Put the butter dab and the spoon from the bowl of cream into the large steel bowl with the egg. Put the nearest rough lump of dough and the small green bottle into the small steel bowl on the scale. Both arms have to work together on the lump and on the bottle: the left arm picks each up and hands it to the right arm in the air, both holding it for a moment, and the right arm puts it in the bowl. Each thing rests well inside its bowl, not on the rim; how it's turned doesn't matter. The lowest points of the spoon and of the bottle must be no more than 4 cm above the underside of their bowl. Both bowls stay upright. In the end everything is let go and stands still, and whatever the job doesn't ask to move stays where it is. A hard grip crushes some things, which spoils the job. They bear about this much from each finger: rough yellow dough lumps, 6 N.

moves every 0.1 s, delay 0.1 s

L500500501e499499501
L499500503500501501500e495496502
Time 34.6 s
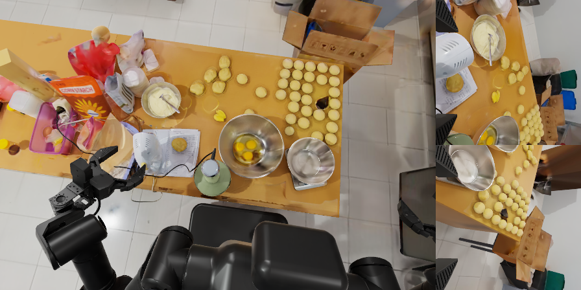C576 R649688259483558580597497523108e619703165 L432693289544558569585499447108e425696180

L498500506499503502500e488492505
L497501509498505504500e482488508
L497502512497506505500e478484511
L497503515497507505500e475480514
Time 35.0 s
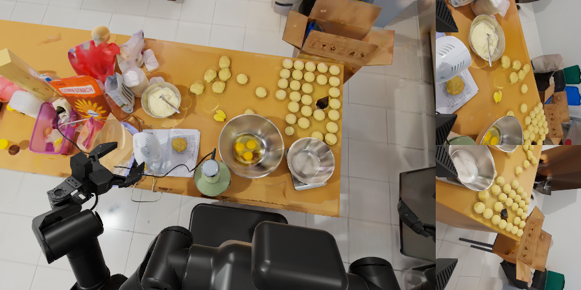C576 R649688259483558580597497523108e619703165 L431692293545561565581503441108e419692184

L497503518496508506500e473476517
L498505521495509507500e471472522
L501506524495511507500e471468526
L503509526494511508500e473465530
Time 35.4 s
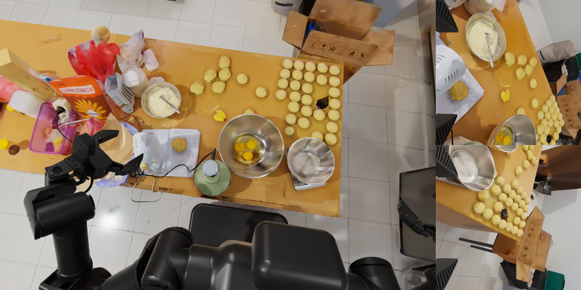C576 R649688259483558580597497523108e619703165 L431693302547569555571507430108e408681192

L504511528494511509500e475463535
L508513529494512509500e479462540
L510516531493513509500e483461546
L514519531492513510500e488461551
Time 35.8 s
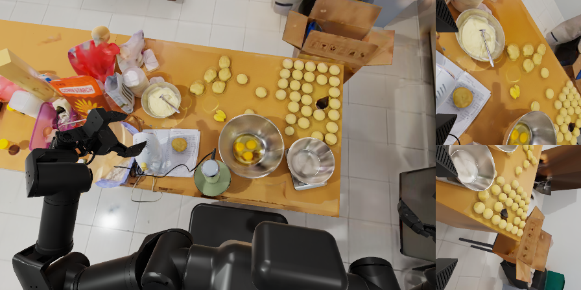C576 R649688259483558580597497523108e619703165 L434697314546579541556510418108e399665209

L517522531492513511500e495462554
L520525531492513510500e502464556
L523528530493513510500e509467558
L526530529493514511500e516471559
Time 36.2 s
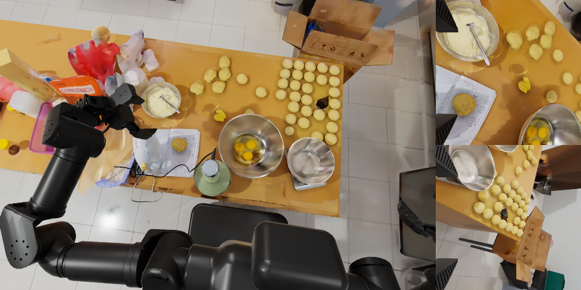C576 R649688259483558580597497523108e619703165 L442706328539589524538508408108e399650232

L530532527493514511500e523475560
L531534525494513511500e529479557
L532534522495513511500e534483554
L536534520496514510500e539489551
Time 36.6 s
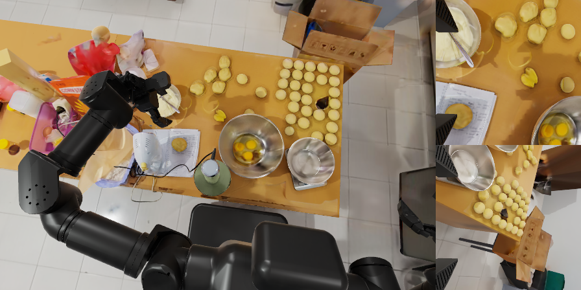C576 R649688259483558580597497523108e619703165 L457718339529595510516505401108e409641256

L537536516497514509500e542494547
L538535514497513509500e544498542
L539534511497513508500e546501538
L540532508499513507500e546503532
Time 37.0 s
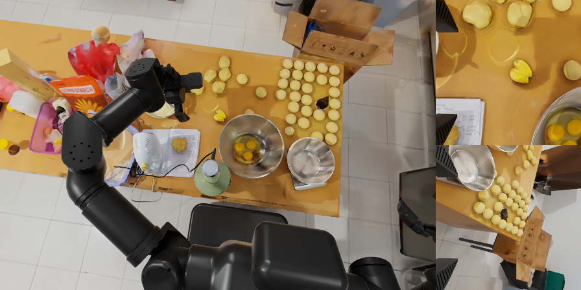C576 R649688259483558580597497523108e619703165 L474731346519598501495502400108e427639274

L537530506499511507500e543505526
L537527503499511505500e542507521
L535524501500510504500e538508516
L529521500500509504500e533508512
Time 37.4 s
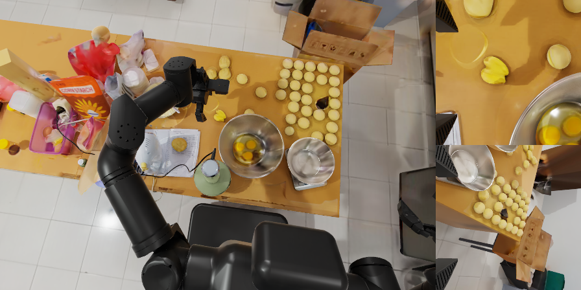C576 R649688259483558580597497523108e619703165 L490742348511599498478501402108e444641284

L527517499500508503500e529507509
L522514499500506502500e523506506
L515511499500504502500e516505504
L508507500e509503502
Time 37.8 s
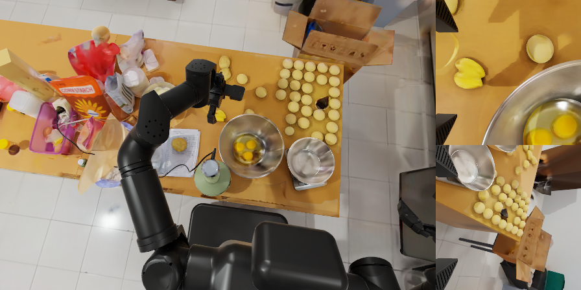C576 R649688259483558580597497523108e619703165 L501747347508600497469500405108e453643287

L502503500e503501501
hold
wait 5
L499506500500500500494
L499512499501500500494
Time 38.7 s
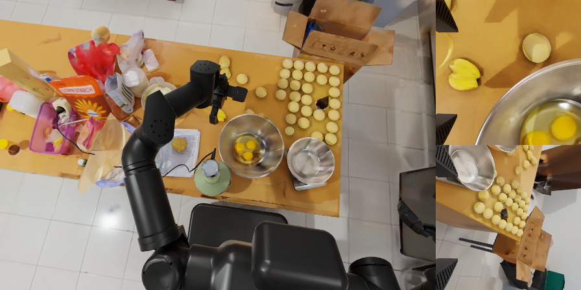C576 R649688259483558580597497523108e619703165 L501748347507600498469500405107e455645288

L499512498500500500488
L500512497499501500488
L500513499500501500488
L500509499500500500488
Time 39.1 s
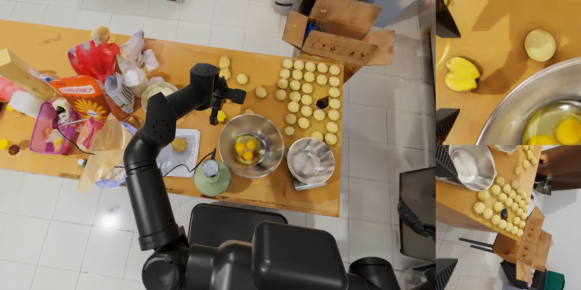C576 R649688259483558580597497523108e619703165 L501754347508600498469501405094e456647288

L500508499500500500488
L501508500500500500488
L502510498500500500488
L502510499500500500490
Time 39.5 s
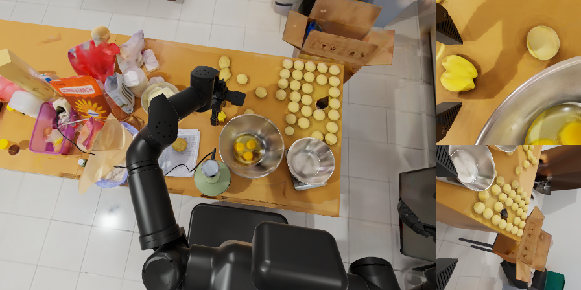C576 R649688259483558580597497523108e619703165 L501757347508600498469501405079e456649288

L501506499500501500488
L501502500500501500488
L501500500500500500488
L501500500500500500488
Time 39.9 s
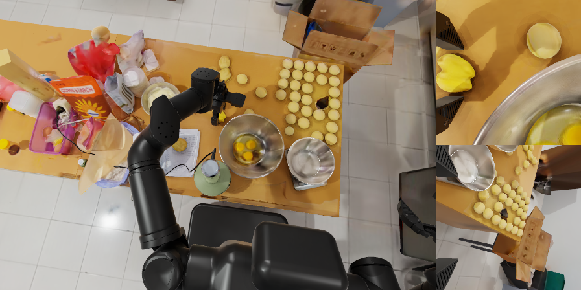C576 R649688259483558580597497523108e619703165 L501758347507600498469501405065e457650288

L501500500500500500488
L501501500500500500488
L501502499500500500488
L501501499500501500488
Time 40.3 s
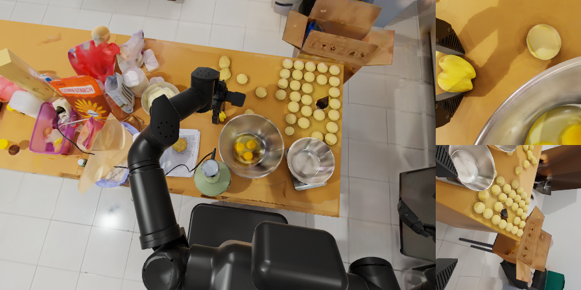C576 R649688259483558580597497523108e619703165 L501758347508600498469501405053e457650288

L501502499500501500488
L500501499500501500488
L500501498500500500488
L499501498500500500494
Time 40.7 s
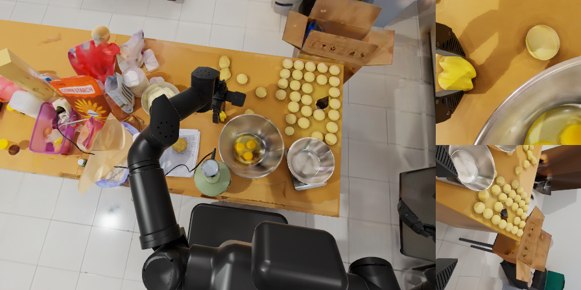C576 R649688259483558580597497523108e619703165 L501757347508600498469501405048e457650288

L499501498500500500494
L501485496500500500494
L502469494500499499504
L508452493503497496500
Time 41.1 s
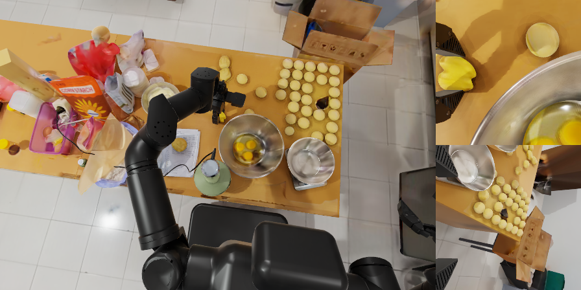C576 R649688259483558580597497523108e619703165 L501753345508600498470501405048e453645287

L511446490504495495500
L514444486504495495500
L514444487504495495500
L514445486504495494500
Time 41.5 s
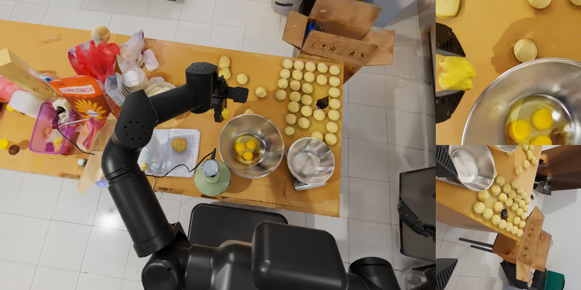C576 R649688259483558580597497523108e619703165 L504732340514599504480507402048e444632282

L514445487505495494500
L513445486505495495500
L513444487505495495500
L509465493503497497500
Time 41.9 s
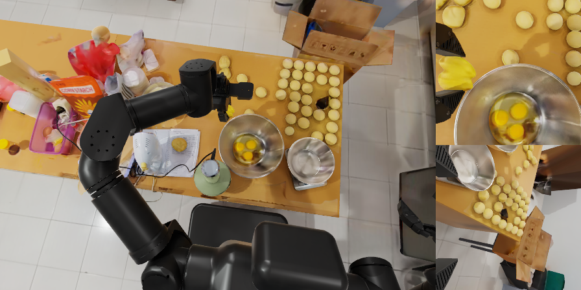C576 R649688259483558580597497523108e619703165 L509711335520597512490514402048e437623277

L504486498
L501498498
L501498499
L501498500
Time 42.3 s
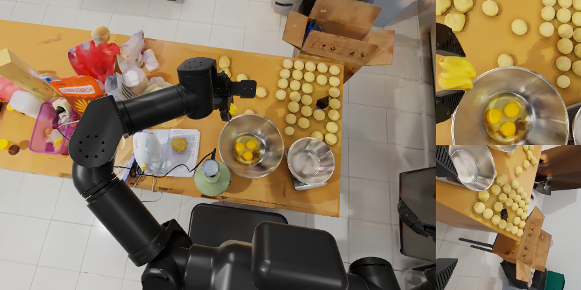C576 R649688259483558580597497523108e619703165 L510708334521597513490516402048e439622277

L501498500
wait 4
L515525485496503499500e510505507
L543579449487508499500e536518523
L554619414480510500500e557533533
L527580439486506502500e536525520
L510547462491502502500e522518510
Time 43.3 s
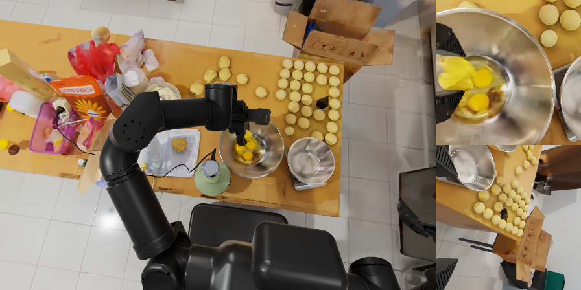C576 R649688259483558580597497523108e619703165 L527740310523597492479497402048e450628284

L509521485497500500500e512509505
L500513489
L498502501
hold
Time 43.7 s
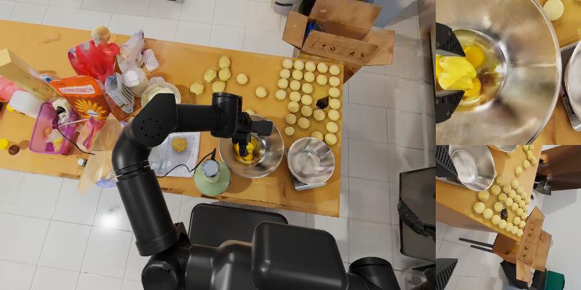C576 R649688259483558580597497523108e619703165 L530745306523597489479494402048e454631286

hold
L499507501
L498513501
L497512501
L496512501
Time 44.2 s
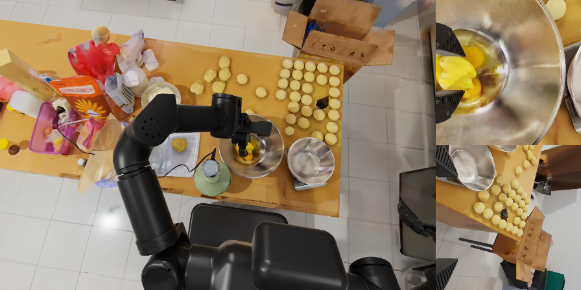C576 R649688259483558580597497523108e619703165 L529748306523597489479494402048e454633286

L497514502
L497512501
L497511500
L498511501
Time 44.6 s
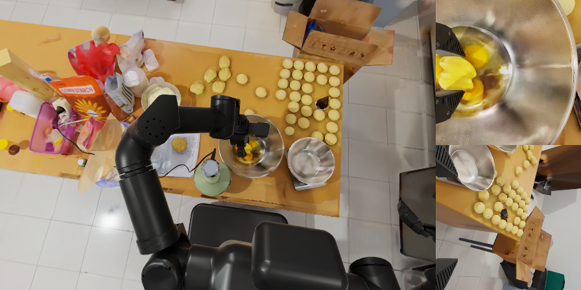C576 R649688259483558580597497523108e619703165 L529752307524597489479494402048e454636287

L497512501
L497511501
L497507501500500500517
L498504500500500500517
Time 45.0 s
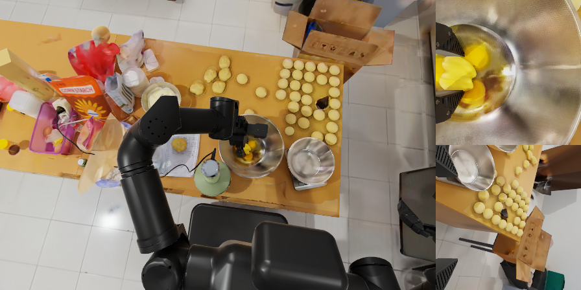C576 R649688259483558580597497523108e619703165 L528755307524597489479494402051e455638287

L499502501500500500513
L499502501500500500505
L498502500
L498502500
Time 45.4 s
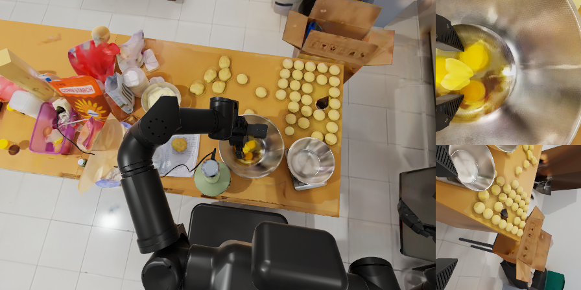C576 R649688259483558580597497523108e619703165 L528755307524597489479494402063e454638287

hold
hold
L497483502500498500494
L494466505501497501494
L493450511504495500488
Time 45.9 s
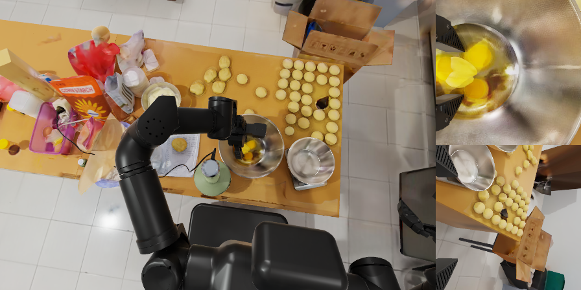C576 R649688259483558580597497523108e619703165 L525750308523597490482494402060e452634285

L492445513506494500488
L490444515506493500488
L491443514506493500488
L495465509504496500488
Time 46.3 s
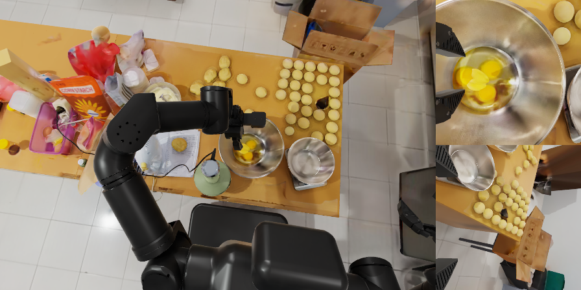C576 R649688259483558580597497523108e619703165 L521729313522597499493500400046e446623281

L501487503502500500488
L500500498500500500488
L500500498500500500488
L500500499500500500492
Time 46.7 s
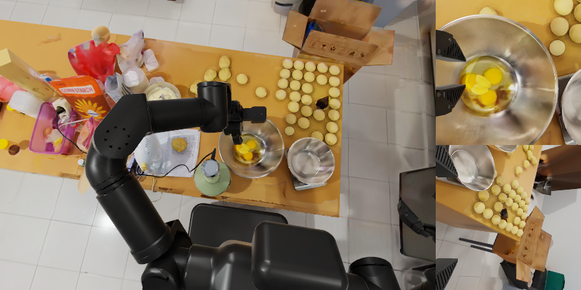C576 R649688259483558580597497523108e619703165 L521725314523597501494502400031e444619279

hold
hold
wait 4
L502499501500499499500e500500500
L507498503501497497500e498502500
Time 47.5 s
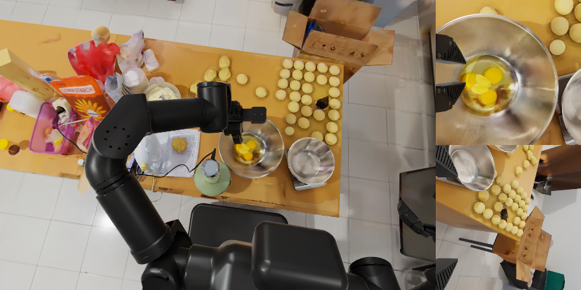C576 R649688259483558580597497523108e619703165 L521726314523597501494502400027e444620279

L513497507501494493500e495506500
L519495511500490489500e492509500
L521493517500486487500e490512500
L522490524501483485500e488515500
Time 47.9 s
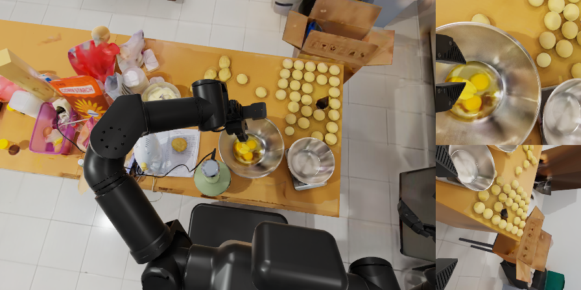C576 R649688259483558580597497523108e619703165 L528723318536593506509503400027e441623279

L520487531501479484500e486517499
L514485538500475483500e485518498
L507483546500471483500e483519497
L494485553499467485500e483520495
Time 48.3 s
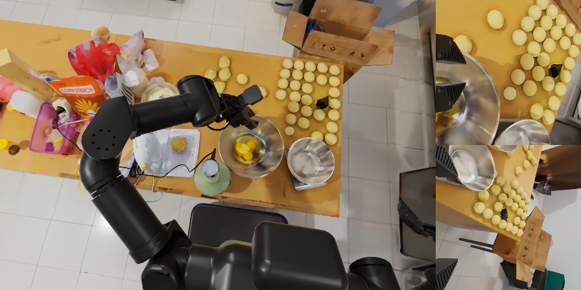C576 R649688259483558580597497523108e619703165 L534717334552582524544498410027e434629277

L480487556498465487500e482520494
L465491557496462488500e481520492
L450496555494460490500e481520491
L436504549491459493500e481519489
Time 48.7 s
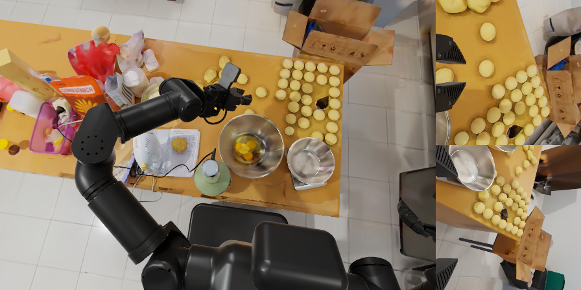C576 R649688259483558580597497523108e619703165 L520713357545576548584483448027e427637274

L426511540489459494500e482518488
L419518528487460496500e482517487
L416524514485462498500e483515487
L419525502484465498500e484513486
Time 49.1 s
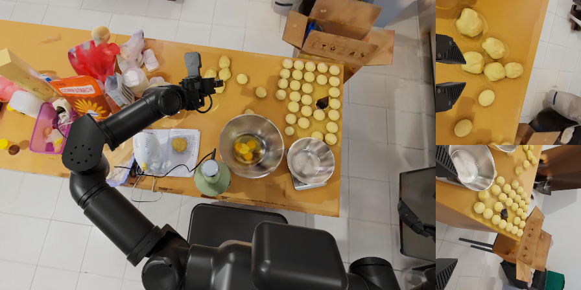C576 R649688259483558580597497523108e619703165 L487719368518584551596474508027e420644269

L424526491483468499500e485512486
L431525483483471499500e487511487
L442522478484475499500e489508488
L451519477486479499500e490506489
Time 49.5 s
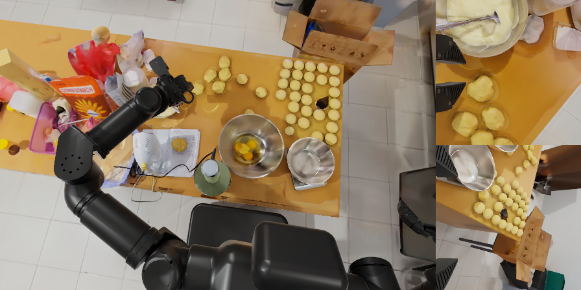C576 R649688259483558580597497523108e619703165 L459729360501595532582480554027e415648264

L463514479489484499500e492505491
L473510483491488500500e495504493
L485506490495493500500e497503497
L494502498e499501498
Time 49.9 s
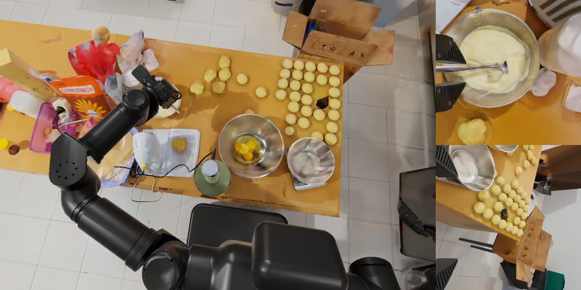C576 R649688259483558580597497523108e619703165 L448734353498598520571488569027e412649261

L497501500
hold
hold
hold
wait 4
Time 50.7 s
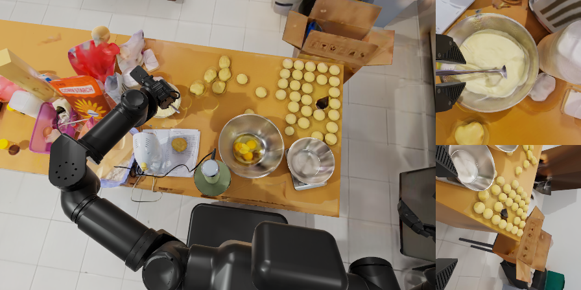C576 R649688259483558580597497523108e619703165 L447734353498598519571488570027e412650261

L500506501
L499512501
L498509500
L497510500499499500500
L499513502
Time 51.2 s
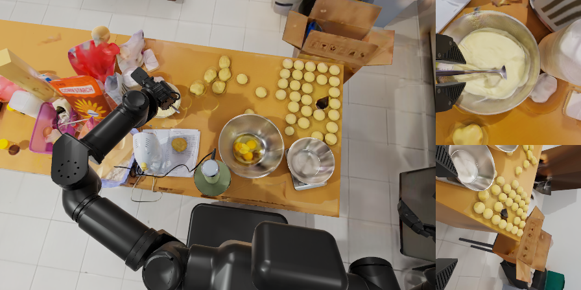C576 R649688259483558580597497523108e619703165 L447737354498598520570487570027e413651262

L499510500
L498509499500499501500
L498509501e501509500
L500511500e502510501
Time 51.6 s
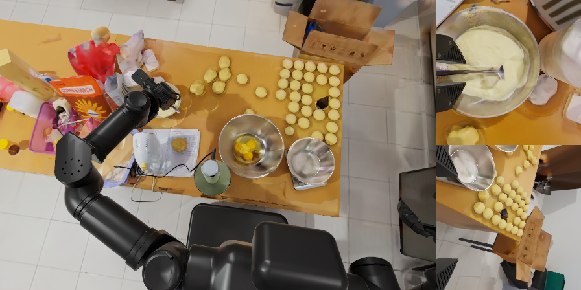C576 R649688259483558580597497523108e619703165 L446741354497598520570488571027e414652263

L500509501
L500508502
L500508502
L500505500500500500473
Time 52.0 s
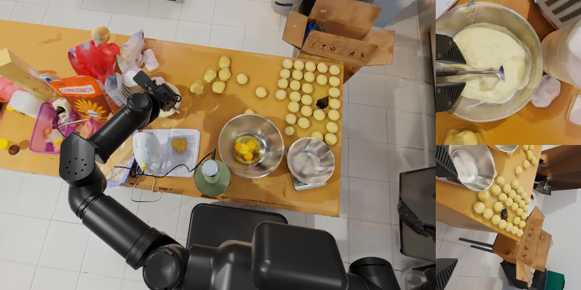C576 R649688259483558580597497523108e619703165 L447744355498598520569487571027e414654263

L499503499499500500473
L499501499500500500483
L499501500500500500493
L499501499500500500493
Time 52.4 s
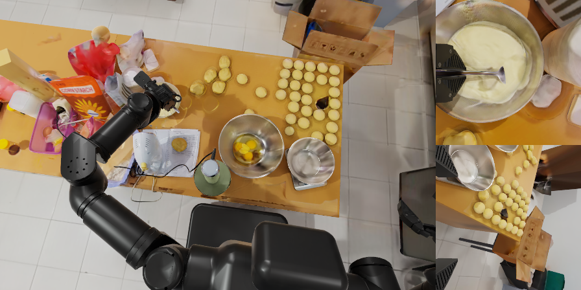C576 R649688259483558580597497523108e619703165 L447745355498598520570487571008e415654263

L499501499500500500493
L500485499
L501470499
L506464503506505495493
L510468503509510491493
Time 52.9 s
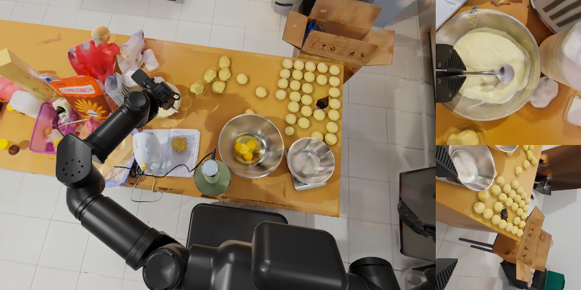C576 R649688259483558580597497523108e619703165 L448737354501598522571484568008e412653260

L507477500509510491493
L509481502510510490493
L509484500510511490493
L508484499510511491493
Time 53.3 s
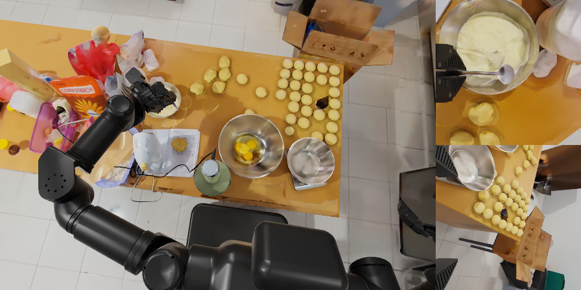C576 R649688259483558580597497523108e619703165 L451729354519592534577465553008e407651253

L508483499509510491493
L509483500509510491493
L503489502506505495493
L498495502
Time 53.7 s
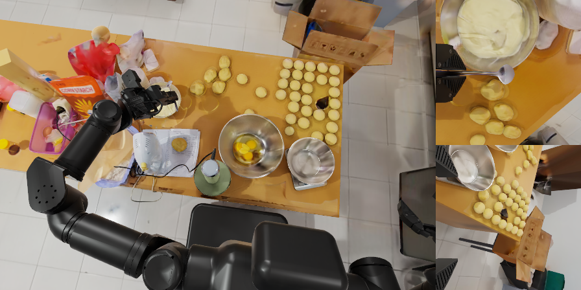C576 R649688259483558580597497523108e619703165 L454724353533585540579451538008e404651248

L499497502
L500498501
L500498501
L500498501
L500498501
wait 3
L509498501501503500493e502500504
L533496502503511500493e507499513
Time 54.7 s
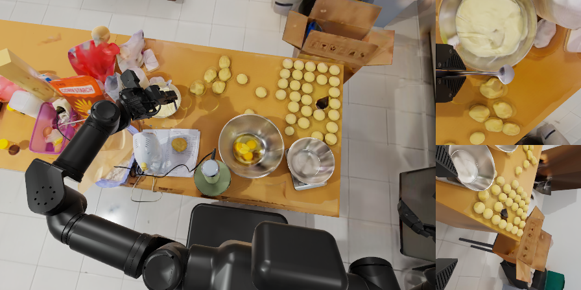C576 R649688259483558580597497523108e619703165 L455724354534585541579451537008e405650250

L565492500506521499493e514497524
L591490492508531500493e521493533
L606490477509538501493e529489539
L613491460508544503493e536484542
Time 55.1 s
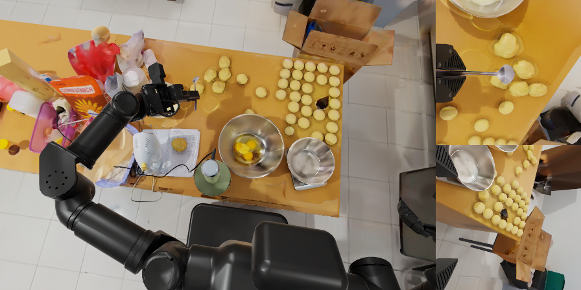C576 R649688259483558580597497523108e619703165 L490719351550580533586449495008e413647261

L603497443506547506493e543478542
L585502432504548508493e548473538
L559509428503546512493e550469532
L534513432502542516493e552467525
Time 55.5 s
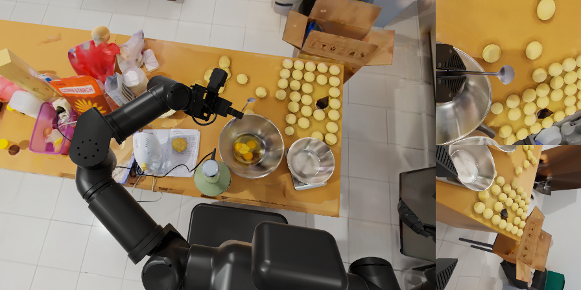C576 R649688259483558580597497523108e619703165 L527720325553585501566460436008e431638276

L511515440500538519493e551468519
L494513455500531520493e547470512
L485509469500523518493e539474506
L483505481500516514493e528481502
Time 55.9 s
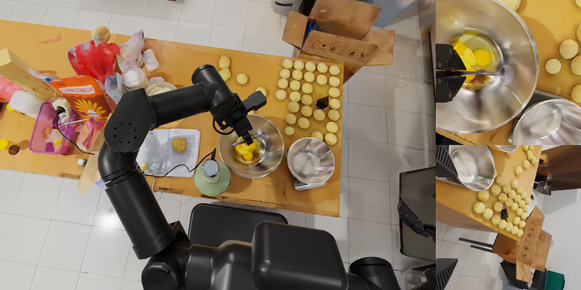C576 R649688259483558580597497523108e619703165 L528725305524595481538473411008e449627283

L488503490500509509493e517489501
L495502496500503504493e507496500
L497502499
L498502500
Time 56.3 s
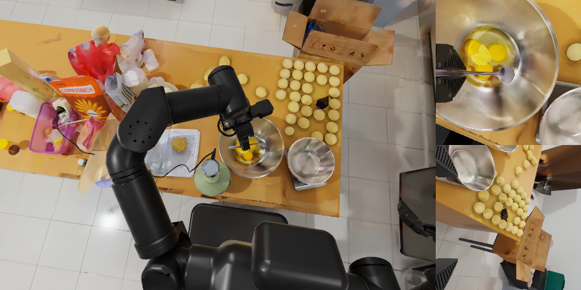C576 R649688259483558580597497523108e619703165 L525725302516597480533476409008e454623284

L498501500
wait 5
L500506500
L500512500
L500512499
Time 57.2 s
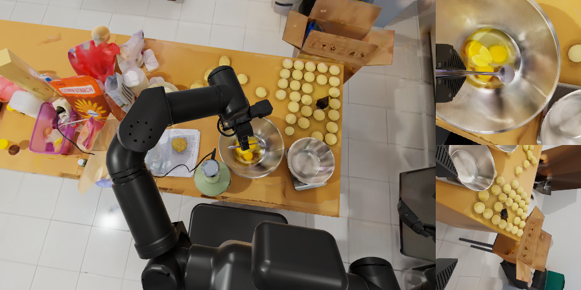C576 R649688259483558580597497523108e619703165 L524727302515597480533476409008e455624284

L500512499
L500514501
L499512500
L500511500
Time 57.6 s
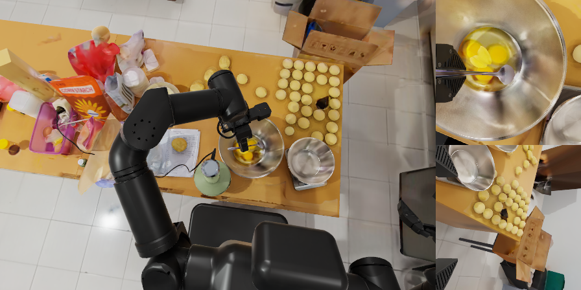C576 R649688259483558580597497523108e619703165 L524732302515597480533476409008e455626285

L501513501
L500511500
L499512500
L500514501
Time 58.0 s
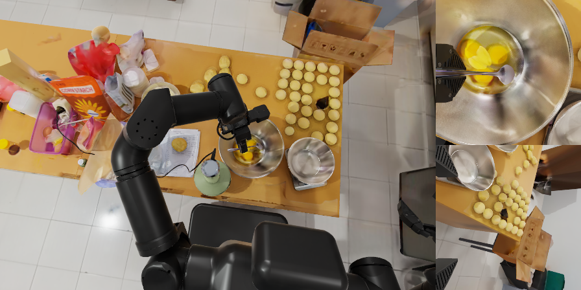C576 R649688259483558580597497523108e619703165 L524736302515597480532476409008e455629286

L499512500
L500511500
L501513501
L500511499
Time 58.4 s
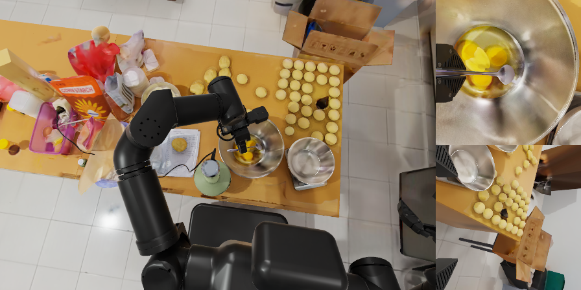C576 R649688259483558580597497523108e619703165 L524741302515597480532476409008e456631286

L499509500
L500508501
L500510500
L500510500
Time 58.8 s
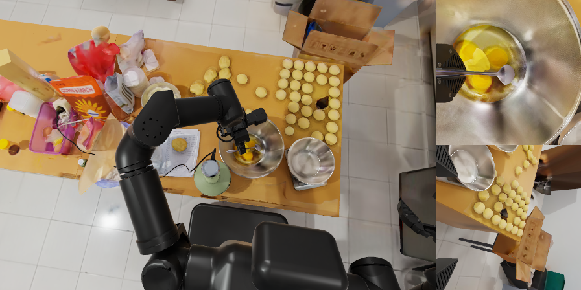C576 R649688259483558580597497523108e619703165 L524744302515597480533476409008e456633287

L500507500500500500519
L500503500500500500519
L501501501500500500515
L501501500500500500506
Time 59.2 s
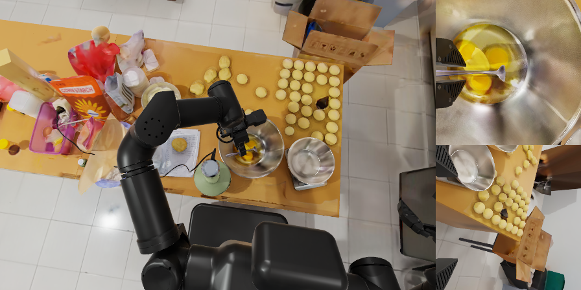C576 R649688259483558580597497523108e619703165 L524746302515597480532476408024e456634287

hold
hold
hold
hold
L498484504501499500530
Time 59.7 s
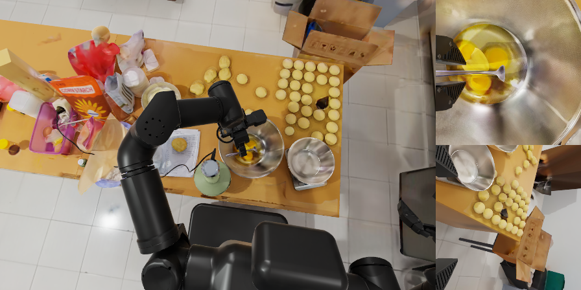C576 R649688259483558580597497523108e619703165 L524746302515597480532476409025e456633287

L496468508501499500530
L494454517503497500540
L492450520503495501534
L490448522503495501523
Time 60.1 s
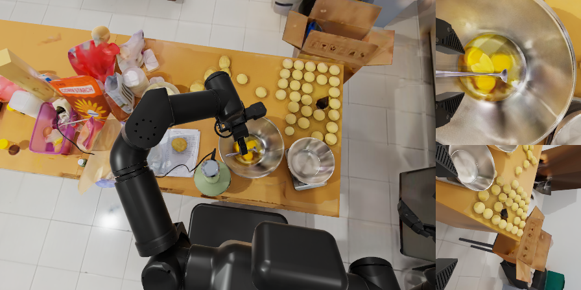C576 R649688259483558580597497523108e619703165 L520731307514597482537478410069e454626284

L490448523504495500511
L494468515503497500500
L499489506
hold
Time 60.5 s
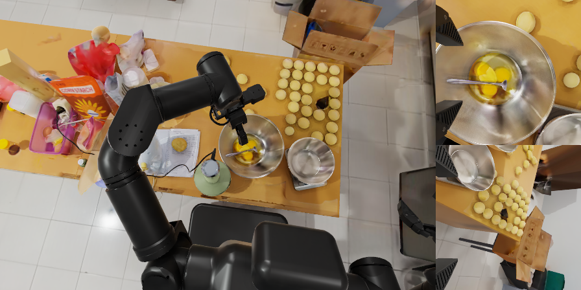C576 R649688259483558580597497523108e619703165 L518718312515598486541481411079e451619281

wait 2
L492502504501499501500e496499499
L470509512503494503500e484499495
L442519520506489505500e469498489
L420527519507485506500e457499483
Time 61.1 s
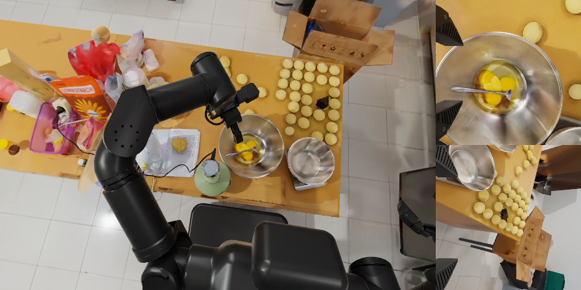C576 R649688259483558580597497523108e619703165 L506722317512599492549487414079e445619279

L408532509506482507500e451502477
L408535497504481507500e450506474
L418537485502482505500e454509472
L434534477501485503500e460510473
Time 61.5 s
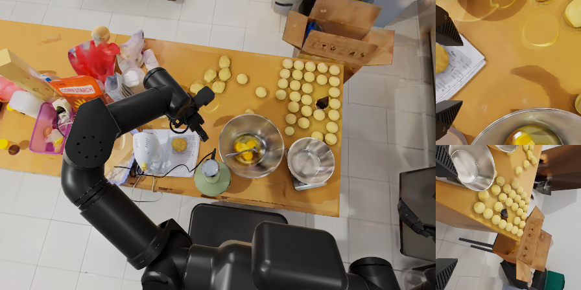C576 R649688259483558580597497523108e619703165 L469736318504600502570499429079e427621270

L453528475500488502500e470510477
L475517482500493501500e482507485
L492506492e493502494
hold
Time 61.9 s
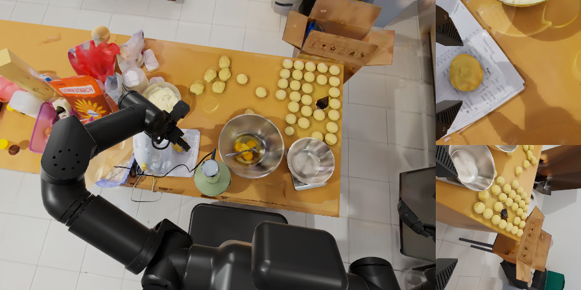C576 R649688259483558580597497523108e619703165 L456744311501600502578500437079e418624263

hold
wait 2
L500506500
L500512500
L499512499
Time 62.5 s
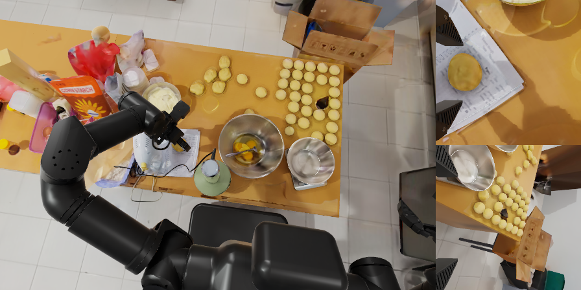C576 R649688259483558580597497523108e619703165 L457746311502600502578500437079e418625263

L499512501
L499514502
L499511501
L500508500
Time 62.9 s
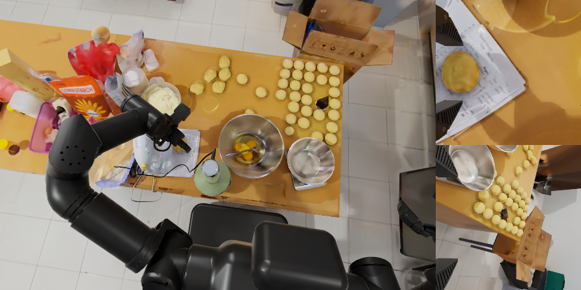C576 R649688259483558580597497523108e619703165 L457751311501600502578500437079e419627265

L500508502
L500510501
L500511501
L500507501500500499495
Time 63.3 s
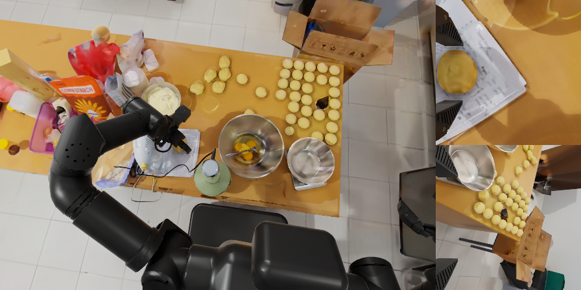C576 R649688259483558580597497523108e619703165 L457754311501600502578500437079e419628266

L500502501500500499495
L500500501500499500495
L500500501500499500495
L500500501500500500495
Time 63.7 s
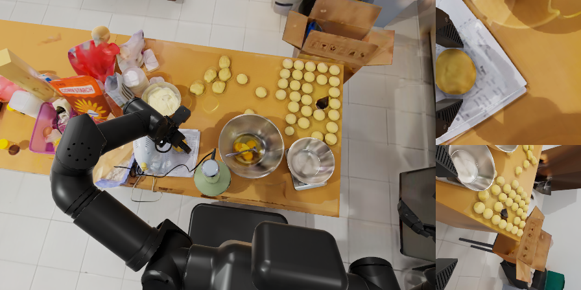C576 R649688259483558580597497523108e619703165 L457755311502600502578500438074e420629266

L500500500500500500495
L500500500500500500495
L500500500500500500495
L500500500500500500495
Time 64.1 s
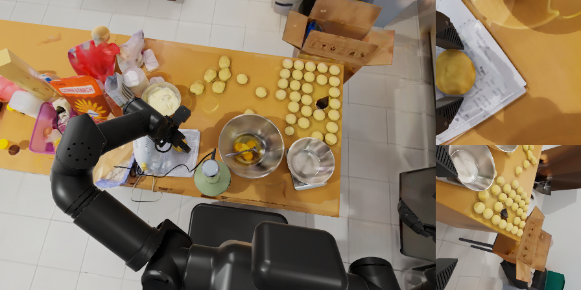C576 R649688259483558580597497523108e619703165 L457755311502600502578500438068e420629266

L500500500500500500495
L500500500500500500495
L500500500500500500495
L500500500500500500495
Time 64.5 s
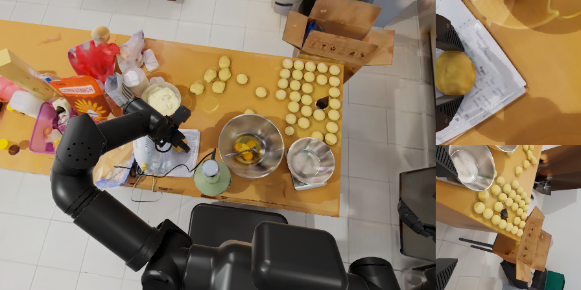C576 R649688259483558580597497523108e619703165 L457755311502600502578500438063e420629266

L500500500500500500495
hold
hold
hold
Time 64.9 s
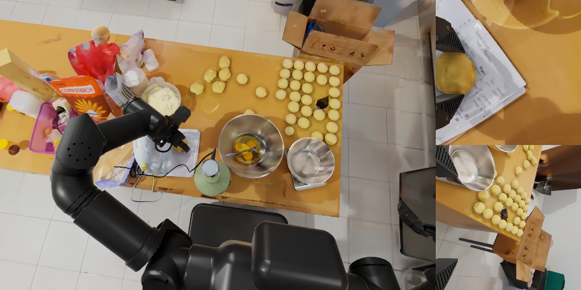C576 R649688259483558580597497523108e619703165 L457755311502600502578500438059e420628266

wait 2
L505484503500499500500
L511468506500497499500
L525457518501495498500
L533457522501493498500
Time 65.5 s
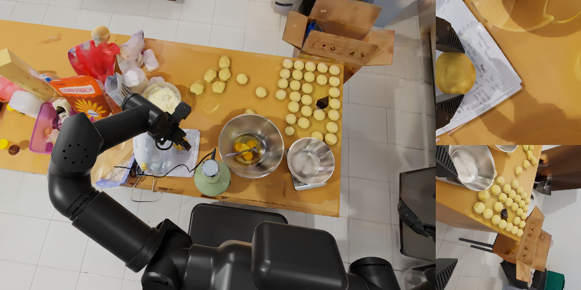C576 R649688259483558580597497523108e619703165 L462745313503600500581497442059e422624267

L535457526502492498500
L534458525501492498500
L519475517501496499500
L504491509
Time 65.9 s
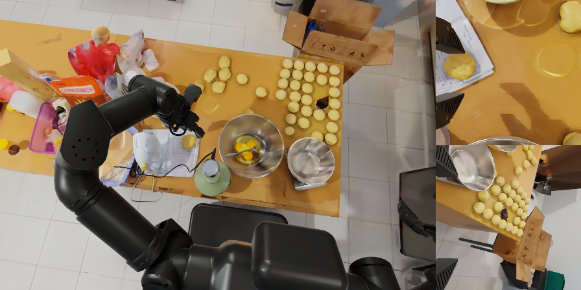C576 R649688259483558580597497523108e619703165 L475730322506600502587495450059e429618269

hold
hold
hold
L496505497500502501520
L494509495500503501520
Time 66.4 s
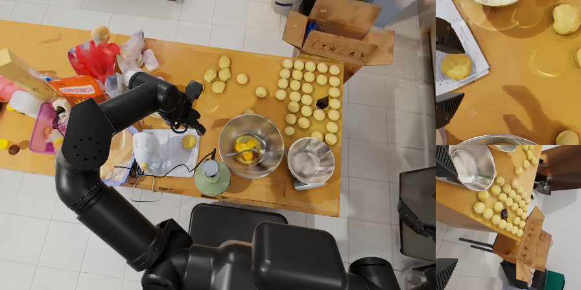C576 R649688259483558580597497523108e619703165 L473730322505600502586497449063e429617270

L495512492500504501515
L495512492500504501506
L497511492499503501500
L497510493499503501500
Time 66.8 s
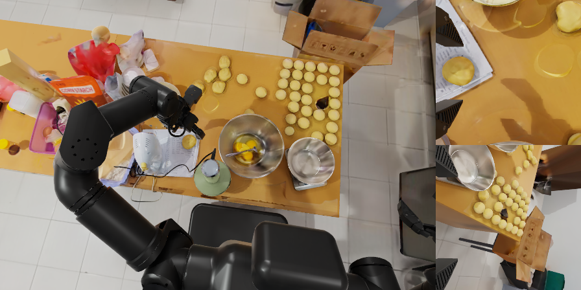C576 R649688259483558580597497523108e619703165 L471735320504600502584498445077e428619269

L497509493499503501500
L497508494
L497508495500502500500
L498507495500503500500
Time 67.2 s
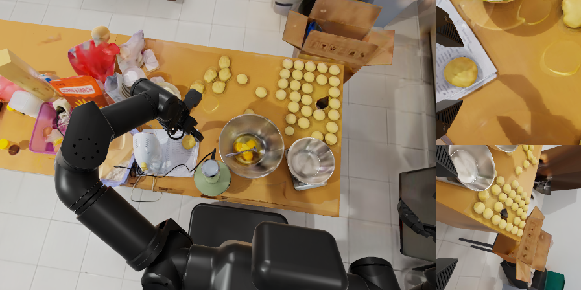C576 R649688259483558580597497523108e619703165 L469738318503600503582499442077e427620269

L499505494
L499505496
L498505496499501501500
L499505495
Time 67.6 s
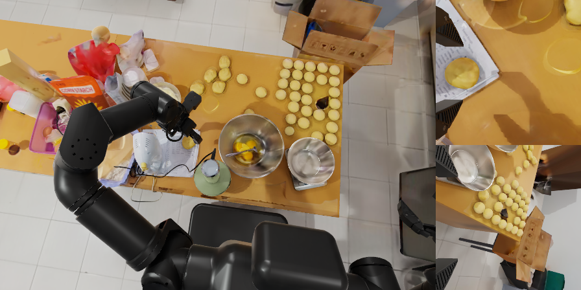C576 R649688259483558580597497523108e619703165 L469739317502600502581499441077e426621269

L499505496500502501500
L498505497
L499504496
L499504497499501500500
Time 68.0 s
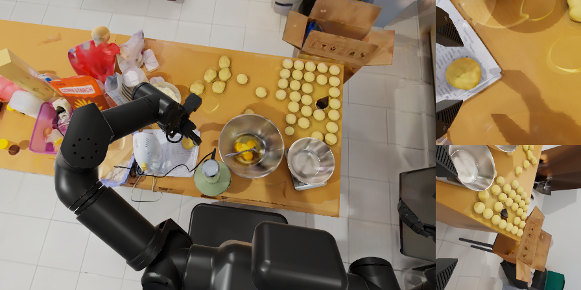C576 R649688259483558580597497523108e619703165 L468741316501600502580500440077e426621269

L499503497
L499503498500501500500
L499503498
L499503497500501500500
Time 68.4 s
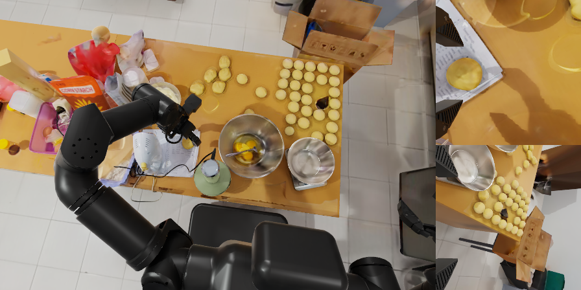C576 R649688259483558580597497523108e619703165 L467742316502600502579500439077e426622269

L499503497
L500503497499501500500
L499503497
L499503498500501501500
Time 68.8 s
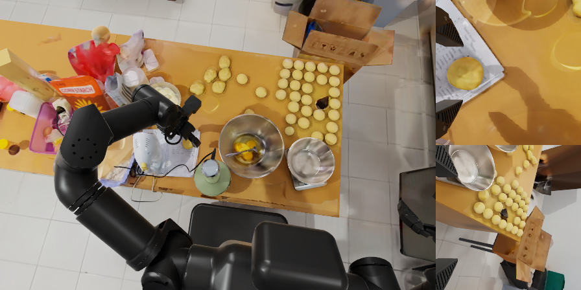C576 R649688259483558580597497523108e619703165 L467743315501600502578500438077e426622269

L499503498
L499503497
L499503498
L500502498
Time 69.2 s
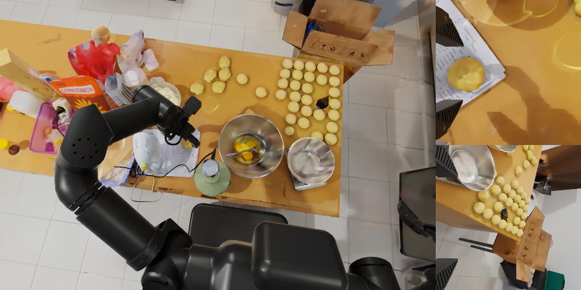C576 R649688259483558580597497523108e619703165 L466743315501600502578501437077e426623269

L501501498
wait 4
L500505500500501500500
L501509500
L501510499
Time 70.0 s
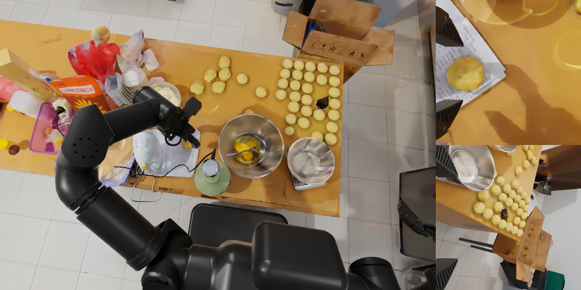C576 R649688259483558580597497523108e619703165 L467746314501600502577500437077e426623270

L500508501
L500506502
L500506502
L500506502
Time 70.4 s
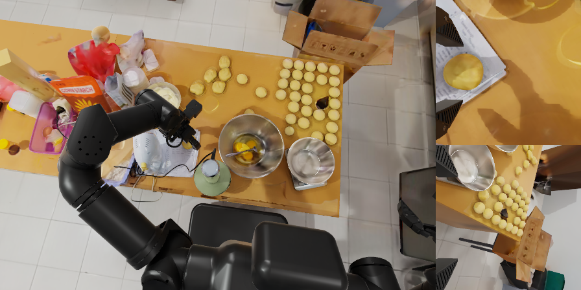C576 R649688259483558580597497523108e619703165 L467749314501600501577500437077e426625271

L500505502
L500504502
L501503503500500500500
L501503503
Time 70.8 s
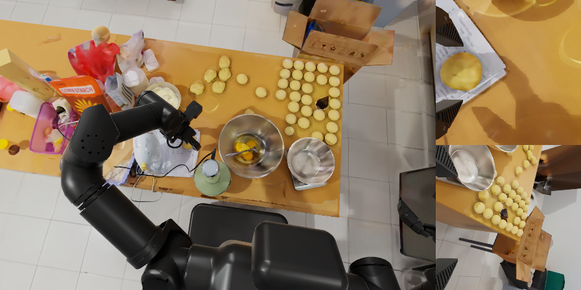C576 R649688259483558580597497523108e619703165 L467751314501600501577500437077e427626272

L501503503
L501503502
L501502502
L501502502
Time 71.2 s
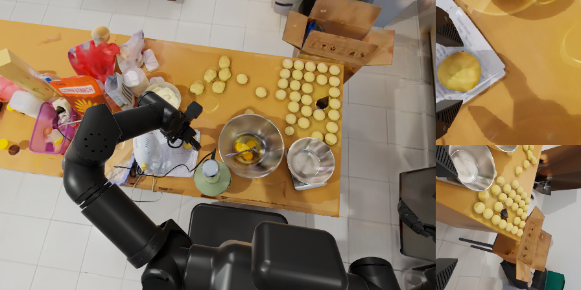C576 R649688259483558580597497523108e619703165 L467752314501600501577500437077e427627272

L501502502
L501501502
L500501503
L500501503
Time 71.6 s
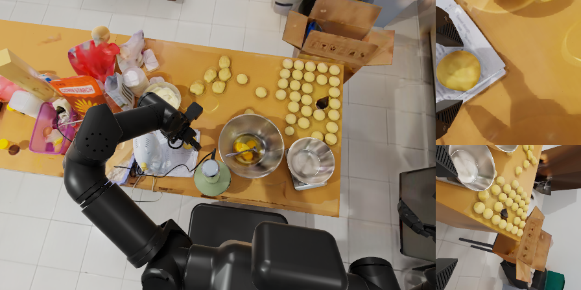C576 R649688259483558580597497523108e619703165 L467753314501600501577500437077e427628273

L501501503
L501502503
L501502503
L500502502
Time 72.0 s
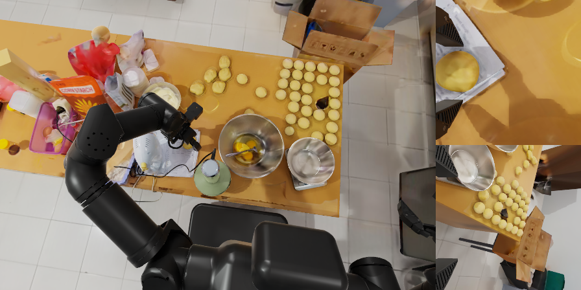C576 R649688259483558580597497523108e619703165 L467754314501600501577500437077e428628273

L501501502
L501501502
L501500502500500499495
L501500503500500499495
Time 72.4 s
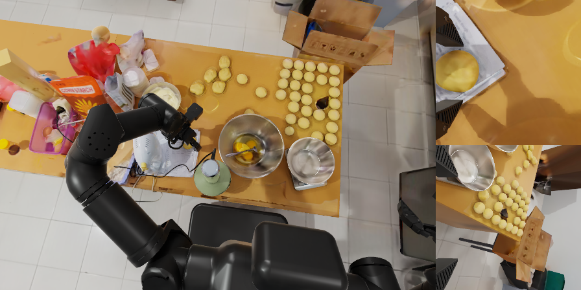C576 R649688259483558580597497523108e619703165 L467755314501600501577500437077e428629273

L500499503500500500495
L500499502501500500495
L501499502501500500495
L501499502500500500495
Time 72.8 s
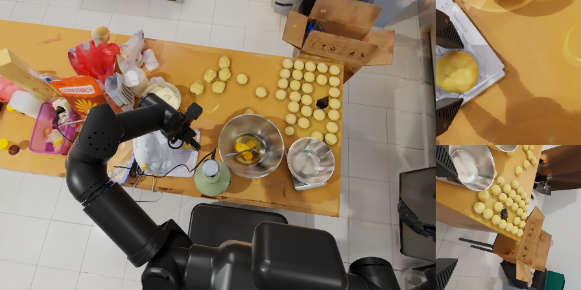C576 R649688259483558580597497523108e619703165 L467755314501600501577500437071e428629273

L501499502500500500495
L500499501500500500495
L500500500500500500495
L500500500500500500495
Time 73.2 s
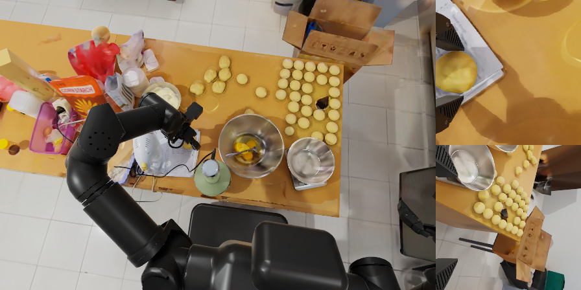C576 R649688259483558580597497523108e619703165 L467755314501600501577500437065e428629273

L500500500500500500495
L500500500500500500495
L500500500500500500495
L500500500500500500495
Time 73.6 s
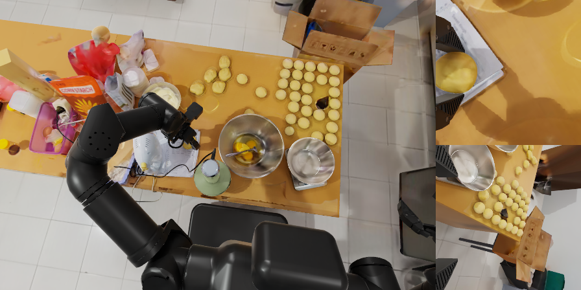C576 R649688259483558580597497523108e619703165 L467755314501600501577500437060e428629273

L500500500500500500495
L500500500500500500495
L500500500500500500495
hold
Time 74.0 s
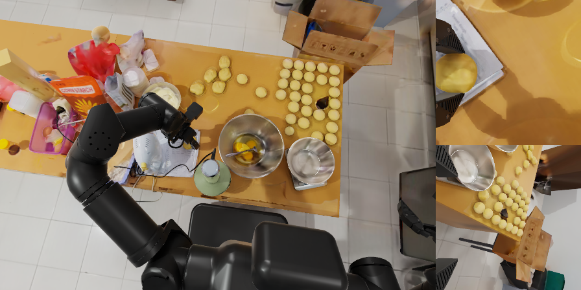C576 R649688259483558580597497523108e619703165 L467755314501600501577500437055e428629273

hold
hold
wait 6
L503486501
L506473502
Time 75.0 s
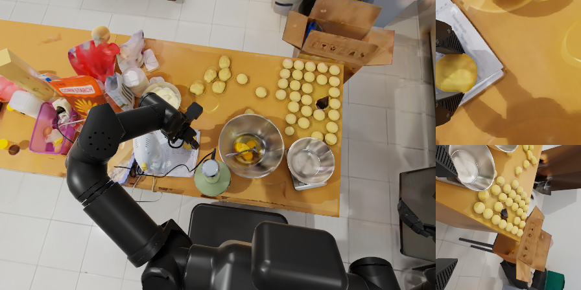C576 R649688259483558580597497523108e619703165 L467754314501600500578499437054e428627273

L517463508501498499500
L526461510501497499500
L529461512501498499500
L528461513501498500500
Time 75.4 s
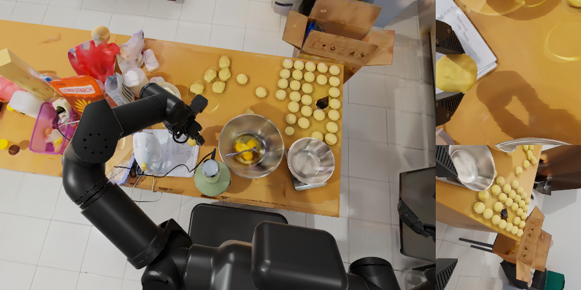C576 R649688259483558580597497523108e619703165 L477739316503600500580498440053e432620273

L527462512501497500500
L528461513501497499500
L515477509
L503492506
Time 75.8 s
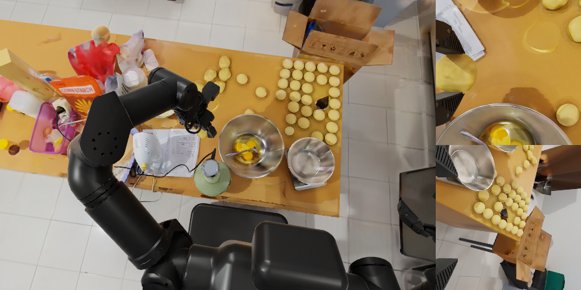C576 R649688259483558580597497523108e619703165 L487725320504600501582497443053e438613273

L498500500
hold
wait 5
L512498501501501499500e503500502
L546493503504504494500e509502505
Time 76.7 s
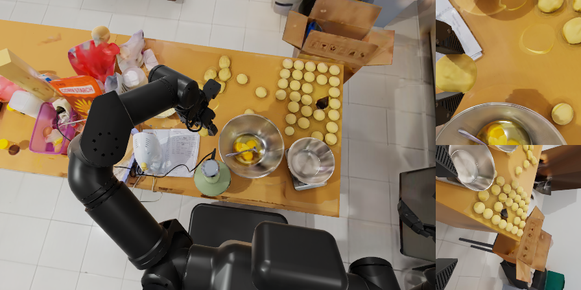C576 R649688259483558580597497523108e619703165 L487725321503600501582498443053e440613274

L590484501507507486500e516504510
L621473491508509481500e521507513
L633462479507509478500e523509514
L630454467505507477500e524511513
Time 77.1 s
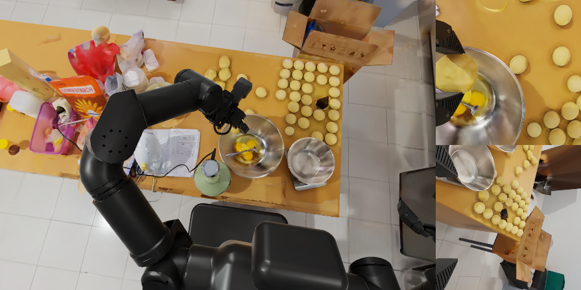C576 R649688259483558580597497523108e619703165 L532714320528595511574486434053e446615278

L612451461503505479500e521511511
L584456462500504483500e517509509
L550471473499503489500e511506505
L520488488500501496500e504503502
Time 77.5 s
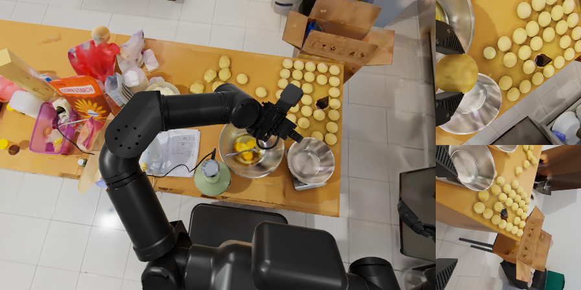C576 R649688259483558580597497523108e619703165 L567697307550586512566471431053e453618281

L505498496
L502500498
L502500498
L502500498
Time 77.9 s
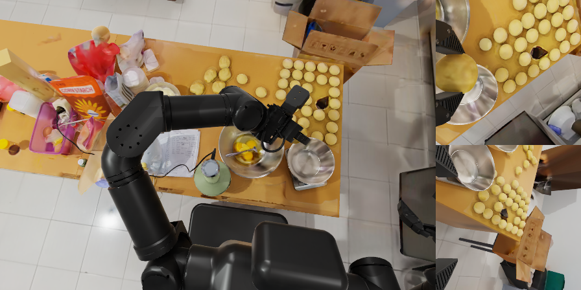C576 R649688259483558580597497523108e619703165 L568696307551585512566471431053e454618282

hold
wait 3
R499501502e500500501
R496505510500497498500e500501503
R491509520500494496500e501503506
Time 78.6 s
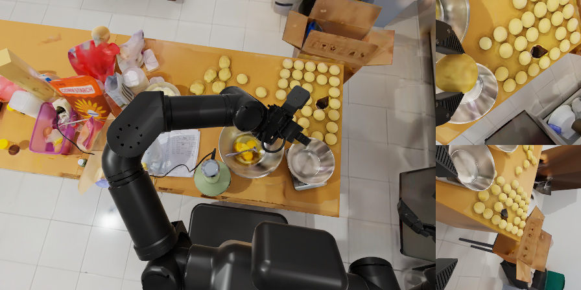C576 R649688260482558580597495525108e619703165 L568696307551585512566471430053e454618282

R484513529501491496500e501504509
R477515538502488495500e501505511
R468516544502486494500e502505513
R458516549504484494500e501506514
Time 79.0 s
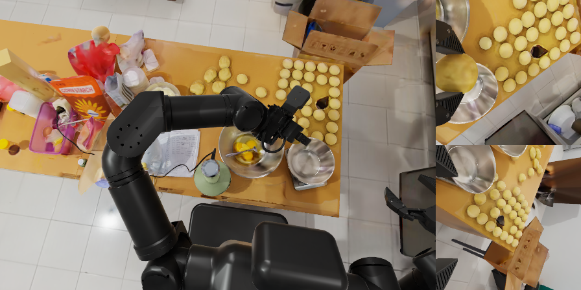C576 R640694275476558578591487539108e618705169 L568696306551585512566471430053e454618282

R448514551506483494500e499506514
R438512550508482495500e498507514
R430509547510481496500e497507514
R424506541511481498500e497506513
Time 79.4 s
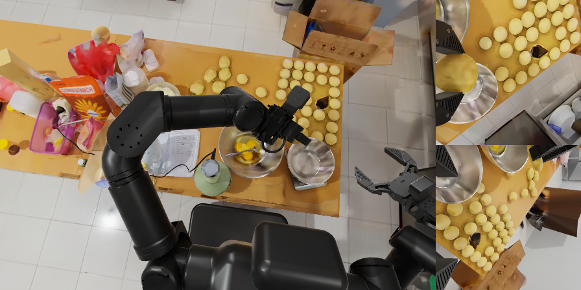C576 R616698295461551577577473557108e618708174 L568696306551585512566471430053e454618282

R420502533511483499500e497506513
R420498525511484501500e497505512
R423495517510485502500e498504511
R431494510509487503500e498504510
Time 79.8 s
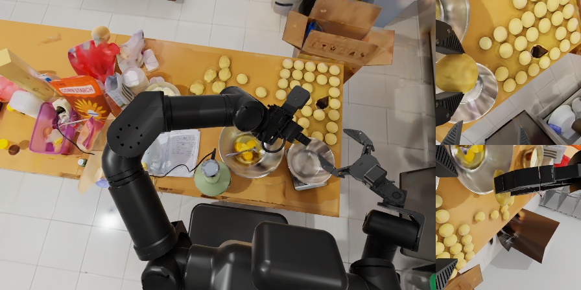C576 R585697306444538574564463567108e616710178 L568696306551585512566471430053e454618282

R442493505508489503500e497503507
R458495502506492502500e498502505
R475497500503495501500e499501503
R490499500e500500502
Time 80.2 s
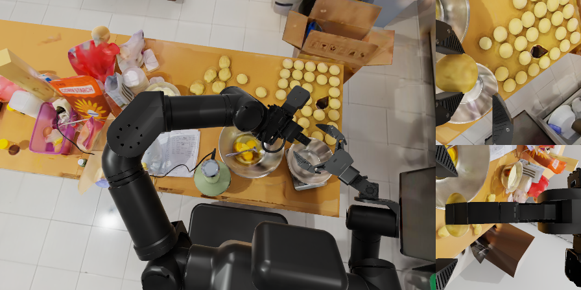C576 R567695307434529569557459571108e616711181 L568696306551585512566471431053e454618282

hold
hold
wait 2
R501501502500501500495
R500502502500501500495
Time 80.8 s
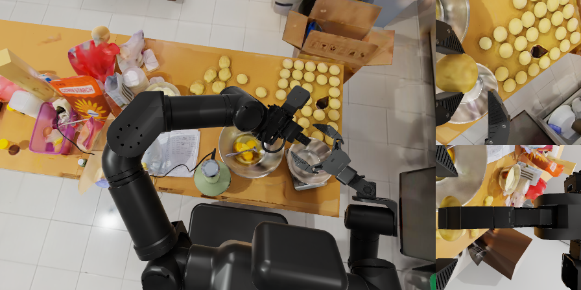C576 R566694307434529569557458571107e616711181 L568696306551585512566471431053e454618282

R500502502500500500495
R500501502500500501495
R499501502500500501495
R499501502501500500495
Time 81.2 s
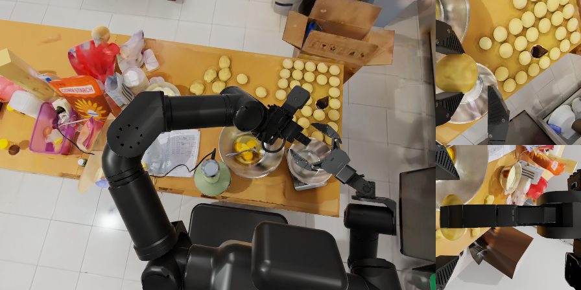C576 R566695308434529570557459571101e615711181 L568696306551585512566471431053e454618282

R499500502501501500495
R499501502500501500495
R498501501500500501495
R498500502500500501495
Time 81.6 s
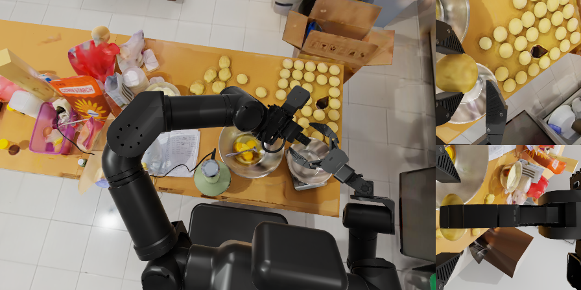C576 R566696308435529570557458571095e615711182 L568696306551585512566471431053e454618282

R498500502500500500495
R498500502500500500495
R499500502500500500495
R500500501500500500495
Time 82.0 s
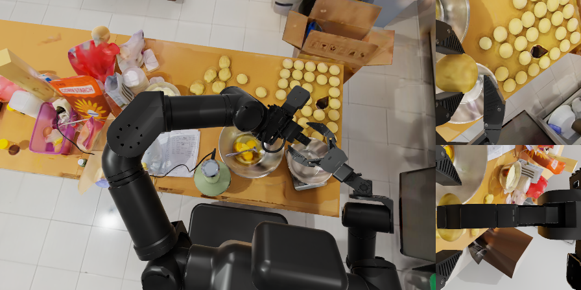C576 R565696309435529570557458571089e615711182 L568696306551585512566471431053e454618282

R500500500500500500495
R500500500500500500495
R500500500500500500495
R500500500500500500495
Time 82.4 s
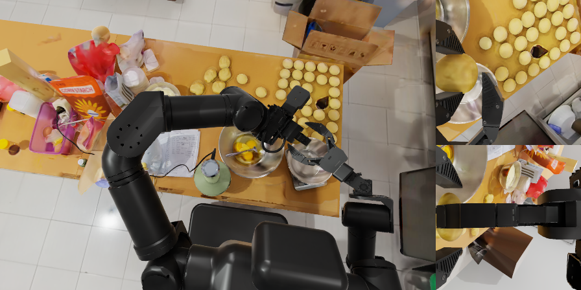C576 R565696309435529570557458571084e615711183 L568696306551585512566471431053e454618282

R500500500500500500495
R500500500500500500495
R500500500500500500495
R500500500500500500495
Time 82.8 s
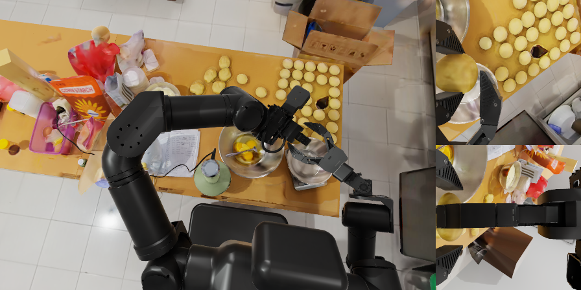C576 R565696309435529570557458571078e615711183 L568696306551585512566471431053e454618282

R500500500500500500495
R500500500500500500495
R500500500500500500495
R500500500500500500495
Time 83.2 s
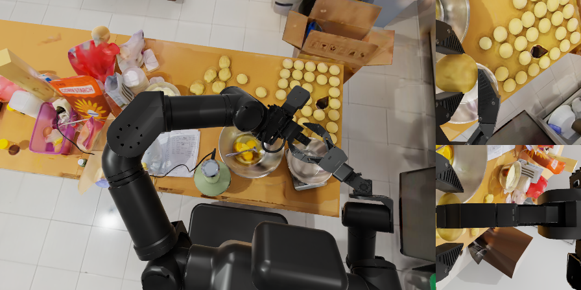C576 R565696309435529570557458571072e615711183 L568696306551585512566471431053e454618282

R500500500500500500495
R500500500500500500495
R500500500500500500495
R500500500500500500495
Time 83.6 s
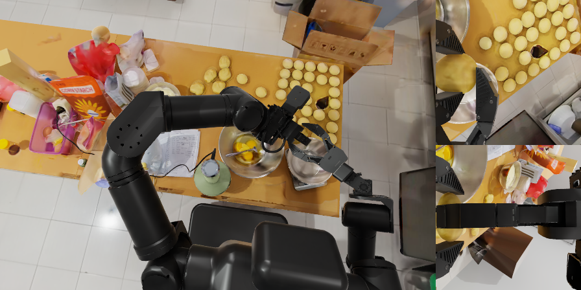C576 R565696309435529570557458571067e615711183 L568696306551585512566471431053e454618282

R500500500500500500495
R500500500500500500495
R500500500500500500495
R500500500500500500495
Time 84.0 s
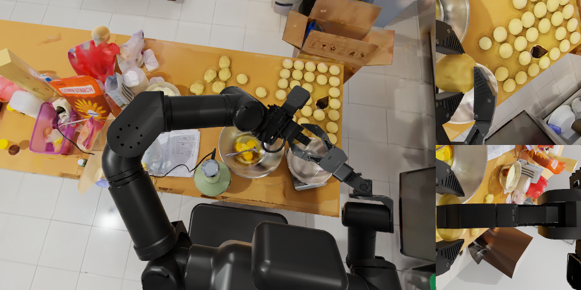C576 R565696309435529570557458571062e615711183 L568696307551585512566471431053e454618282

hold
hold
hold
hold
L500500500499500499517
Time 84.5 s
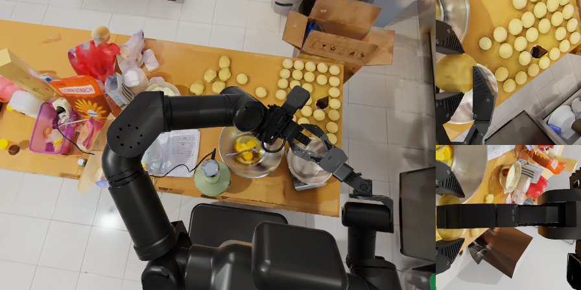C576 R565696309435529570557458571060e615711183 L568696307551585512566471431053e454619282

L500500500500500499517
L499500501500500500513
L499500501500500500505
L500499502
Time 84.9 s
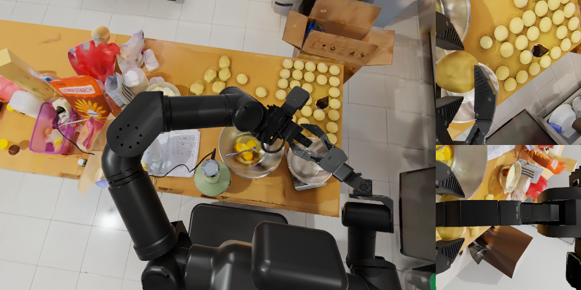C576 R565696309435529570557458571060e615711183 L568697306551585511565470430069e453618281

L500499502
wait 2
L491486499
L483473497
L475462496503498495500
L469460493505496492500
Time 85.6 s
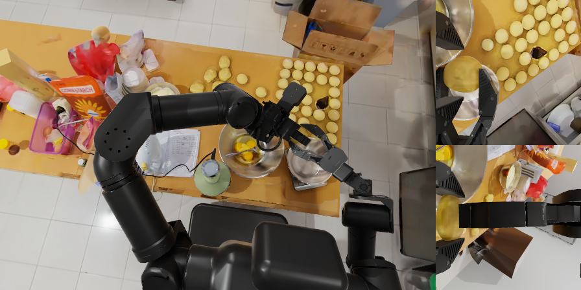C576 R565696309435529570557458571060e615711183 L562687306554583513566469431069e444617277

L465462491506495490500
L465463489507495488500
L463465489507494488500
L464464489506494487500
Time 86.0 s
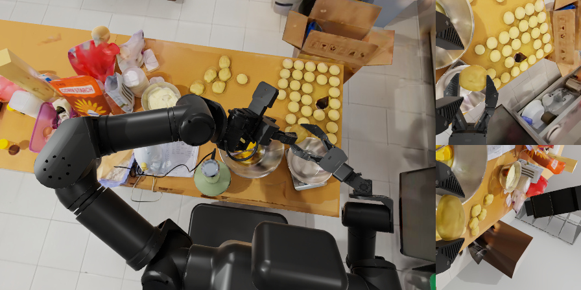C576 R565696309435529570557458571060e615711183 L546672303564572526567464435069e422622264

L465463489507495487500
L465464490507494487500
L480479492504497493500
L495494496
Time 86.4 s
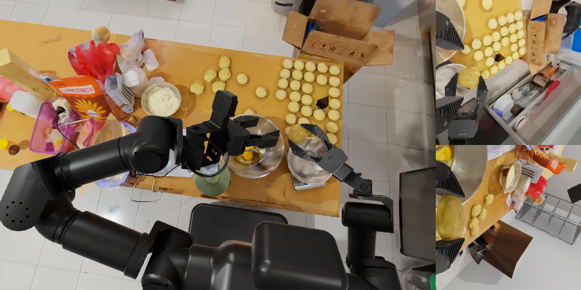C576 R565696309435529570557458571060e615711183 L534658300573558537565459436069e406631250

L501500498
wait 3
R507516499495500499500e503498499
R524553492482501495500e512494498
R545587480468502493500e521489497
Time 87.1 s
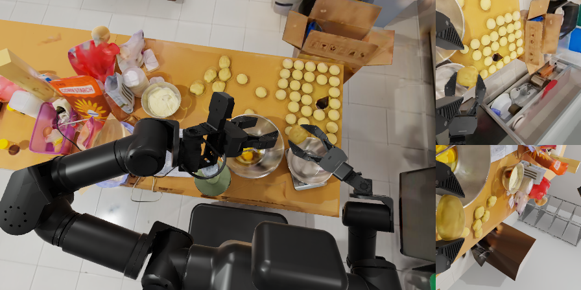C576 R569705308436539566556465575060e618710182 L534658300572558537565459436069e405632248

R558595467462504493500e526486496
R558578462466506495500e524486497
R540546471478505497500e516490497
R518518488491502499500e507495499
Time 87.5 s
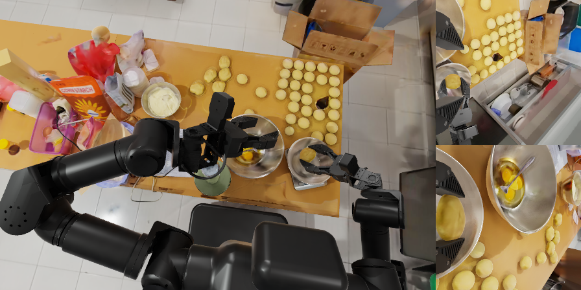C576 R590737295443569544560497580060e625706182 L534658300572558537565459436069e405632248

R504503497
hold
hold
hold
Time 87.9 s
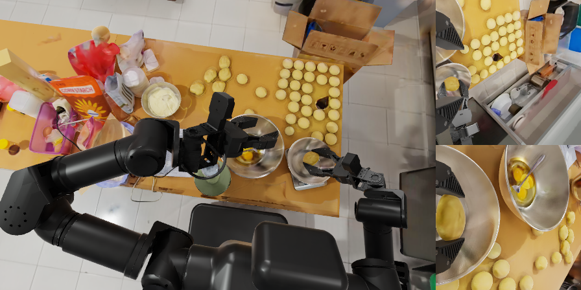C576 R591738294443570543560499580060e626705182 L534658300572558537565459436069e405632248

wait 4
R498505503
R496510506
R497509506
R497508506
R497510508
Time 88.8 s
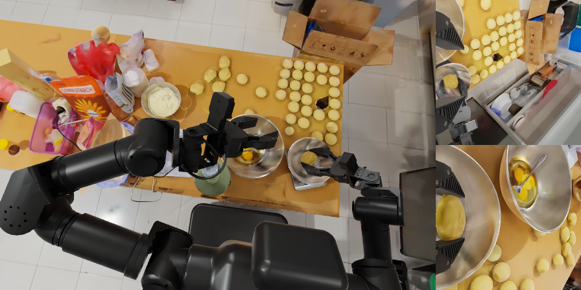C576 R589741296443570543559499581060e626706182 L534658300572558537565459436069e405632248

R497509506
R498507506
R498507506
R497508506
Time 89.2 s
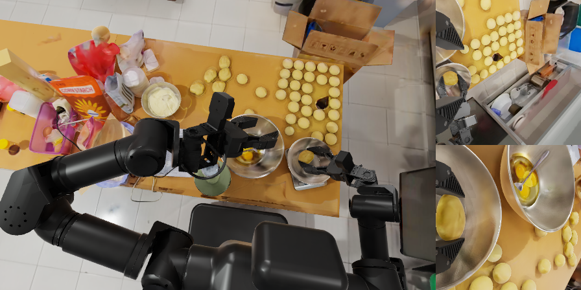C576 R588744298443570543559499581060e625706184 L534658300572558537565459436069e405632248

R497508506
R499505504500501500517
R500502503500501500517
R500501502500500500513
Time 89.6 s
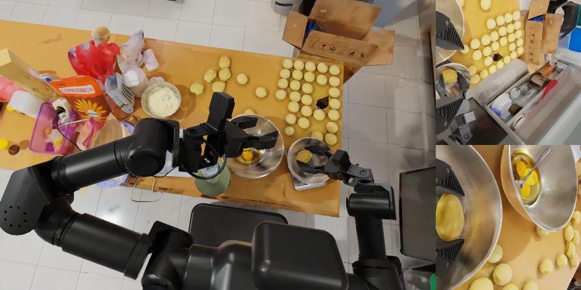C576 R587746299443570543559499580071e625707185 L534658300572558537565459436069e405632248

R501501502500500499505
hold
hold
hold
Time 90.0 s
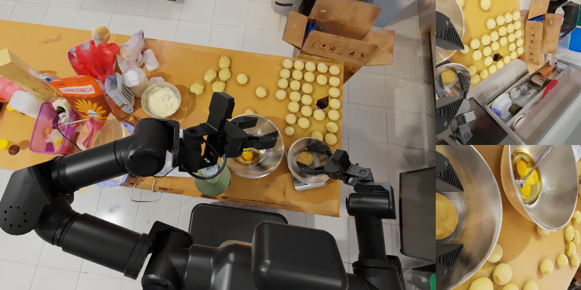C576 R587746299443570543559499580076e625707185 L534658300572558537565459436069e405632248

hold
R503487498501500501500
R506474495501500502500
R505461497505500505500
R501454499508500509500
R500453499508501510500
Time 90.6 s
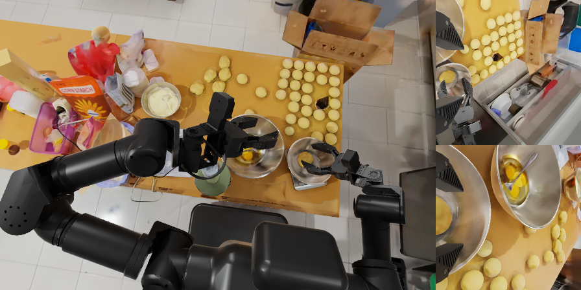C576 R589732298438563547559499581076e624707184 L534658300572558537565459436069e405632248

R501453500508501510500
R501472500505500506500
R501491501
R499498500
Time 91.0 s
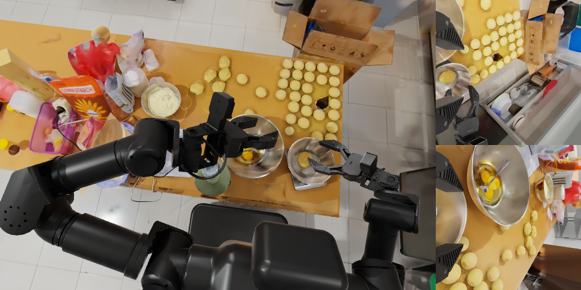C576 R589720298433554551560498580076e622708182 L534658300572558537565459436069e405632248

R499499500
R498499499
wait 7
L494501506500498500500e498504497
L480502521499493499500e493512492
L457505543498485499500e488522483
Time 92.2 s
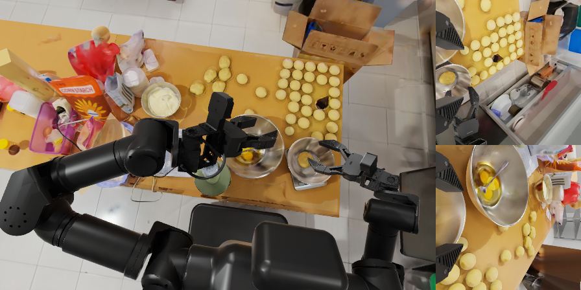C576 R589720298433554551560498580076e622708182 L531659303571558539567459438069e404635245

L431512560496477499500e484530473
L404522566494470500500e482535463
L376537561491465502500e483536452
L352552545489462504500e487534443
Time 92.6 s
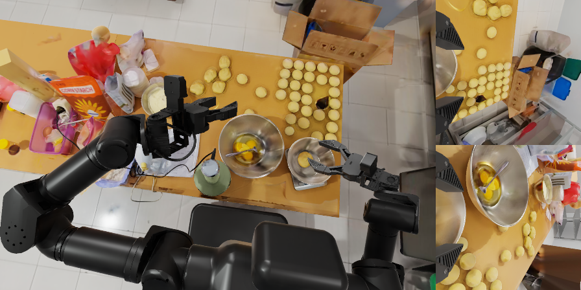C576 R589720298433554551560498580076e622708182 L492668327549563560586457473069e398646233

L407535522492477503500e493519464
L399541504490476504500e497515462
L352559485486467508500e499517443
L390544486490475505500e500511458
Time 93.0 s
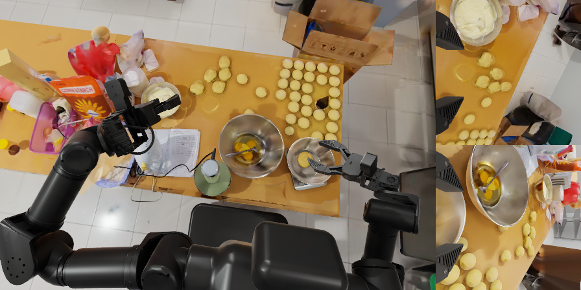C576 R589720298433554551560498580076e622708182 L439688330516576563592465519069e396654214

L400540467489477506500e503504461
L370550437483470510500e508502448
L404535451488478506500e506501463
L425524447490482506500e507497469
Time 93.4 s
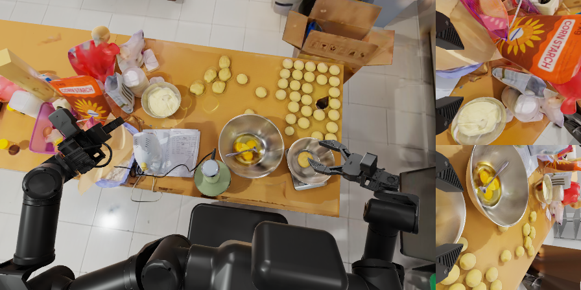C576 R589720298433554551560498580076e622708182 L398704311490586550582479553069e399657195

L413526427486479508500e510495463
L415524422486478507500e512494464
L454511453493488504500e507495479
L483504481497496502500e503497491
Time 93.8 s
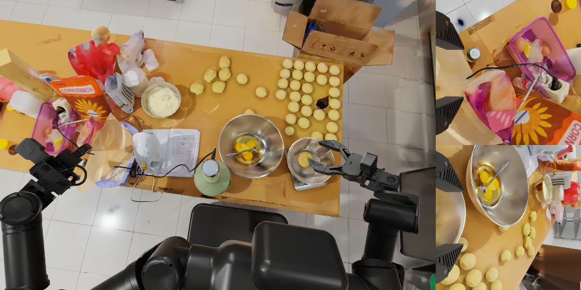C576 R589720298433554551560498580076e622708182 L370712286471591531568496574069e402656184

L496501496
L498501499
L498501498
L498501498
L498501499
hold
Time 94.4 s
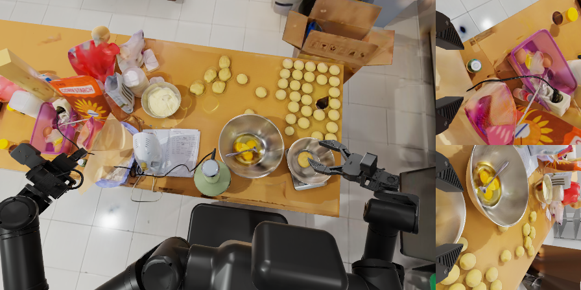C576 R589720298433554551560498580076e622708182 L369712285471591530567497574069e402655183

hold
hold
hold
L498505501500499499469
L496511501500498498469
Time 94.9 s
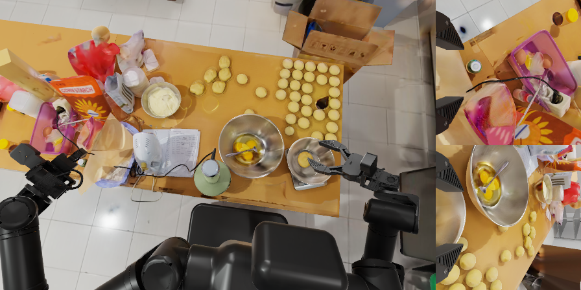C576 R589720298433554551560498580076e622708182 L369713285471591530567497574063e402655183

L497510501500499499477
L497510502500499499491
L496511503500498498500
L497509501
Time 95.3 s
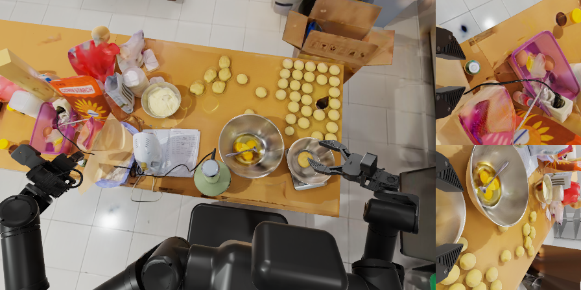C576 R589720298433554551560498580076e622708182 L367717285472592529565496576040e402656184

L497509502500499499500
L497512503500499498500
L498510502
L497509501499498499500
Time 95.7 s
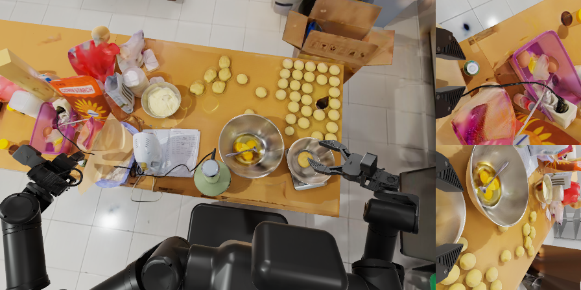C576 R589720298433554551560498580076e622708182 L365721286473592528564495577039e402656186

L497510503
L497510502500499499500
L497508502
L497508502500499499500
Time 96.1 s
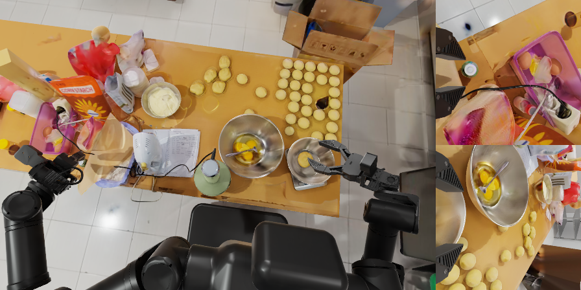C576 R589720298433554551560498580076e622708182 L364724286473592528562495578039e401657187

L498508502500499498500
L498507501
L498506501500499499500
L499506502
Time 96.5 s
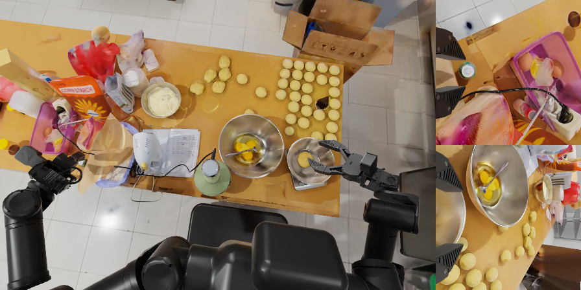C576 R589720298433554551560498580076e622708182 L362727287475593527561494579039e401657188

L499506502500499499500
L499505501
L499505501
L499504502
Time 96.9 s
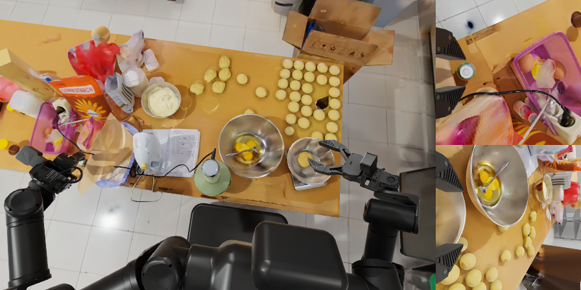C576 R589720298433554551560498580076e622708182 L362729287475593527560493580039e400657189

L500503502500499499500
L500503501
L500503501
L500503501
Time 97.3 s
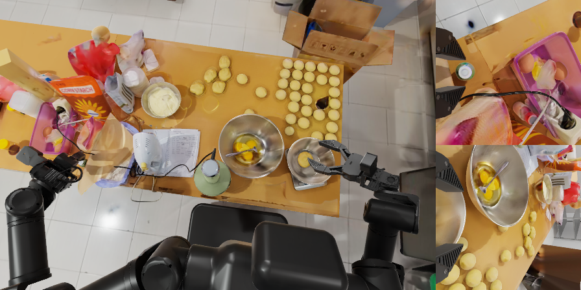C576 R589720298433554551560498580076e622708182 L361730287475593527559493580039e400658189

L500503502
L500503501
L500503501
L499503501500499499500
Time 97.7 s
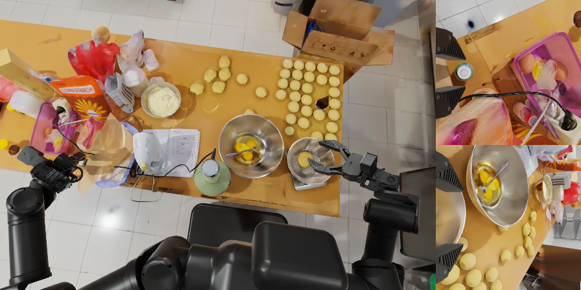C576 R589720298433554551560498580076e622708182 L361731287476593527559493580039e400658190

L499503501
L500502501
L500502502
L500503502
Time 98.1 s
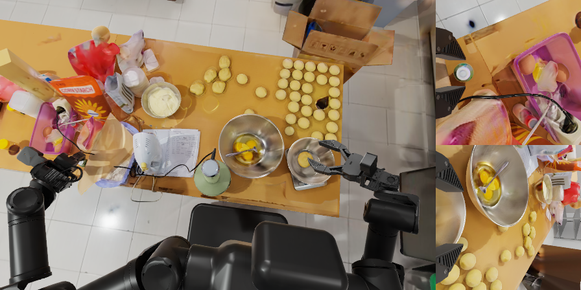C576 R589720298433554551560498580076e622708182 L360732287476593526559492581039e400658190

L500503501
hold
hold
hold
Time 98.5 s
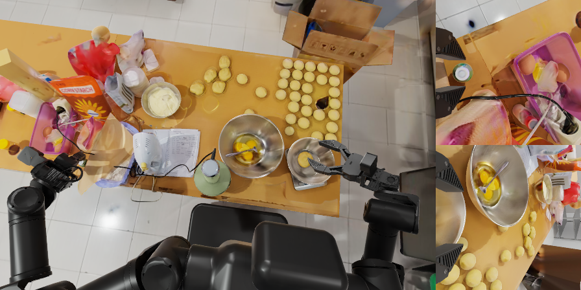C576 R589720298433554551560498580076e622708182 L360733288476593526559492581039e400658191

hold
L500506503499499499500
L498511505
L499509503
L498508501
L498508502500499500500
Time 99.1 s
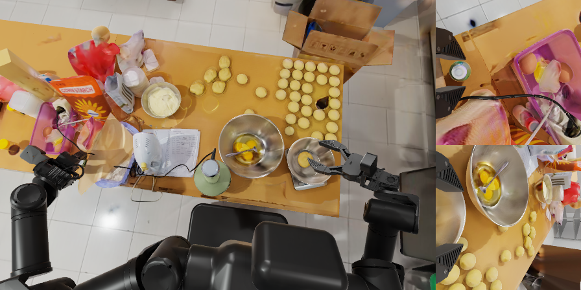C576 R589720298433554551560498580076e622708182 L359737289477594525558493581039e399658193

L499509502
L499509502
L499505501500500500461
L500501500500500500461
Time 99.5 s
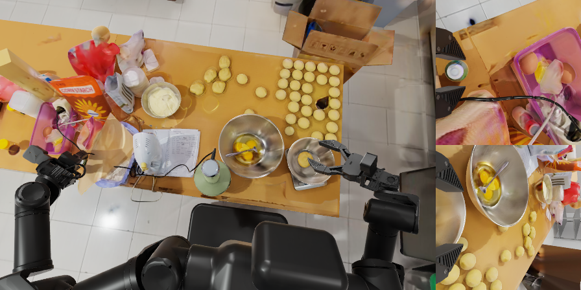C576 R589720298433554551560498580076e622708182 L359740290476594525557493582029e399659194

L500500500500500500472
L500500500500500500479
L500500500500500500479
L500500500500500500479
L500484501
L500468501501500502490
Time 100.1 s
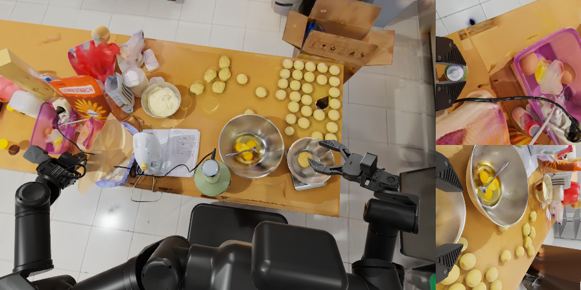C576 R589720298433554551560498580076e622708182 L359738289477594524557493582023e399658193

L499455506503501508490
L502453507503503513490
L504452510504504516490
L504454509504504516490
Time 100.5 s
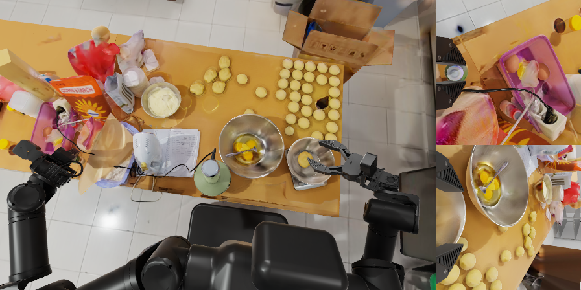C576 R589720298433554551560498580076e622708182 L358720291462588528560500580023e400658190

L504455509504504516490
L503455510504504517490
L504455510504504517490
L504454509504504516490
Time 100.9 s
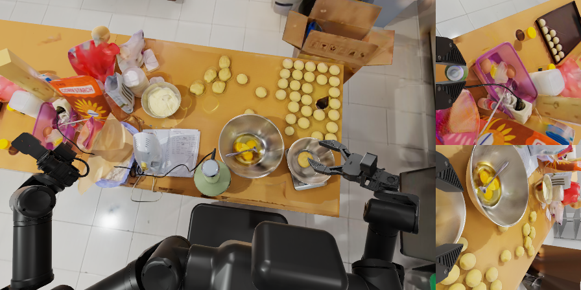C576 R589720298433554551560498580076e622708182 L359702295443575534562512577023e401657187

L504454509504504516490
L503454509504504517490
L503473505502503510490
L503492502
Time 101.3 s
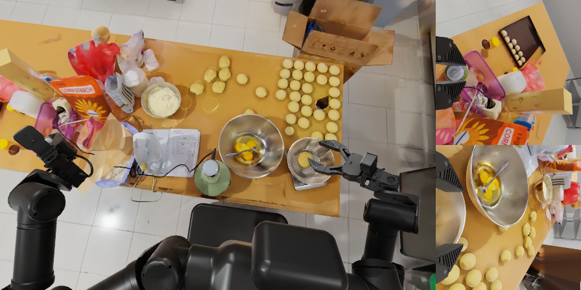C576 R589720298433554551560498580076e622708182 L360686298431560540563522575023e401657186

L501499500
hold
L508500507501502499490e499500503
L529501526504507495490e496502511
L561502551507515490490e493503524
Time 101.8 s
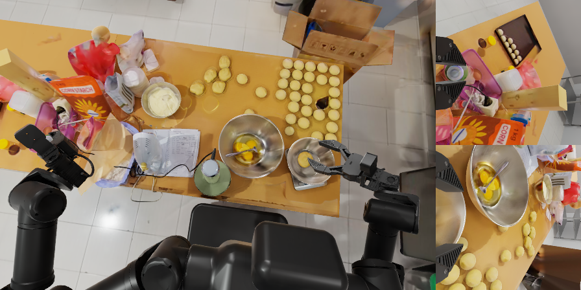C576 R589720298433554551560498580076e622708182 L364686302435561544566518573023e400657190

L594499569509523486490e491503536
L623493575510529483490e490501546
L648485569511533481490e492498554
L667477553510535479490e495493559
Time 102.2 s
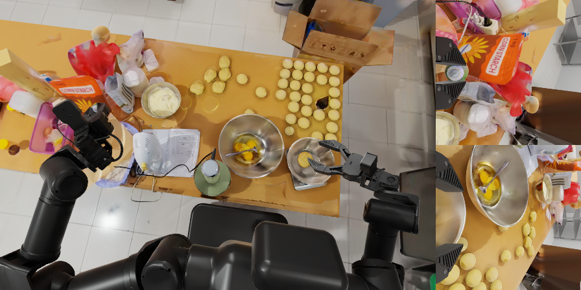C576 R589720298433554551560498580076e622708182 L413683333474564573590489542023e397657205

L602485524505521488490e498494536
L605482509504522489490e501490537
L648474500504531482490e505481553
L608482493502524490490e505485538
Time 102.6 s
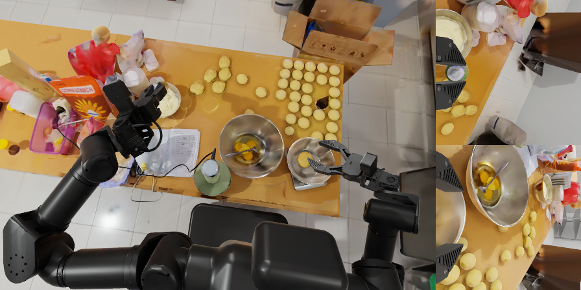C576 R589720298433554551560498580076e622708182 L470674341521558579593464501023e397652224

L593486480500521491490e508483535
L624481463499527486490e514471547
L636485440497532488490e521462553
L607496435495527492490e524457543
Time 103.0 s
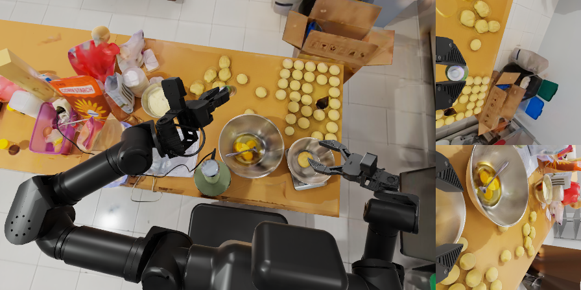C576 R589720298433554551560498580076e622708182 L516667327557553563580449470023e402641243

L582502438494521495490e526457535
L561510443494517498490e527460527
L544512453495513500490e525464520
L529513463495509501490e522470513
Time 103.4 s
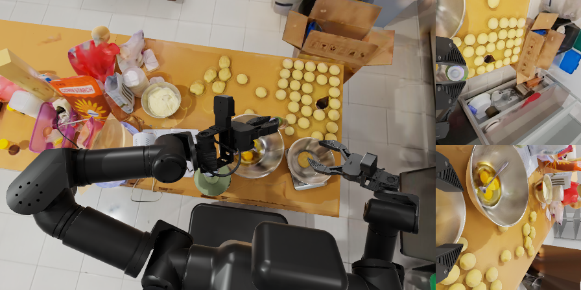C576 R589720298433554551560498580076e622708182 L545670304574554541568441455023e412625255

L518511474497506501490e516477508
L508507486499503501490e510487504
L502503495e503495501
hold
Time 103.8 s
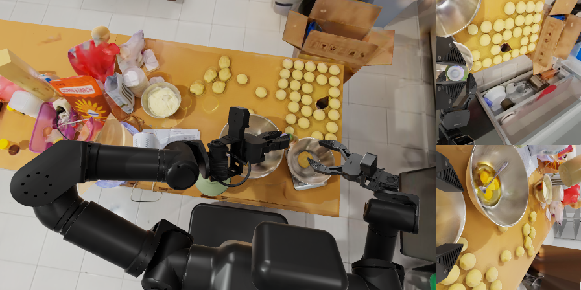C576 R589720298433554551560498580076e622708182 L550673297575555536566441453023e417618259

hold
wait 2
R493487505504498499500e505498504
R472455513514493496500e516493510
R446421514526488493500e528487518
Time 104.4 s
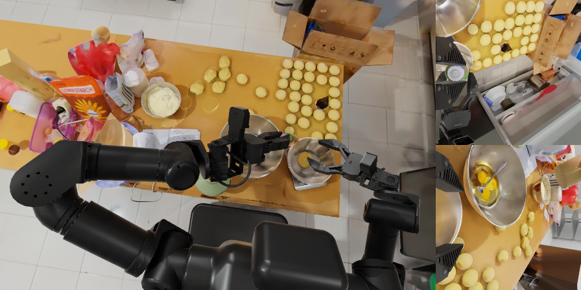C576 R584713301432551553557491582076e625706184 L550672297575555536566441453023e417618259

R428407500530484493500e533482520
R428419484526483495500e530481519
R450449482517488497500e520486513
R478480490506495499500e509493506
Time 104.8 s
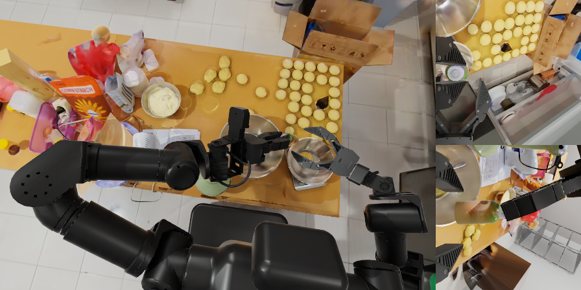C576 R558681297424535554539458582076e634701190 L550672297575555536566441453023e417618259

R495496498
hold
hold
hold
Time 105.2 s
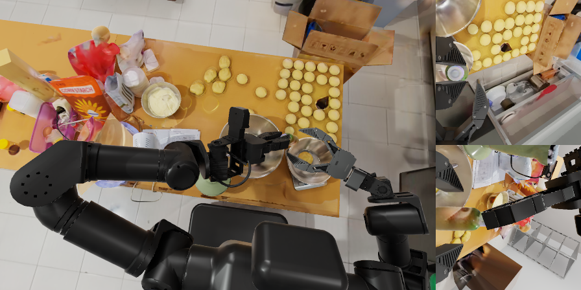C576 R557680297423535554538457582076e636700192 L550672297575555536566441453023e417618259

R500500501501500499484
R499501502500500499484
R499501502500500500488
R499501503501501500495
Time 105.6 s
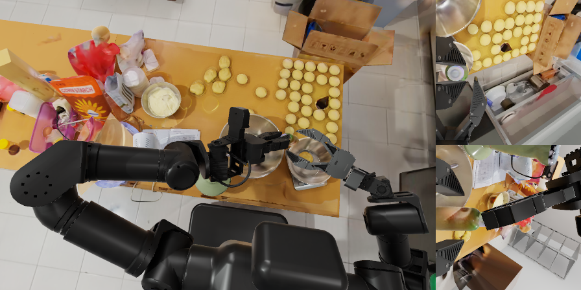C576 R557680297423535554538457582061e636700192 L550672297575555536566441453023e417618259

R499501503
R498502501
R498501502
R499500502500500500489
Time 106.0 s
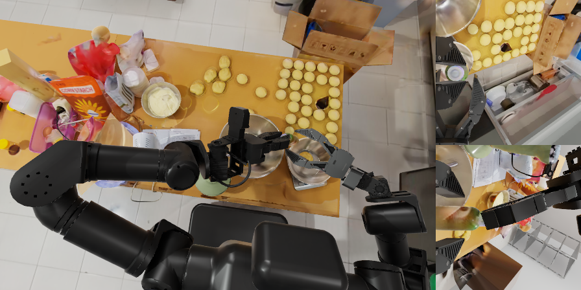C576 R556681298424535554538457582060e636700192 L550672297575555536566441453023e417618259

R499501502500500500489
R499501502500500500492e505496502
R499501503e505496503
R499501502
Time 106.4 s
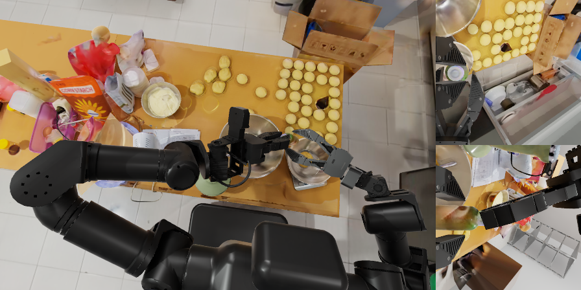C576 R555681299424535554538457582050e637699193 L550672297575555536566441453023e417618259

R499501501500500500460
R500500501500500499460
R501500501500500499460
R501500500500500500464
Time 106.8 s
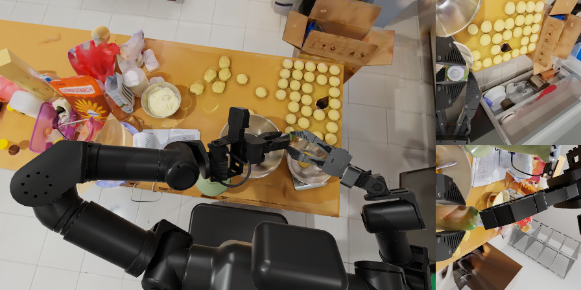C576 R555681299424535554538457582037e637699194 L550672297575555536566441454023e417618259

R501500500500500500464
R501500500500500500464
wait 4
L500500500500500500517
L500500500500500500517
L500500500500500500514
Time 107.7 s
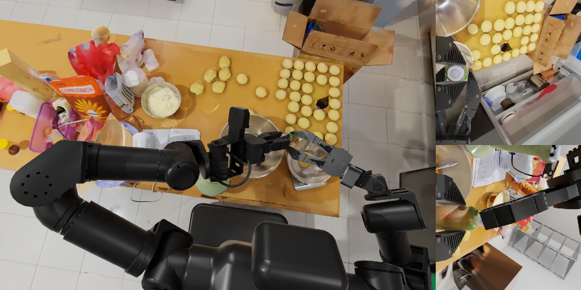C576 R555681299424535554538457582037e637699194 L550672297575555536565441453032e417618258

L500500500500500500506
hold
hold
hold
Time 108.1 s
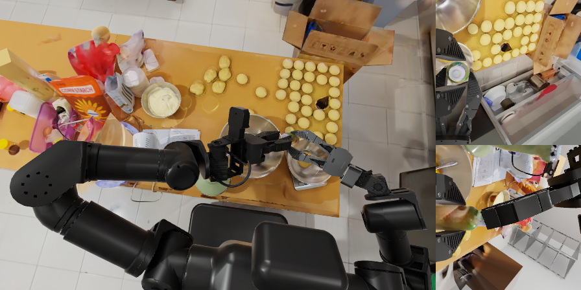C576 R555681299424535554538457582037e637699194 L550672297575555535565441453037e415620256

hold
L486490494
L472480487
L467465486
L467457485
L481469494
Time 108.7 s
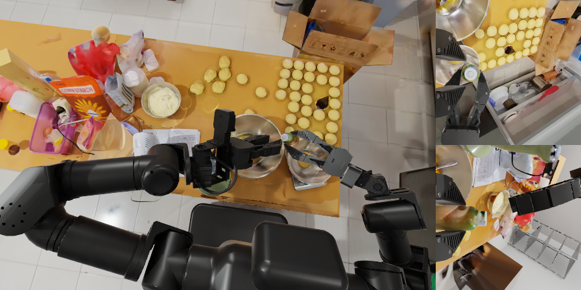C576 R555681299424535554538457582037e637699194 L537662290575557534566441454037e406626246

L495486502
L500498502
hold
hold
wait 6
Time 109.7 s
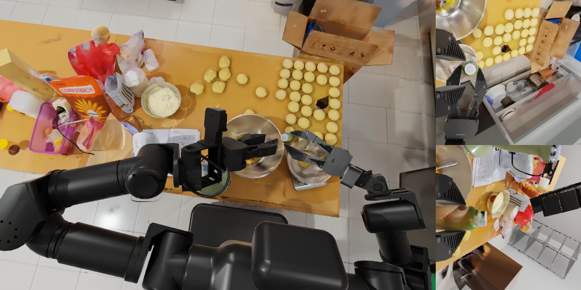C576 R555681299424535554538457582037e638698192 L536658291575555535565441453037e403629242

R518535502490504497490e501498491
R561608494467513492490e505492472
R552590493472511494490e505492477
R562600472467512494490e505489474
R563598460466512493490e505488475
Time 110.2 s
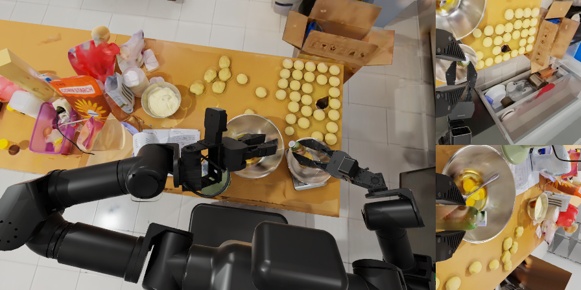C576 R576718294436562544547487587037e639696185 L536658291575555535565441453037e403629242

R541559474480508496490e503492484
R509512492496501499490
R503500500
hold
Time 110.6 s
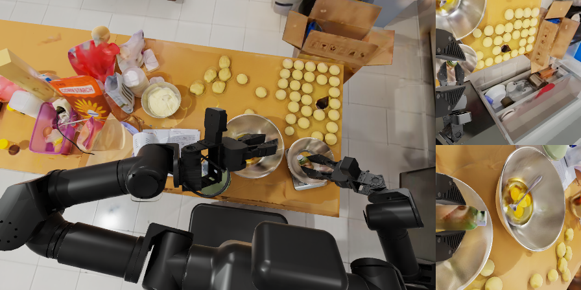C576 R586733288441572537553501585037e640694181 L536658291575555535565441453037e403629242

hold
hold
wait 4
R501506498
R503511496
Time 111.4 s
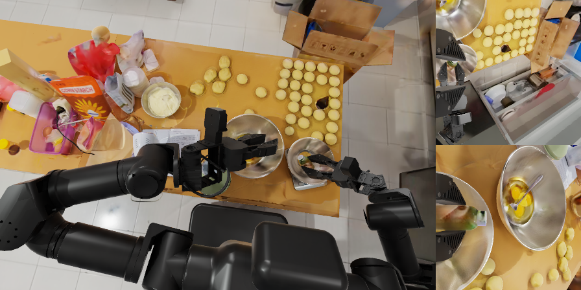C576 R586733288441572537553500585037e640694180 L536658291575555535565441453037e403629242

R503510496
R503510497
R503512496
R502510496
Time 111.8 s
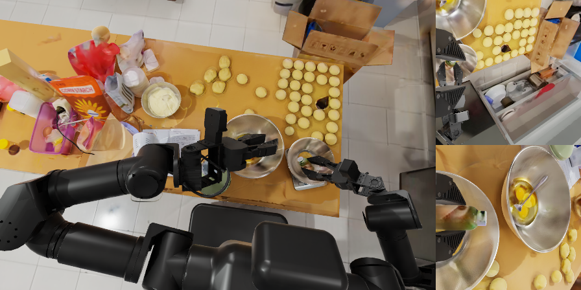C576 R587737286441572537553500585037e639694178 L536658291575555535565441453037e403629242

R502508497
R502507498
R503509497
R503509497
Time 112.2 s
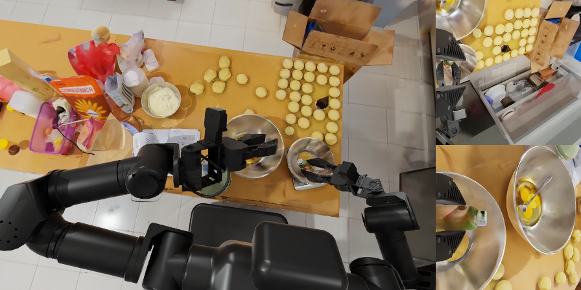C576 R588740285441572537553500585037e638693176 L536658291575555535565441453037e403629242

R502506499500501500514
R501503500500501500510
R500501500500500501508
hold
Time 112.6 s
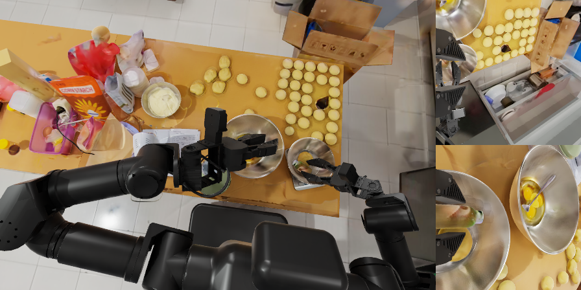C576 R589741285442572537553499585045e638693175 L536658291575555535565441453037e403629242

R500502499
hold
hold
R504486497
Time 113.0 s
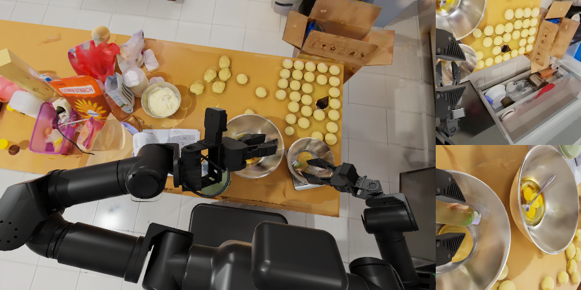C576 R589741285441572537553500585045e638693174 L536658291575555535565441453037e403629242

R508473494
R512460494
R514455492
R515452493
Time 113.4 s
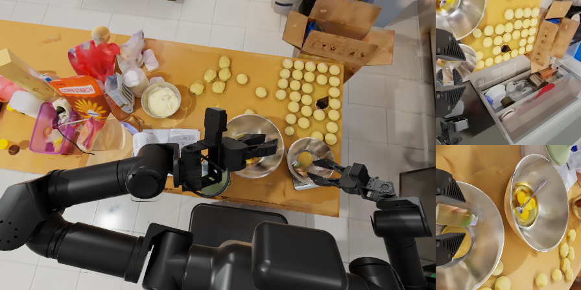C576 R593727281440572536553501585045e640691174 L536658291575555535565441453037e403629242

R515453493
R510471498
R504489502
R499498500
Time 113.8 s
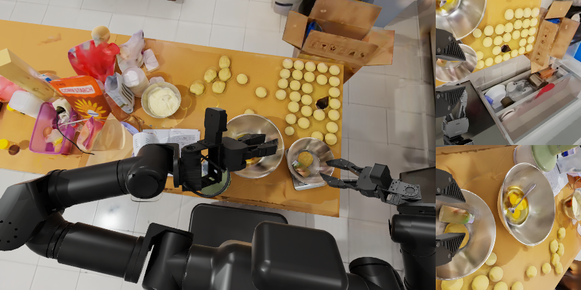C576 R597716280441572537554501584045e642689174 L536658291575555535565441453037e403629242

R499498500
hold
hold
hold
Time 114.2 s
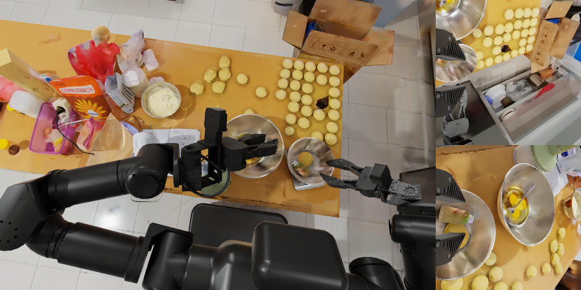C576 R596716280441572537554500584045e642689174 L536658291575555535565441453037e403629242

hold
hold
hold
hold
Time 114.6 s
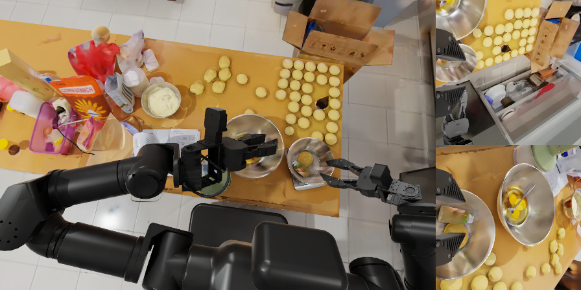C576 R596715280441572537553500585045e642689174 L536658291575555535565441453037e403629242

hold
hold
hold
hold
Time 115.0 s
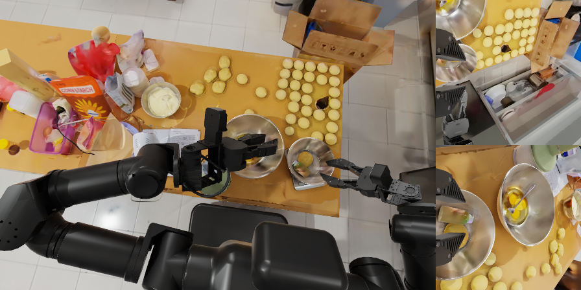C576 R596715280441572537553500585045e642689174 L536658291575555535565441453037e403629242

done
